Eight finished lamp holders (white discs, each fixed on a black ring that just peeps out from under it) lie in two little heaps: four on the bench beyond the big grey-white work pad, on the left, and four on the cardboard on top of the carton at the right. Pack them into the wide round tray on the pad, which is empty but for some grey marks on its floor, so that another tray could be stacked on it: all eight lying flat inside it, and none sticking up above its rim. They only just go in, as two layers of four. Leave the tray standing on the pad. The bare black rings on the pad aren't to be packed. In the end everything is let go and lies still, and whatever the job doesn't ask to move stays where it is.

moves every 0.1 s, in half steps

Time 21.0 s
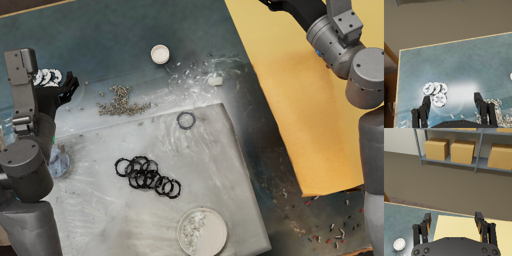C575 R535680371457526586589499545073e589706250 L433718338490560579599499513073e447705213

R507504495498500500475 L496506501496502501475
R516508491498498498475 L490512500492506501475
R534516481490490488485 L482518501479516503485
R547522474483484479500 L475524502469522505500
R568524469477478470500 L462530506458528509500
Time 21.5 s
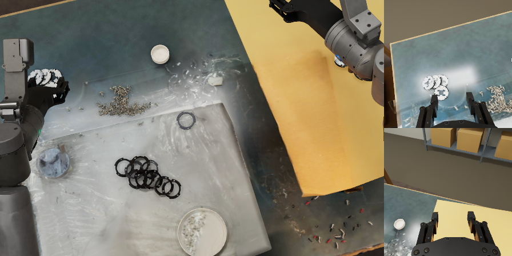C575 R541685365451540578584496554049e601700253 L432724338501573568600499499048e435696219

R578532461468472462500 L457540505447536511500
R599536456463466453500 L437542499446536517500e395330592
R610542450460462449500 L445538501449532516500
R624550450457462442500e648280537 L463530502461524514500
R614548449457464446500e587296535 L479522505470520509500
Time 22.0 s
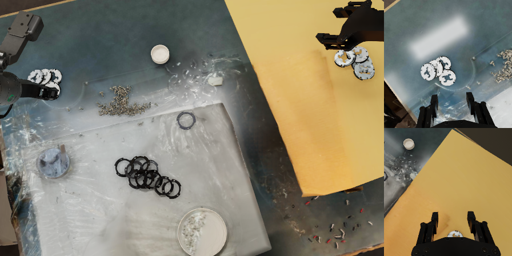C575 R564697350456582536555493583049e638665264 L425735337510595530595500469048e417664239

R606538459466470452500 L491520503481514505500
R589528467470474460500 L489514504491506507500
R561520474478480474500 L496510499
R546514481485486481500 L500502500
R533510487491492490500 Le499484504
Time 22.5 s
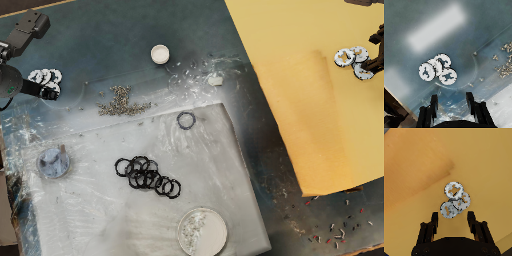C575 R582704341476597509536500593049e642646270 L425737338509597523593499464048e420659246

R521504494 Le497484504
R513502498 L490500498
R504502499 L494500499
Re502490500
Re502490500
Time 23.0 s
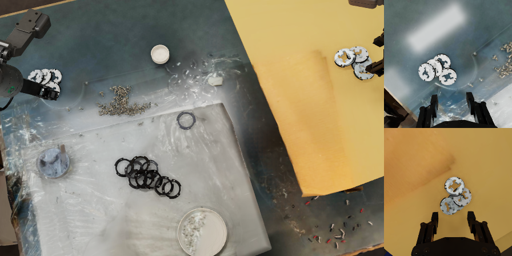C575 R584705341477597508536501593049e642644269 L424737338509597523593500464048e420657246

R504498501
hold
hold
hold
hold
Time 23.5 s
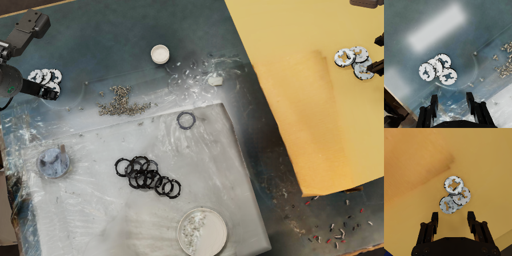C575 R584705341477597508536500593049e643644269 L424737338509597523593500464048e420657246

hold
hold
L500506502500496500500
L501510504500490498500
L507518507505478495500
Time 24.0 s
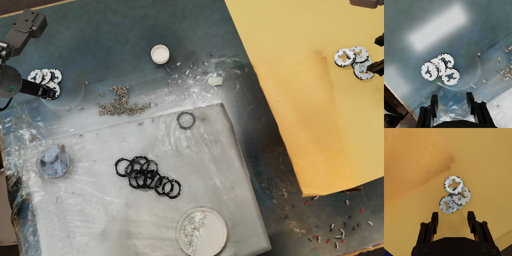C575 R584705341477597508536500593049e643644269 L422738339507597524596501470048e421659246

L508524512507470495500
L514532511508462491500
L518534515510454490500
L516534511508460489500e526552490
L513528508505470493500
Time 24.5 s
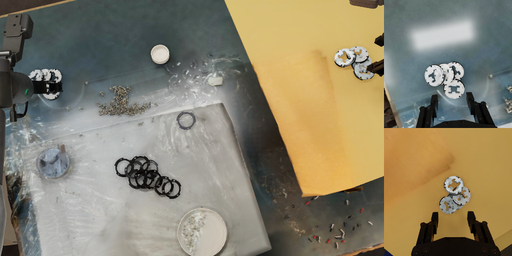C575 R584705341477597508536500593049e643644269 L423745342501594533600497505048e425672243

L510522510505478495500
L511520508503484494500
L507520507503492496500
L507520507e497488508
L504516503e492482509
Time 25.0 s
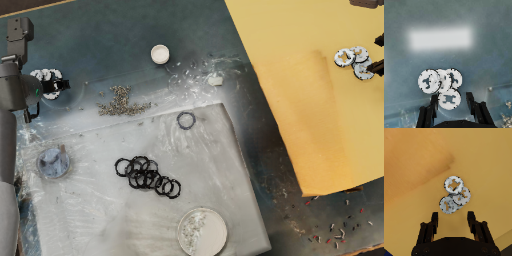C575 R584705341477597508536500593049e643644269 L425750344501593535599493515048e429676244

L492508501
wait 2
L504500501
L504500501
L504500501
L504500501
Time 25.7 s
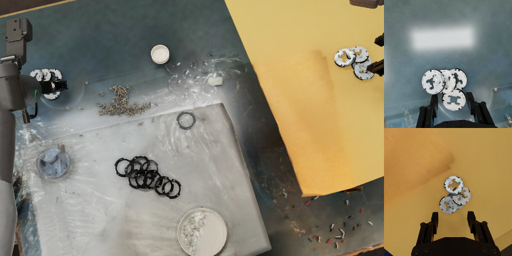C575 R584705341477597508536500593049e643644269 L424751344500594535599494515048e428675244

hold
hold
hold
hold
R495502503499498496500 L502500500500500500483
R489504504497498493500 L502500502500500500483
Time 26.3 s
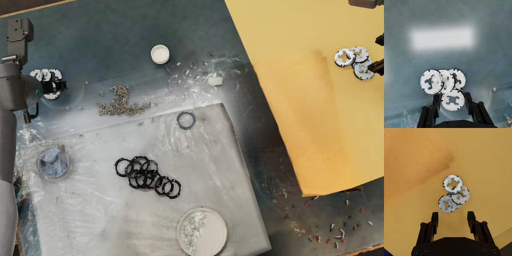C575 R584705341479597508535500594049e641643271 L424751344500594535599494515039e428675244

R476508508492494486500 L502498502500500500490
R474510512490488478500 L498500500498500500495
R466508521485484469500e428412591 L498494500500500500495e491484505
R463506528484480461500e397396602 L498488500500500502495e486482502
R472502532487482459500e387402592 L490474498499500504505
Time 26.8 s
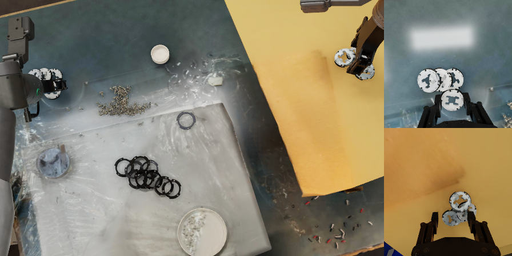C575 R575710342500600493524507597049e628631287 L425750344500594535599494515037e427673244

R478498531490484464500e389420570 L496462501
R486500522494490479500 L503452496
R490504512498496489500 L510444490
R495502505 L532448465e467496466
Re481478503 L550450448500502500500e461498453
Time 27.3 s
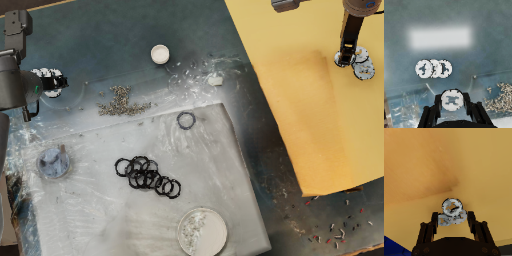C575 R572710346514599490519507598049e613622296 L429738341501594535598493516037e423672240

Re481472503 L564460420497508506500
R505496505 L587464407498510502500
R502498502 L596474399498512502500
L597480395497512504500e463474455
Re486480502 L600492391495514503500e465466468
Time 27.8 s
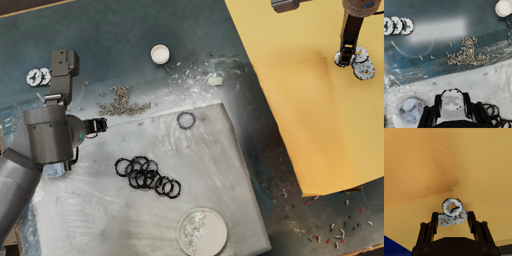C575 R572711346513599489519508598049e611618296 L453730314502595532600495508037e414672227

Re484478501 L596494391493516505500
R505496507 L600500389493518503500
L602504390493520503500
L602510388491520503500e489446531
L596510393491522505500
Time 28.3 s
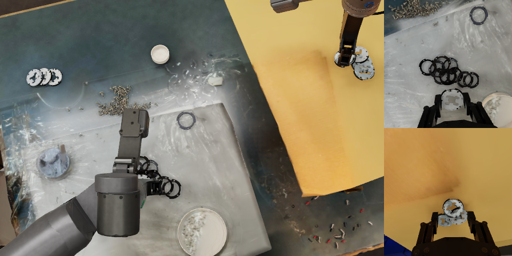C575 R572710346514598489519508598049e610616296 L480730286504597525600498493037e412665228

L591518394491524507500
L593524398491526505500e532464576
L578528412491524505500
Re492490501 L563530426493520505500
Re492490501 L551528442495512503500e542494554
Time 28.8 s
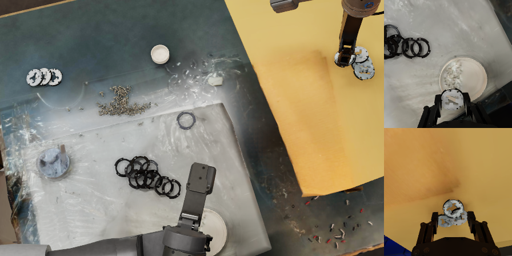C575 R572710346514598489519508598049e609615296 L500736264505598518597499476037e419660244

L538522454496508501500e537490545
L523512473
L513508484
L505504493e511484518
L501502494e508482514
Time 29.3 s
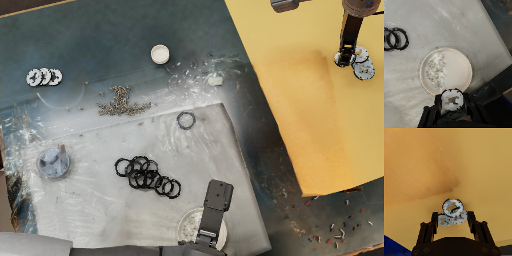C575 R572710346514598489519508598049e609614296 L506739259506599516596499473037e424658250

L496500501
hold
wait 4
R502508498 L499506504
R502514498500502498500 L499512508
R503522494500504498500 L496518513498500502500e509478516
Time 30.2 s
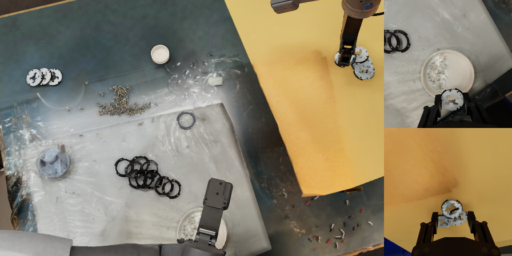C575 R573712346514598490520507598049e608615296 L505740259505599516596499473037e425658251

R503526494500506500500 L495522515e511474518
R501524492 L493522517
R503520494 L497524506
R503512496 L500524500
R503508496 L500522498e509494510
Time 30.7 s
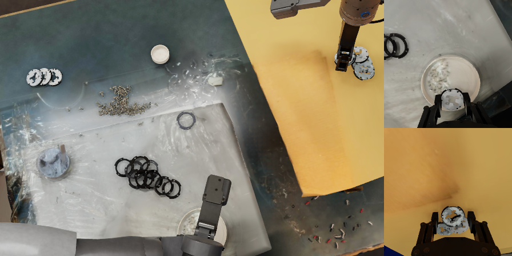C575 R573717346515598490522507597049e609617297 L505746261505599515596499473037e426655253

R500504498 L498516500e510488512
L495510503
L498506500
L498504498
L499502496
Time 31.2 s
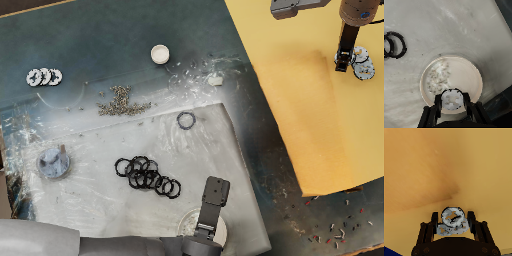C575 R573717346514598490522507597049e609617297 L505748261505599515596500473037e428654255

L499500496
Le505490507
Le505490507
hold
hold
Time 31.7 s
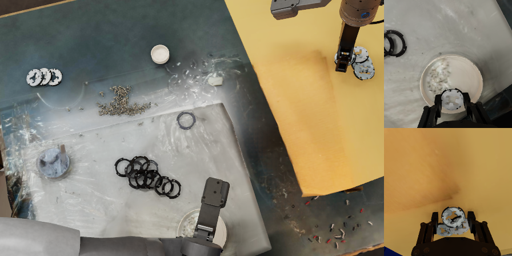C575 R573717345514598490522507597049e609618297 L504748260505599515596500473037e428653255

hold
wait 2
R500492500 L502500500500500500514
R500482500
R500470502509500506500
R502464502516500511500 L500500502500500500492
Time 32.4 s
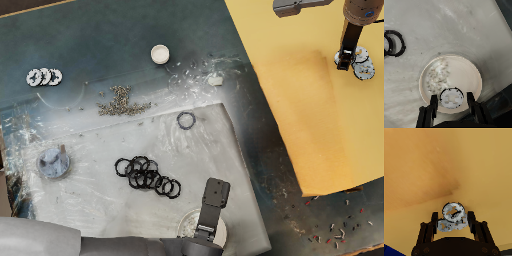C575 R573713345512599493522504597049e612616295 L505748260505599515596500473048e428653255

R500478502514500513500 L500494502500500500490
R500494502510498510500 L498490500500500500494
R500500498505498505500 L500472500
L500460502e497470504
R498498502 L491450515502498498500e487460496
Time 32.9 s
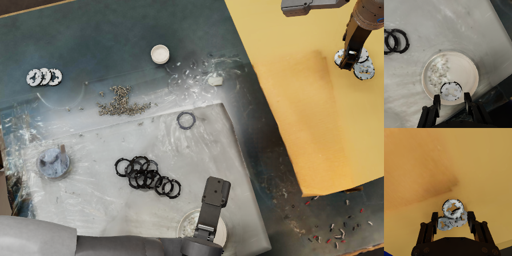C575 R573712345506600499521499598049e619617291 L504742260505599514596499473041e426649254

L482446523502496498500
L457450547505484497508
L438456568507472495508
L414464589510462491505
L399472604512458490500
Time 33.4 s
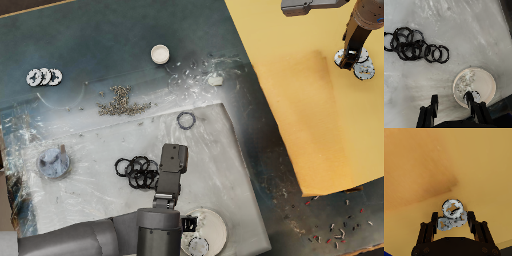C575 R573712345506600500521499598049e619617291 L490731275506598520600495494048e414640243

L385480612512458492500
L383486614510458491500e461516430
L383490614507460493500e474526449
L386496610507464493500
L386500610507468493500
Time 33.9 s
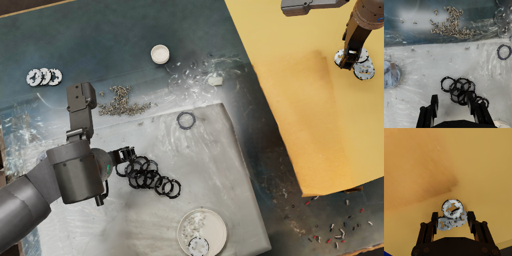C575 R573712345506600500521499598049e619617291 L464729301505596529596488523048e406641230

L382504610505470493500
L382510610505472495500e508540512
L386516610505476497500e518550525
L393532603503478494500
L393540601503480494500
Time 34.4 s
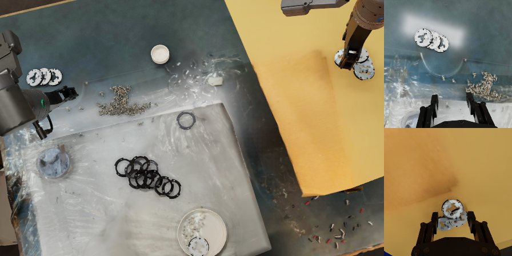C575 R573712345506600500521499598049e619617291 L433733332504594534588480544048e411649236

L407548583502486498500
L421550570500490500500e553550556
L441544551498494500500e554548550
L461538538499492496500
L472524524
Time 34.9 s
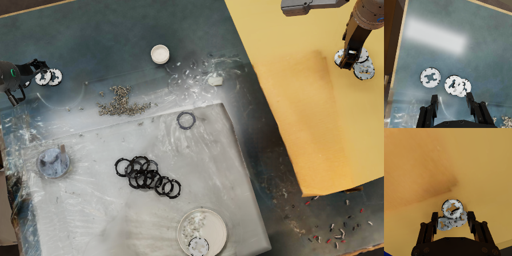C575 R573712345506600500521499598049e619617291 L417742347502593535585479549048e423657249

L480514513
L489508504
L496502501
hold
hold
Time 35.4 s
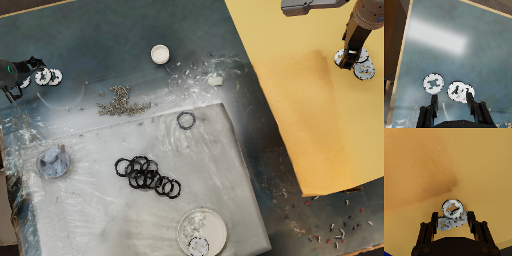C575 R573712345506600500521499598049e618617291 L415744349502594535584479550048e426657252

hold
R498502502496502497500
R495506505491504494500
R498516500487504492500
R505524497486504489500
R505526495489502494500
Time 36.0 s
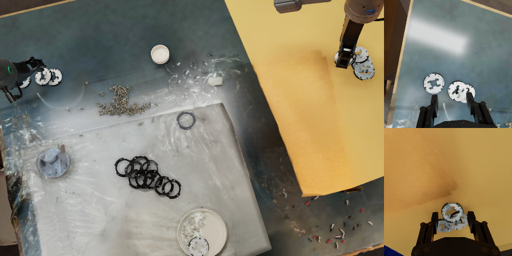C575 R573714346511599492524505597049e612617295 L415744349502594535584480550048e426657252

R505524497
R505518497
R503512496
R500506498
R500504498
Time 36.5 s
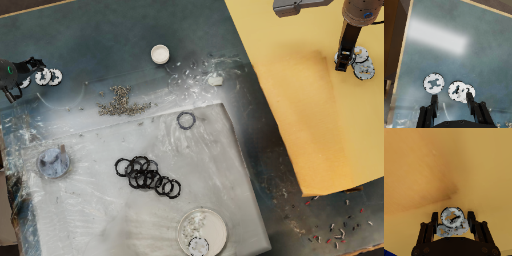C575 R573717346512599490524507597049e611618296 L415744349502594535584480550048e426657252

hold
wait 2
R500500498500502500482
R498500498500500500482
R500502498500500500489
R500500500500500500494
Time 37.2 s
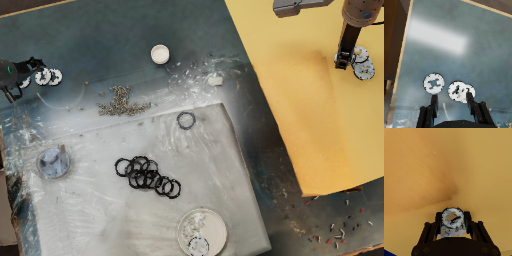C575 R573717346512599490524507597037e611618296 L415744349502594535584480550048e426657252

R500494500500500500494
R500488500500500500495
R500474500500500500505
R500462498
R493456493
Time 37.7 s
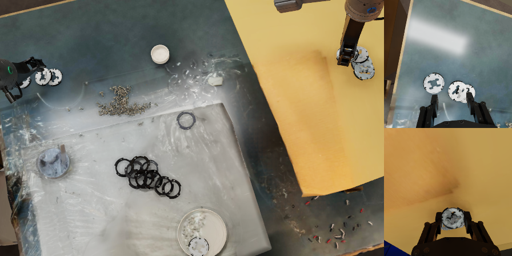C575 R573711345511599490524507597037e612616295 L415744349502594535584480550048e426657252

R489454484
R470464460503502505500
R454474439507504509500
R427486415508504514500
R411494404507504515500
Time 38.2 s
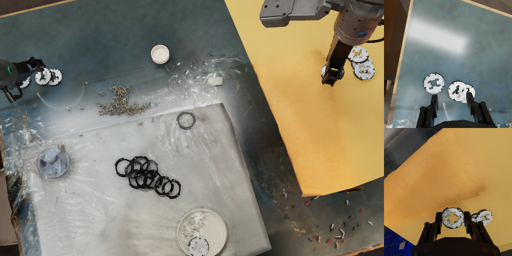C575 R563705334505600494528504596037e618614291 L415744349502594535584480550048e426657252

R394500407507502517500
R385498415510504514500
R378502420508504512500e449468516
R379506424509502510500e432466521
R391528414509502510500e425470522
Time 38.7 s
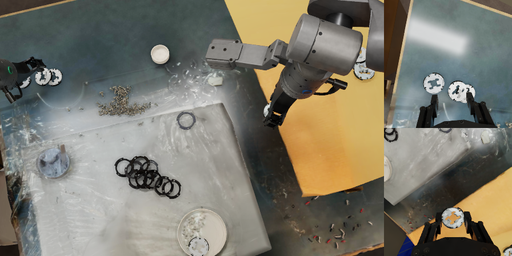C575 R533706313490599500532503595037e609607293 L415744349502594535584480550048e426657252

R407550403507502507500
R437572392505500505500
R451584384505500507500
R464590376e438568542
R471592375500498502500e435594546
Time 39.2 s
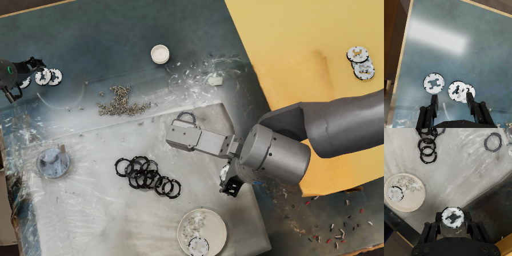C575 R517725287483598508535499594037e591612300 L415744349502594535584480550048e426657252

R469582383
R477570395496498501500
R481552424e455580515
R488542439e472578509
R489528458
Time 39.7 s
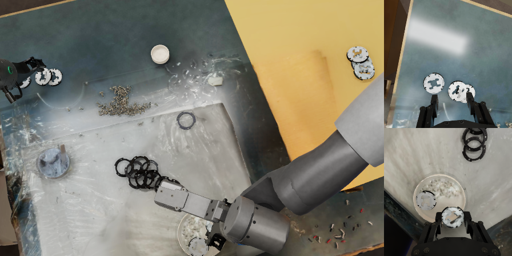C575 R511739268482598507535500594037e578631305 L415744349502594535584480550048e426657252

R493518472
R496508489
R498502498e504512501
Re508510501
hold
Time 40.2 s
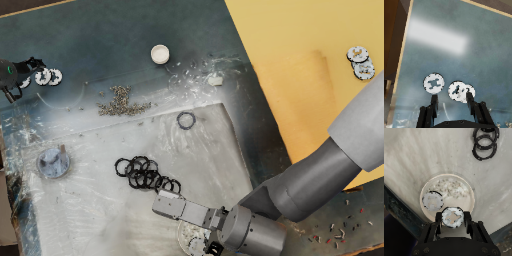C575 R511741265482598506535501594037e576635305 L415744349502594535584480550048e426657252

hold
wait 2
R503504494502492498500 L504502501500496500500
R504508489505486497500 L506504501500490500500
R504516489503490496500 L518506503498478498500
R503522492e504530501 L522508504498468500500
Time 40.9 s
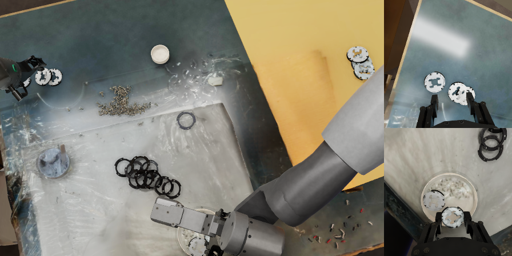C575 R511743264482598508529498596037e574636305 L415744349496594534577481561048e427659252

R503522496e510534500 L523510506498470500500
R503520496 L521514506498474498500e525532506
R500514498 L509514506498478498500e527532509
R502512498 L511518504499480496500
R503508494 L503518505500488498500
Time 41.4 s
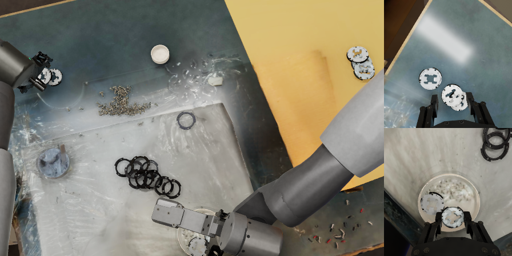C575 R511747264483598508529498596037e575641305 L418748351490594531563482575048e432664254

R504504490 L501520506
R504502489e508516499 L497516504
R502500490e510518500 L498512500
R501500492 L500506500
R501500496
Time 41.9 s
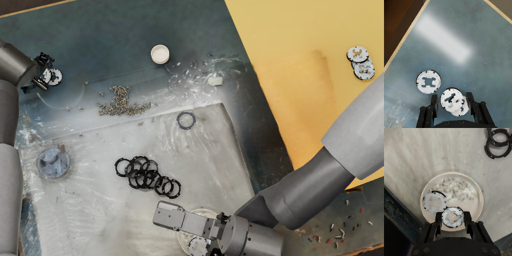C575 R511747263483598507529498596037e576643305 L418750352490594532562481576048e435664256

hold
hold
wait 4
R500500498500500500514 L498500498498500500483
L498500498498500500483
L500498502500500500490
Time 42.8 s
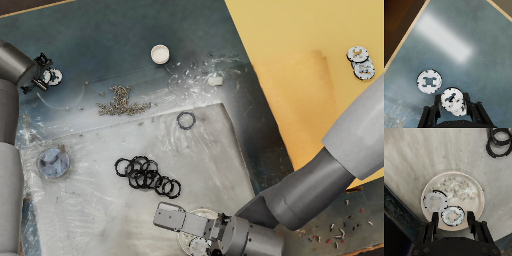C575 R512747263483598507529498596049e576643305 L418751351490595531562482576037e435664256

R498500500500500500492 L500498500500500500495
R498494500500500500490 L500492500500500500495
R500488500500500500493 L498488500500500500495
R500474500 L498472502500500500505
R500464502 L500460502
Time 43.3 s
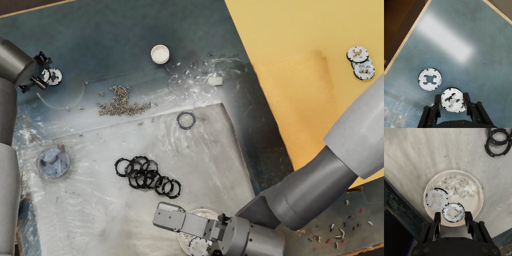C575 R512743262483598507529498596040e578641305 L418747351490595530563483576037e433664255

R500454512e528478503 L509448495502504500500e470510473
R505450521e538474501 L516444487504508501500e462516461
R512442547500502502508 L542448469507530497500
R519436568498502500508 L555452451506550501500
R526430598498504500505 L569462429506566503500
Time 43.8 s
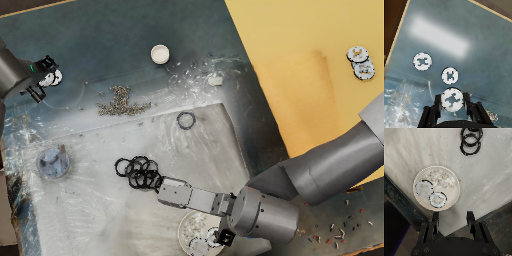C575 R516730272484599504528500596047e590632304 L427734343498593536581481555037e421665242

R529426615498504500500 L581466418508578503500
R539428630498508498500 L584478411507582505500e451500421
R544430631498510498500e585472466 L587484409507580505500e461496430
R561442630496510497500 L591488406508580503500
R572452626492510499500 L589492406507582505500
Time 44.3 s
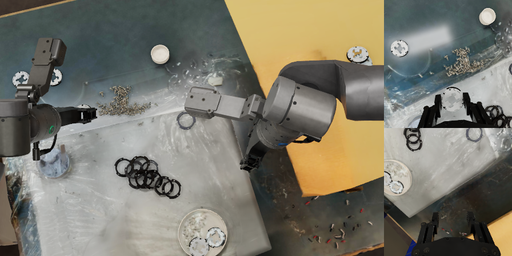C575 R529714303487599500532504595047e612623297 L450728321521591536597484483037e409663225

R587468618490514496500 L592500402507582505500
R596476614491514494500 L592502402506582503500e474448475
R615484611489514492500 L590504400505584505500e477438490
R625490611487514492500e511464482 L586504401507586507500
R632498606486516489500e498472489 L588510403507582505500
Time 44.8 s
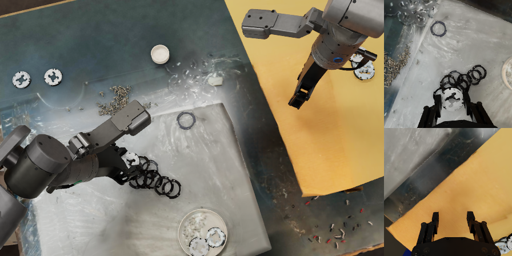C575 R549710325490599492539511591047e618615291 L472729299538590521563491423037e405653221

R635502602486516489500 L585516409507580505500
R611502584487514492500 L582526411507580505500
R591502570491512490500 L584532413507580505500
R566502552495508493500e489522514 L572534423505568505500
R552504539497506495500e502530511 L562532436503558505500
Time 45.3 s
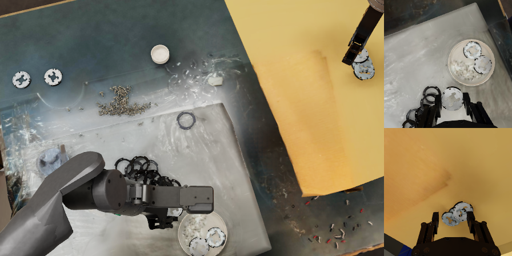C575 R577710346497598483549516586047e613613293 L494736276541591497493500400037e408651230

R527504523 L547528449502540502500
R518502515 L542524456502524500500
R507502507 L527518470502510500500
L518512479
Re506510501 L507506493
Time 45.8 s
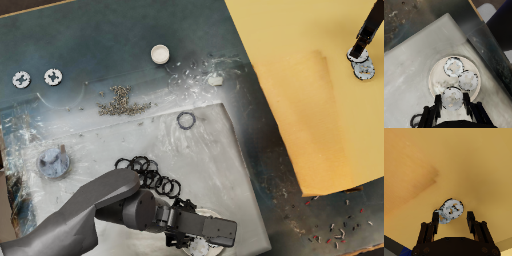C575 R580711349497598482550517585047e613616294 L502741268539592492477501403037e411653235

Re506510499 L503502496
hold
hold
hold
hold
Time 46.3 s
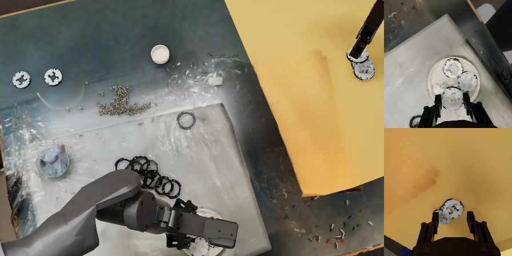C575 R580711349497598482550517585047e614617294 L502741268539592492477501403037e411653235

hold
hold
hold
R502506498500496502500 L498504500501504508500
R502514498501494504500 L496508499503506517500
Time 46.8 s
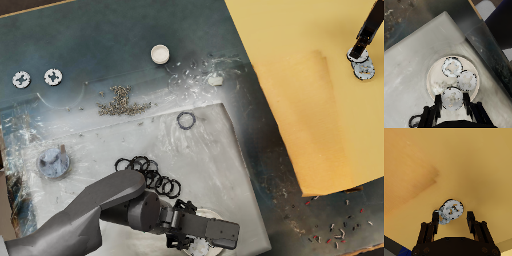C575 R580712349496598482548518586047e614617294 L501742268535593492476501403037e412653237

R501522496503494505500 L500512500502504513500
R497526493503494505500 L502518498
R497522493 L498520502
R497518495 L498520500
R496512497 L500516500
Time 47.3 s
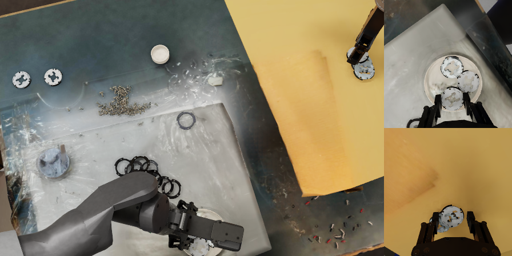C575 R580717348494598484546517587047e617620293 L501746267531595492475500403037e414654240

R498508498e506516501 L500512500
R498504500e506514499 L498506500
R496502497 L494502497
L494500497
L494500497
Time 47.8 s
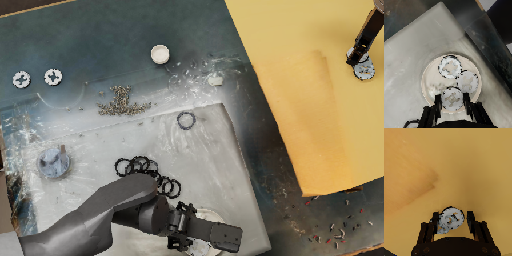C575 R580717348494598484545517587047e617622293 L501747267531595492475500403037e414654239

L496500499
hold
hold
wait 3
R498500498500500500484 L500500500500500500514
R498500498500500500484
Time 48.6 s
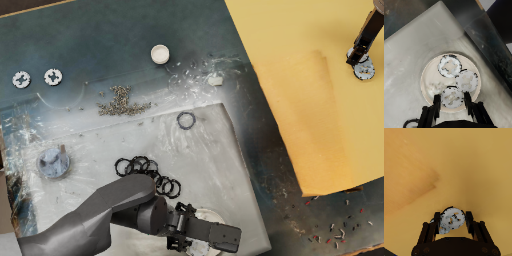C575 R580717347494598483545517587040e617622293 L500747267531595492475500403044e414654239

R500500500500500500489
R500500502500500500494 L500500500500500500492
R500494502500500500494 L500494500500500500491
R498488500500500500494 L500488500500500500494
R500474500500498500504 L500472500
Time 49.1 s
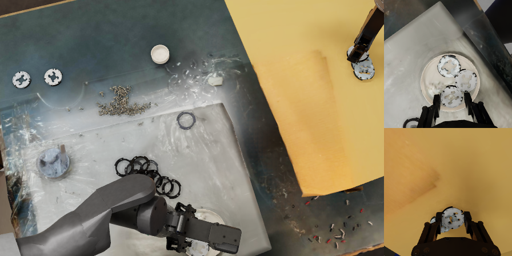C575 R580715348494598484545518587037e618621293 L500745266531595492475500403041e413653239

R500464498 L502458502
R493458493 L492450513502498498500
R486456485500498500500 L482448521502494498500
R468466464499484504500 L458452544502476498507
R451476445501472506500 L439458561502462498507
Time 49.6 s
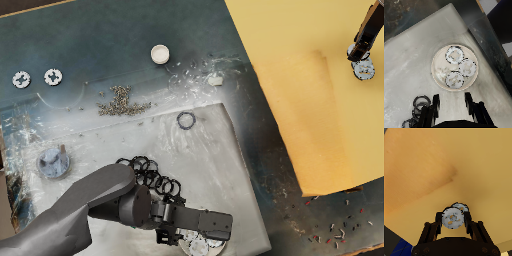C575 R575706342494598483538518591037e619616290 L494734271533594495486500401045e409648233

R429488419500456510500 L411468584502446498505
R415494406502444514500 L396474600504434499500
R404498394501438516500 L384482606504428499500
R399498389501436516500 L383488604503428496500
R398498385501434516500 L379494605502428498500
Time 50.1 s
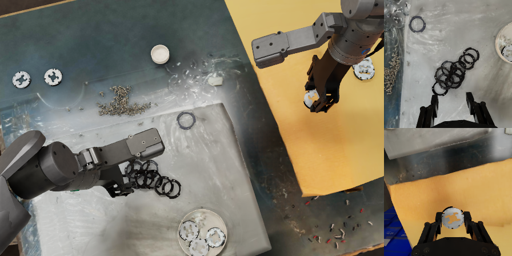C575 R552705317490597480485518597037e620614289 L467729297531594518545502411047e404648222

R398500385502434514500 L379496603502428498500
R400514385502434514500 L381500603503428496500e508536503
R402526386499434516500 L381504603503428496500e513542516
R409552389500434514500 L387514600503428496500
R412570396502432514500 L387520600503428496500
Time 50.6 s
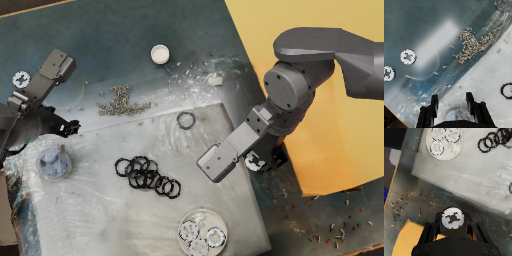C575 R526712290489597476431509571037e606616297 L436730323514592536590503458047e407656225

R425590402498434514500 L394536596501430496500
R434602412498438514500e406568541 L397546592501430496500
R449596428498448510500e416570528 L416554575501440494500e550532565
R454584435496456510500 L431556561501448494500e548516563
R463566453499470506500 L441544547500466500500
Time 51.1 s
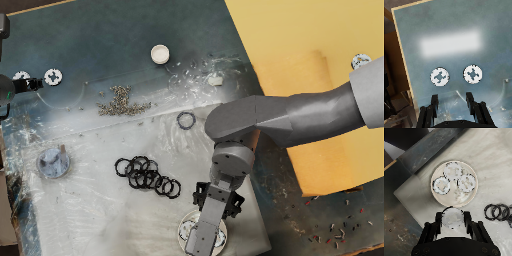C575 R510734273490595472405499530037e585629305 L412741344495592540599501510047e419665240

R476554463498484502500 L459534536500482498500
R486534477498492502500 L474520524500492498500
R493522485 L484514513
R495510493 L493506507
R501506496
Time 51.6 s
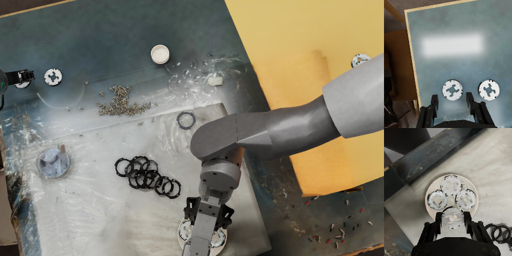C575 R507740268491595470403499525037e579634305 L407746348494591540599500516047e424665247

hold
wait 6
R500504500502496498500 L502506502
R500510502503494496500 L503514505498500502500
R500514502 L501520508
R500516502 L498522510
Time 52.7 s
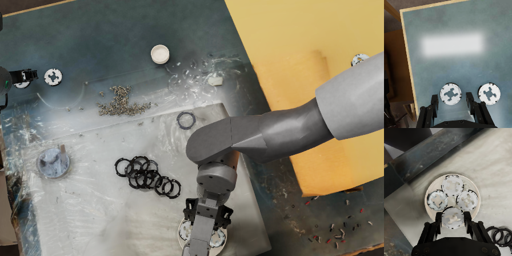C575 R507743268493596471403500523037e576635305 L408749350494592539599500515047e427665250

R500516500 L495518507
R500516500 L497516506
R500512500 L499510504
R500510500 L500506502
R500504502
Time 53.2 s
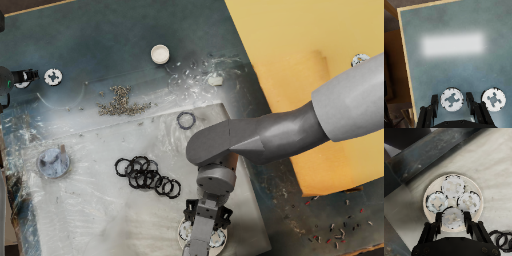C575 R508746268493596471403500523037e575636305 L407752351493592539599501516047e431665253

R501502504
R501500506
R501500506
R501500506
R501500504
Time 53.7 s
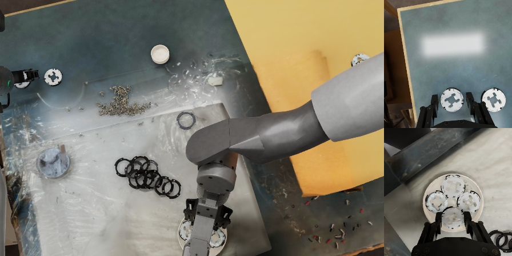C575 R507746269493596471403500522037e575637305 L407752351493592539599501516047e431665253

R501498504
R501498504
hold
hold
hold
R500502500 L498500500500500500484
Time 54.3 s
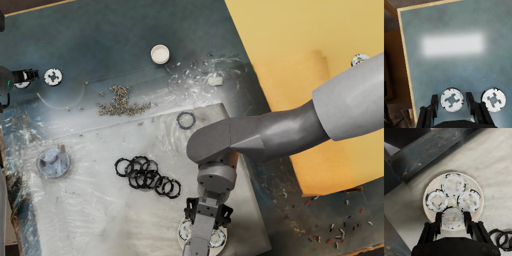C575 R508746269493596471403500523037e576636305 L407752351493592539599501516045e431665253

R500506500 L498500500500500500484
R500506500 L498500500500500500490
R498504500 L500500500500500500495
R498504498500500500514 L500494500500500500495
R498502498 L500488500500500500495
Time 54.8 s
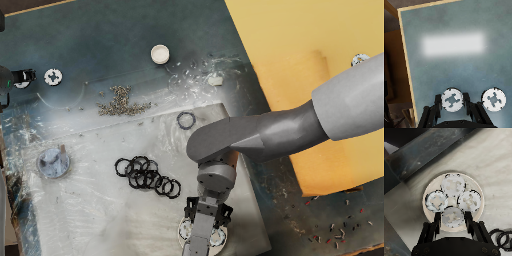C575 R508746269493596471403500523044e575637305 L407751351493592539599501515036e430664252

L500472500500500500505
R498502498500498500492 L498460500
R498496498500500500490 L509446493502504498500
R500490498500500500493 L519442485502508498500
R500472500 L547442463502530498500
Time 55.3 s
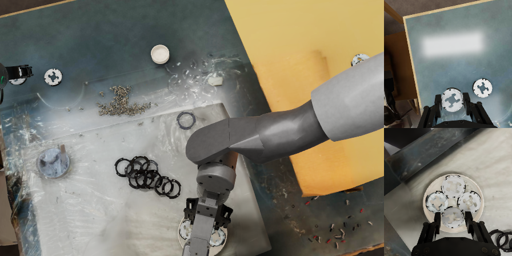C575 R508745269494596471403500522041e576636305 L410739348496592539600501509036e422662246

R500460502 L570444445500550500500
R507444509502506500500 L589454420500566502500e429444427
R515434517502510500500 L605460408500578500500e437432430
R532418536502532500508 L607474397500584502500
R548410551500552500508 L613480396500582502500
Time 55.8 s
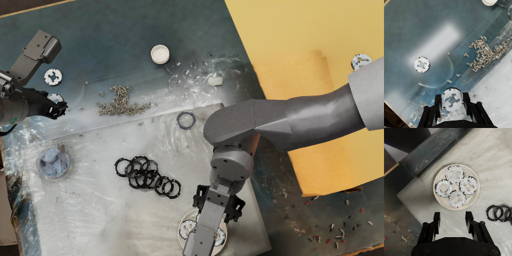C575 R513729274490596473408501539045e589627303 L436729327521592534584501446036e408650230

R567408568502564500505e652470463 L616488392498582502500
R578408576502570500500e660482444 L616492394500582500500
R591424585502576502500 L615498396500582500500
R599442596504576503500 L616502394498582500500
R607464599502576500500 L616508394498584500500
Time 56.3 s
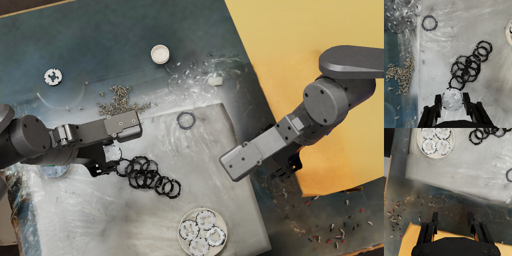C575 R536711296476596486452501588047e625624288 L467728300538592510522502403036e405643227

R609476600500578500500 L617514396500584500500
R611490600500578500500 L615524398498582500500e521516542
R612496602502578500500 L613532400498580500500e531522556
R611502600500576500500 L600538414498568498500
R609504600500576500500 L582542423498560500500
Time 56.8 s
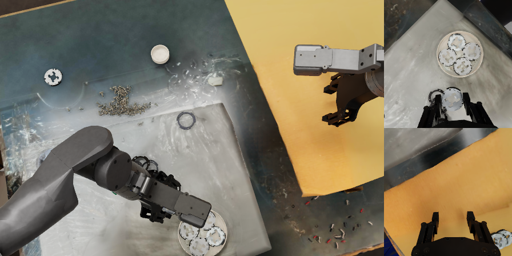C575 R565710321474596505521501598047e642630270 L494736277536592484454502411036e412646238

R595504587502566500500 L561536441498540500500
R583504573502554500500 L549528452496522499500
R564502556500534500500 L530518469498510500500
R551502545500520498500 L520512479
R531500530500510500500 L508506491
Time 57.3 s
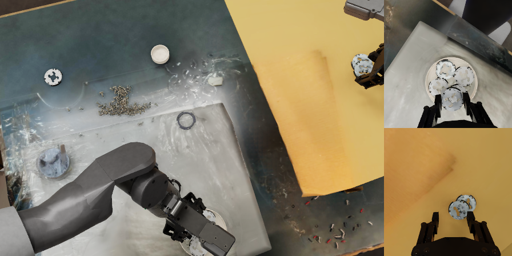C575 R582711337478596514554500584047e644632266 L502741269533592478441501419036e417649245

R517500517 L503502494
R507500507 Le501490504
Le501490504
hold
hold
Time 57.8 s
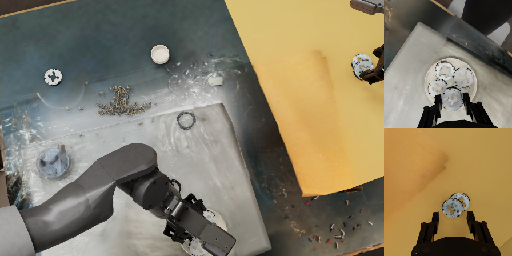C575 R584711339478596514554500584047e644632266 L503741268533592478441501419036e417648245

hold
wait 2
R498506502502500498500 L497504504
R496514501 L495508505497500504500
R492522499504500501500 L495514505
R494524501 L498518502
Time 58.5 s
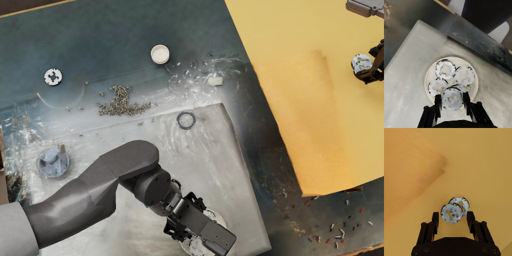C575 R583713340478596517554497584047e644632266 L502743269532592477441500419036e418649246

R496522499 L498518500
R498520500 L498518500
R500514500 L498514500
R500508500 L498512500
L498506502
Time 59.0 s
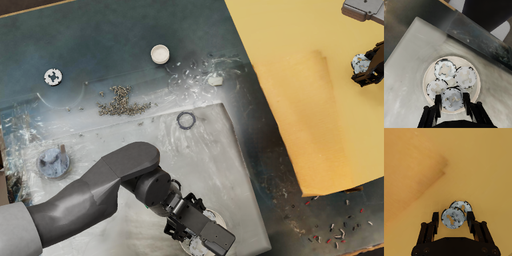C575 R582717340478596517554498584047e644632267 L502745269532592476441500419036e419650247

L496504501
L496502501
L493502503
L494504501
L496504501
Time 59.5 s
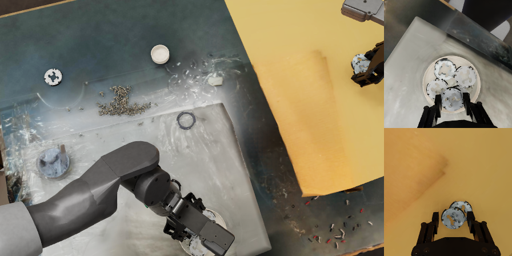C575 R582717340478596517554498584047e644632267 L502746269532592476441500419036e419650247

L496502501
L496502501
L496502501
hold
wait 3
R500500500500500498484 L500500500500500500514
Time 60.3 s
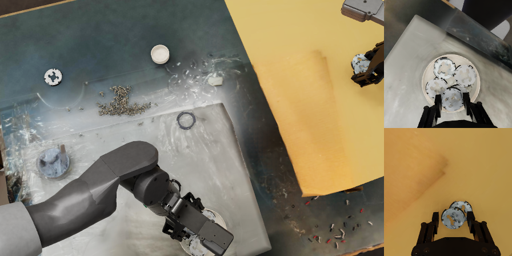C575 R582717340478596517555497584045e644632267 L502746269532592476441499419038e418650247

R500502500500500498484
R500502498500500500489
R500500498500500500495 L500500500500500500492
R500494498500500500495 L500494500500500500491
R502490500500500500495 L500488500500500500494
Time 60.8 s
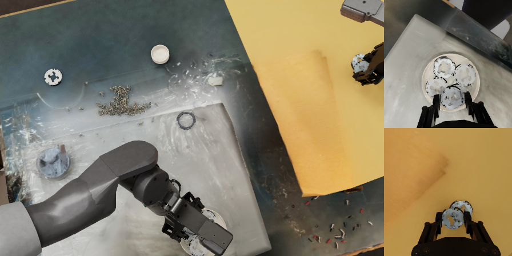C575 R582716340478596517554497584037e644632267 L501746269531592476441499419041e418650246

R502474502502500500505 L502472500
R500460502 L504458501
R490452496502498500500 L496450511502496498500
R485452491500494500500 L487448518502492498500
R468462472500478500500 L467454541502472500508
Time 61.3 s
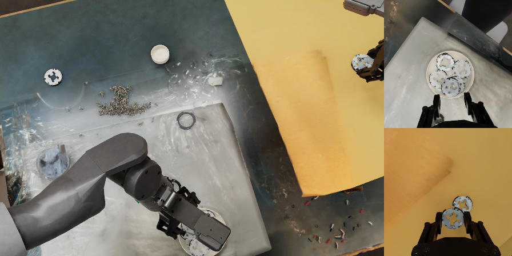C575 R581708338478596516552498585037e644632266 L499736271532592477444499417041e416645244

R453472457502464500500 L451460561500454502508e473472467
R432486436500446502500 L431470582499436504505e471480458
R420494423500432502500 L415478595501426506500
R408498409500424500500 L408484600501420504500
R400498400500422498500 L407486602499418504500
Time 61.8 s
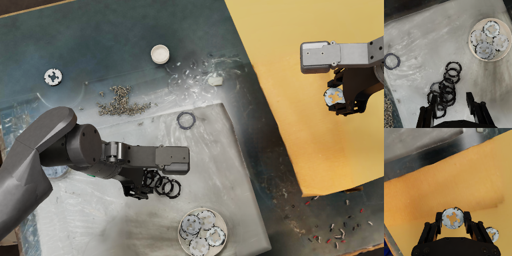C575 R560704318472596501496497600037e641629271 L479729294536593500508497400048e409643234

R394500395498424498500 L406492602499416504500
R395500393498428500500 L407494602499416504500
R397514393498436500500 L406500600499416504500
R396526395500440500500 L407504602499418504500
R403552400500446498500 L412514599497420504500
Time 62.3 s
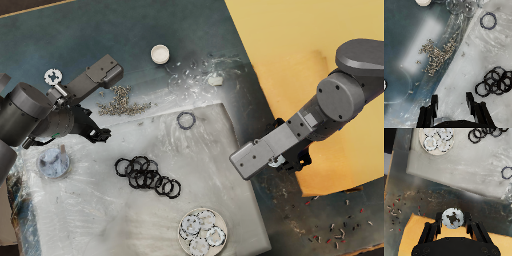C575 R533708292477596486440498580037e624623288 L453729320521595523576499435048e410650234

R411572406498452498500e391530581 L414522597497418504500
R422592412496460499500e393554569 L419538592500418502500
R428602423496468501500 L426550587500420500500
R444596436498476500500 L435554572498430502500
R455584446498482498500 L447552560496440499500e567520560
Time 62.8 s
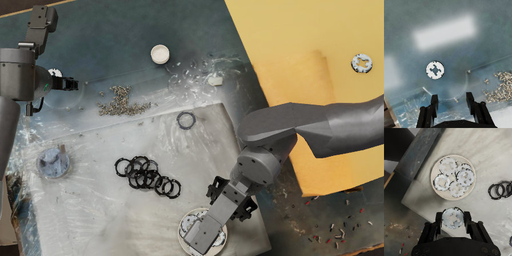C575 R515731273482596479419498558037e599634303 L432739342499595530600502500048e423664246

R466564460498490498500 L461542548498460498500e553494556
R473550469 L461530540499476504500
R483534481 L475520526500488502500
R490522488 L489512514
R496510497 L495504507
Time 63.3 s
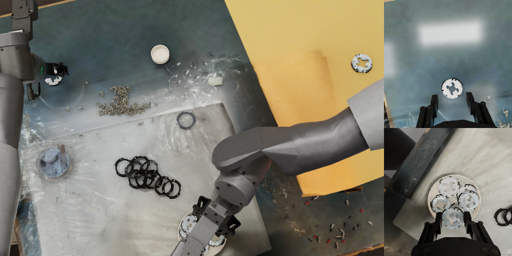C575 R509740267484596478417499556037e589641305 L424746350493596529599502516048e433663255

R498504500 L501502504
L506500503
L506500501
L506500501
L508500501
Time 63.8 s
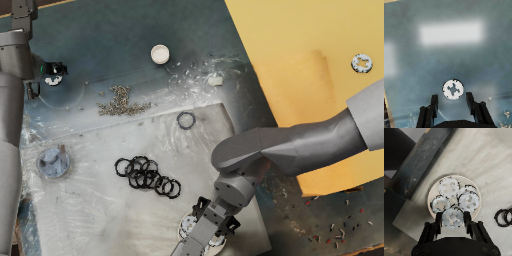C575 R509740267484596478417499556037e589642305 L424746350493596529599502516048e433663256

L506500501
L504500501
hold
hold
R502506502502496498500 L501506504
R503510505503494496500 L501512506500500498500
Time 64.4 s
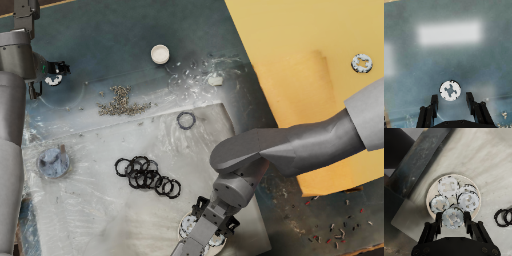C575 R509741268485596479416499555037e588642305 L426747351495596529599501516048e434663256

R504512503 L495518507500500498500
R502514502 L491522507
R500514498 L491520505
R500514498 L493516503
R500510498 L493510503
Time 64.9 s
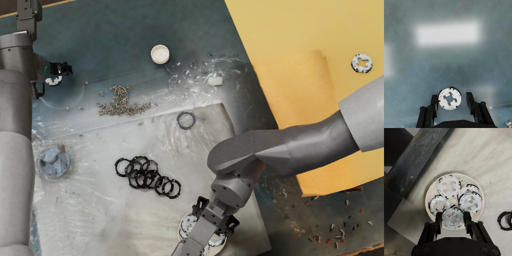C575 R510744268486597479416499554037e586643305 L425751352496596529599500515048e439663259

R500506498 L494506501
R498502502 L492502501
R497502506 L494500501
R497500506 L494498499
R499500504 L494498499
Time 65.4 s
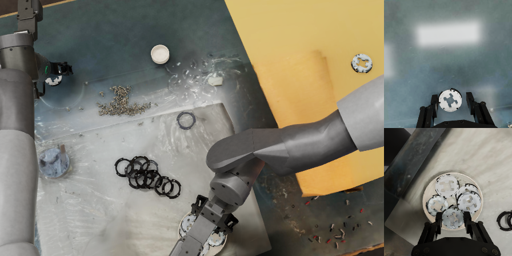C575 R509745269486597479416499554037e586643305 L425752352495596529599500515048e441663260

L494500499
L494500499
hold
hold
hold
hold
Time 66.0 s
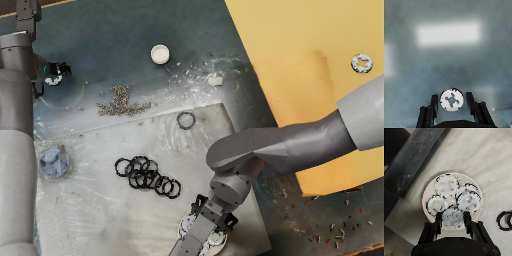C575 R509745269486597479416499554037e586643305 L425752352495596529599500516048e441662260

R500500500500500500514 L500500500500500498483
L500500500500500498483
L498500500500500500490
R500500500500500500492 L500500500500500500495
R500494500500500500491 L500494500500500500495
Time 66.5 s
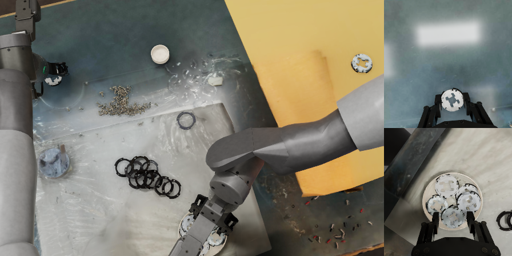C575 R509745269486597479416499554044e586643305 L424752352495596529599500516036e440662260

R500488500500500500494 L500488500500500498495
R500472500 L502474500500500498505
R500458500 L502462500
R506440511 L511448496
R515430521500502500500 L518442487
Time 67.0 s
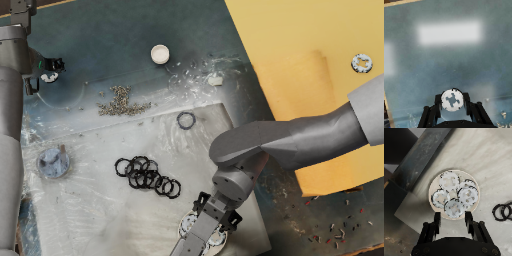C575 R511736270487597478416501554041e591637304 L425743351494596528599501516036e433661256

R535416543502512500507 L541444462502512498500
R551408557502518502507 L561448441500520498500e426496437
R570406579502528502505 L581452418500524498500e427488431
R580406589502536502500 L586456403500530502500
R590424601502546502500e630486427 L601470394498532500500
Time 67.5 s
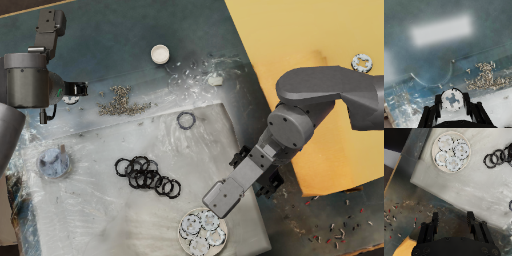C575 R528714287482597482430501572047e615625295 L443730332501596529600500498036e417660241

R598442606502552502500e617502421 L606480390498532502500
R603466609500562502500 L608490389498532502500e468478460
R607482612500566502500 L608496389498530500500e474474471
R611496610500574500500 L604500390500530502500
R613502613500580500500 L608506389498532500500
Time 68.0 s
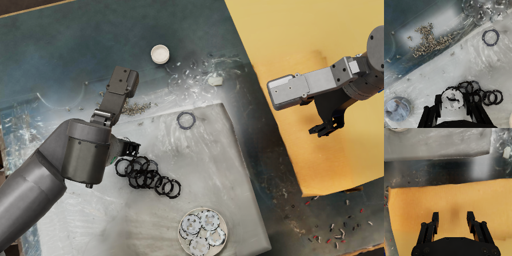C575 R555707315475597495483501598047e637628277 L470728305507596527596501471036e411658233

R606508605500582502500 L609516385496532499500
R603512599500584500500 L603522384496532499500e505498509
R585514582498572500500 L599532381496532499500e509502516
R572514567498562500500 L589536385498530502500
R558512553500544500500 L577538395496526499500
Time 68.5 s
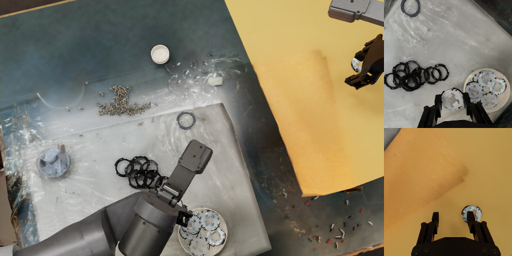C575 R577710337476597511546502589047e642632270 L494735277512597523585502448036e413660236

R549510545500528500500 L567538406496522497500
R533508530500516500500 L549530427496514499500
R521504520 L541524440496510499500e520506526
R507502507 L527516462e514490527
L514508476
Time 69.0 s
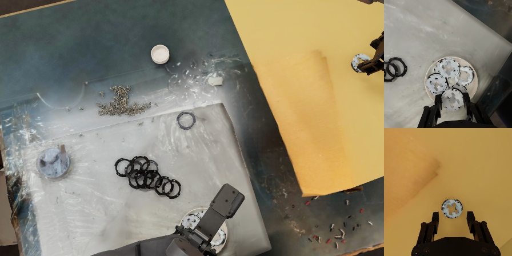C575 R584712343477596513554501584047e642632270 L504741263514597520580501440036e418664239

L508504489
L505500495
L503500496
L503500496
hold
L503500496
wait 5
R498506502 L498504500496504501500
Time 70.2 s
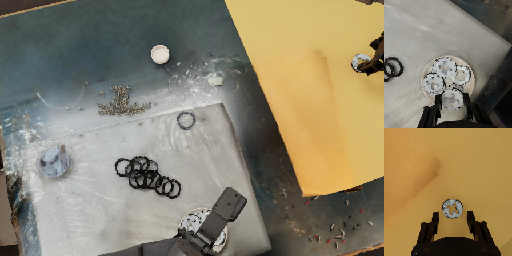C575 R583712343477596513554501584047e642632270 L505741262515597520580501440036e418665240

R498514502 L496508501491506503500
R498522502500500498500 L495512507
R497526504 L496514510e506484515
R495522503 L497516504e504482515
R498518502 L493516507
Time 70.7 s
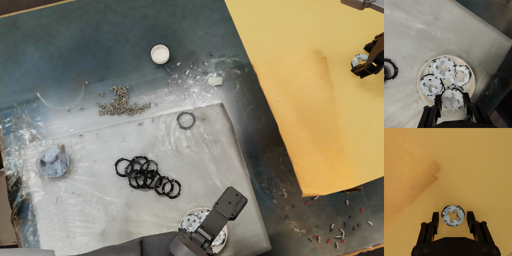C575 R582717344478597513554501584047e641633271 L505744261515598516578498437036e419662243

R498512502 L497512504
R500508502 L498508502
L495504503
L491502503e497482508
L489502504e497478508
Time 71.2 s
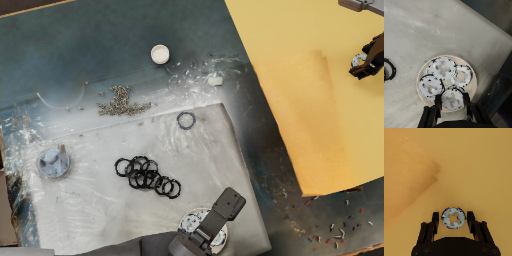C575 R582718344478597513554501584047e641633272 L504746261515598516578498438036e419661243

L489500506
L493500503
L495500503
L497500504
L497500504
L497500504
L497500504
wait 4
L498500502
hold
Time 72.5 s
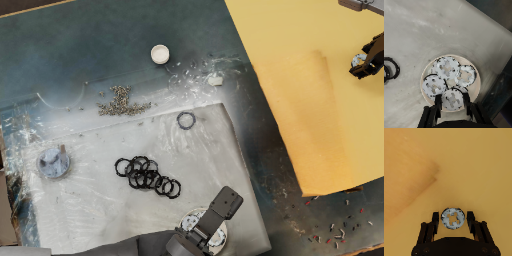C575 R582718344478597513554501584047e641633272 L503746262514598516578499438036e419660243

L498500502
hold
hold
Le501490506
Le501490506
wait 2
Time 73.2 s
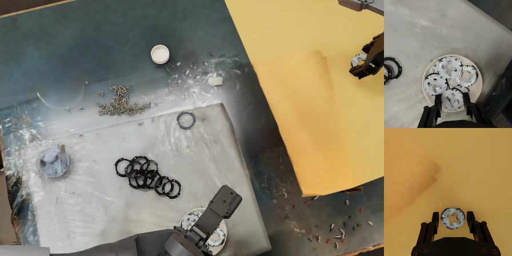C575 R582718344478597513554501584047e641633272 L502746262514598516578499438036e418659244

hold
R500500500500500498484 L500500498500500500514
R500500500500500498484
R498498498500500500489
R500498500500500500495 L500498500500502500492
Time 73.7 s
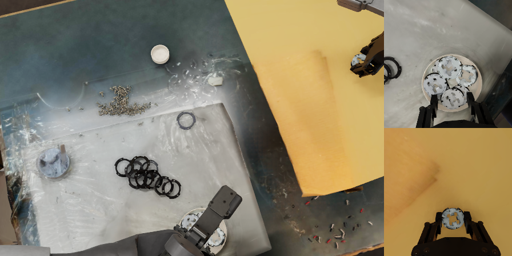C575 R582718344478597513554501584037e641633272 L502746262514598516578499438048e419658244

R500492500500500500495 L500494500500502500491
R502486500500500500495 L500488500500500500494
R500472500500500500505 L500472500
R500460502 L501460504
R491452494 L493452517e491458505
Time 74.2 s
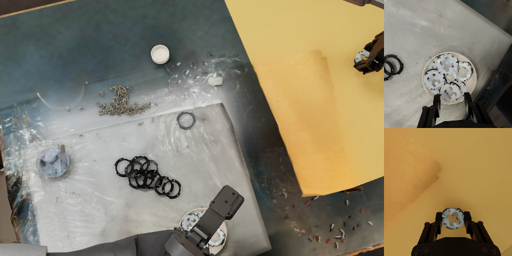C575 R582714343479597512554501584037e641632272 L503742261514598515578499437041e418656245

R484452485 L485450526e488450500
R462462461 L466456555504500499508
R445474442 L453462575507502497508
R420486421 L428468601508498499505
R406494409500500500500 L416472613506498499500
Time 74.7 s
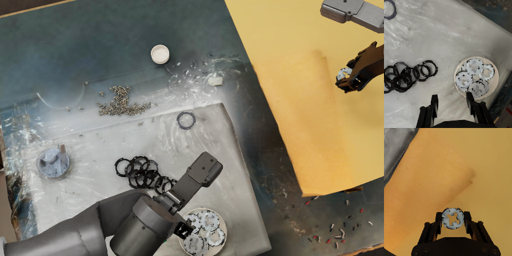C575 R568706330477597512555502583037e641629271 L492731277516597517576499435048e411645238

R386494407 L393472616507498497500
R368496408503500496500e442440565 L380472607507498497500
R353504408501500496500e412426586 L369474589505496497500
R355510412499502492500e384420598 L367476575505496497500
R374530405499500492500e373440592 L378478560504496499500e487456467
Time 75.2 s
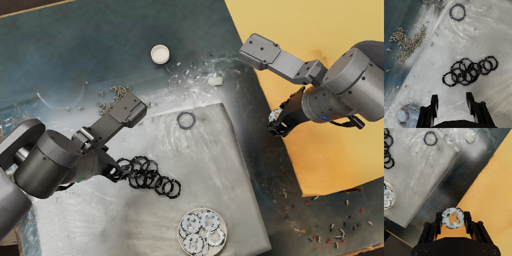C575 R536707310478597514559502581037e624617286 L462725300520596521575499434048e405640226

R397546401501498494500 L392482549e493454481
R420566389 L412486538502498500500
R431578381499498496500 L430488529
R449588374495500495500 L455494517
R455590371494502497500e397614545 L470496511
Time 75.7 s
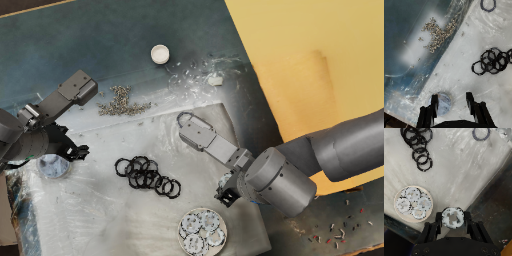C575 R516725284482597516561499579037e594622302 L446722308521595522575499434048e404634224

R465580386494502497500e410618529 L485498506
R468572393492500499500 L491498503
R476554425 L496500501
R486542441496500497500 Le502486500
R490528464e470546495 Le502484500
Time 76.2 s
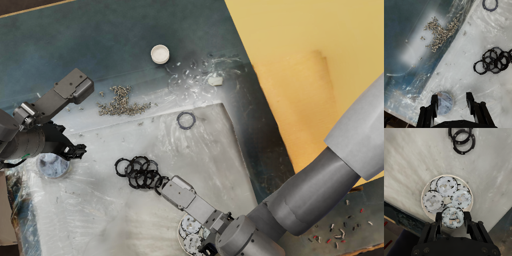C575 R510739264483598513562500578037e576641305 L445722308521595522575499434048e404633224

R494518477e485536495 L494498501
R496508489
R496500497
hold
hold
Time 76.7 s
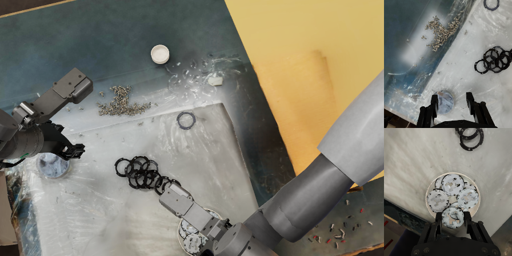C575 R510741262484598512562501578037e575645305 L444722308520595523575499434048e404632224

hold
hold
hold
R502506500502494500500
R504510501504490501500
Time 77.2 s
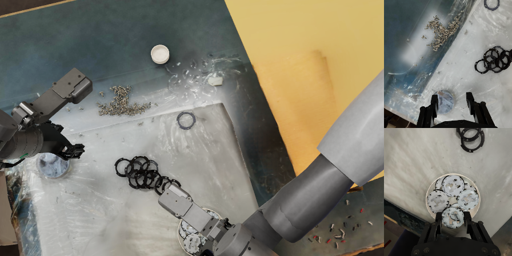C575 R509741262483598513560500580037e574645305 L444722308520595523576499435048e404632224

R506514499502494498500
R505516497
R500514498
R500512498
R500508498
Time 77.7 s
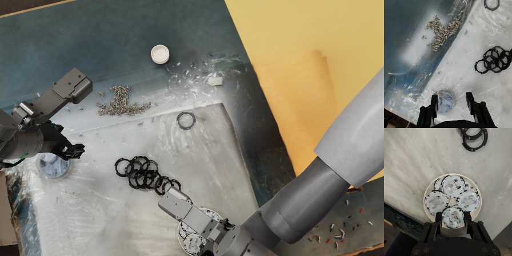C575 R510744262483598514559499581037e573646304 L444722308520595523576499434048e405632224

R502504498
hold
hold
hold
hold
R502500498
hold
R502500498
R502500498
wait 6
R500504500
R500508500
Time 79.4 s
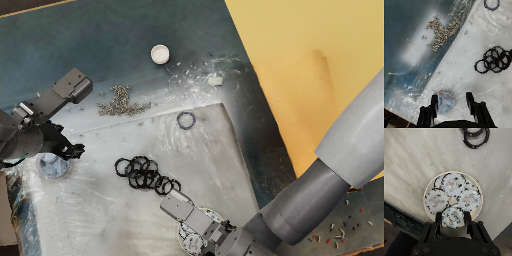C575 R510745261483598514559499581037e574647304 L444722308520595523576499434048e405632224

R500508500
R500506500
R498504500500500502514
hold
hold
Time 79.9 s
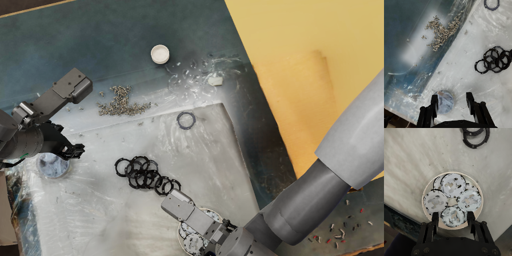C575 R510746262483598514559499581048e574647304 L444722308520595523576499434048e405632224

R498500498498500500492
R498494498498500500491
R498488502500500500494
R498474502
R500462502500496500500
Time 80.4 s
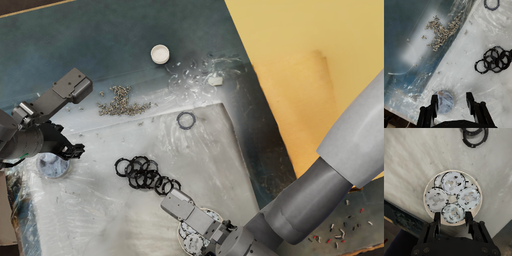C575 R511744261483598513559499581041e574646305 L444722308520595523576499434048e405632224

R499452518502482502500
R500446535502470502500
R500452545502470500507
R499462551502474500507
R499474538502484502505e541482497
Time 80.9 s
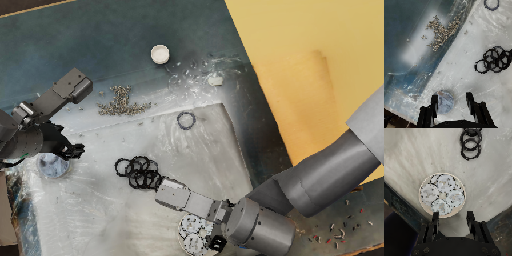C575 R512733268481598508538500592047e583633305 L444722308520595523576499434048e405632224

R499484528502494502500e533500498
R498494510
R497498504
hold
hold
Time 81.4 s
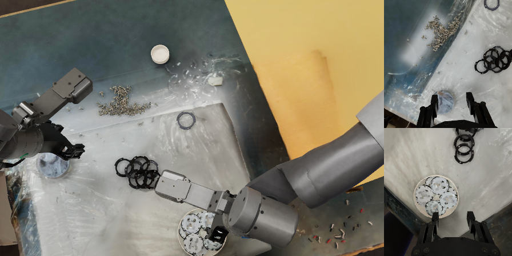C575 R512731271480598508536499593047e587633305 L444722308520595523576499434048e405632224

hold
hold
hold
hold
hold
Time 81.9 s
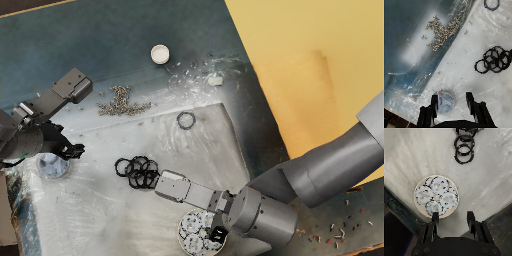C575 R511731272480598508536500593047e587633305 L444722308520595523576499434048e405632224

hold
hold
hold
hold
hold
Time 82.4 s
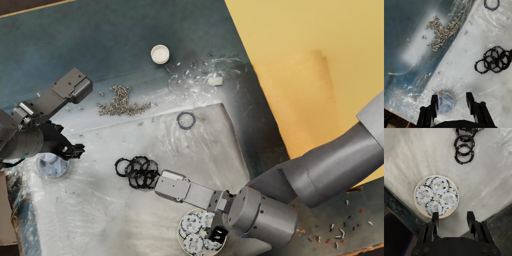C575 R511731272480598508536500593047e587633305 L444722308520595523576499434048e405632224

done
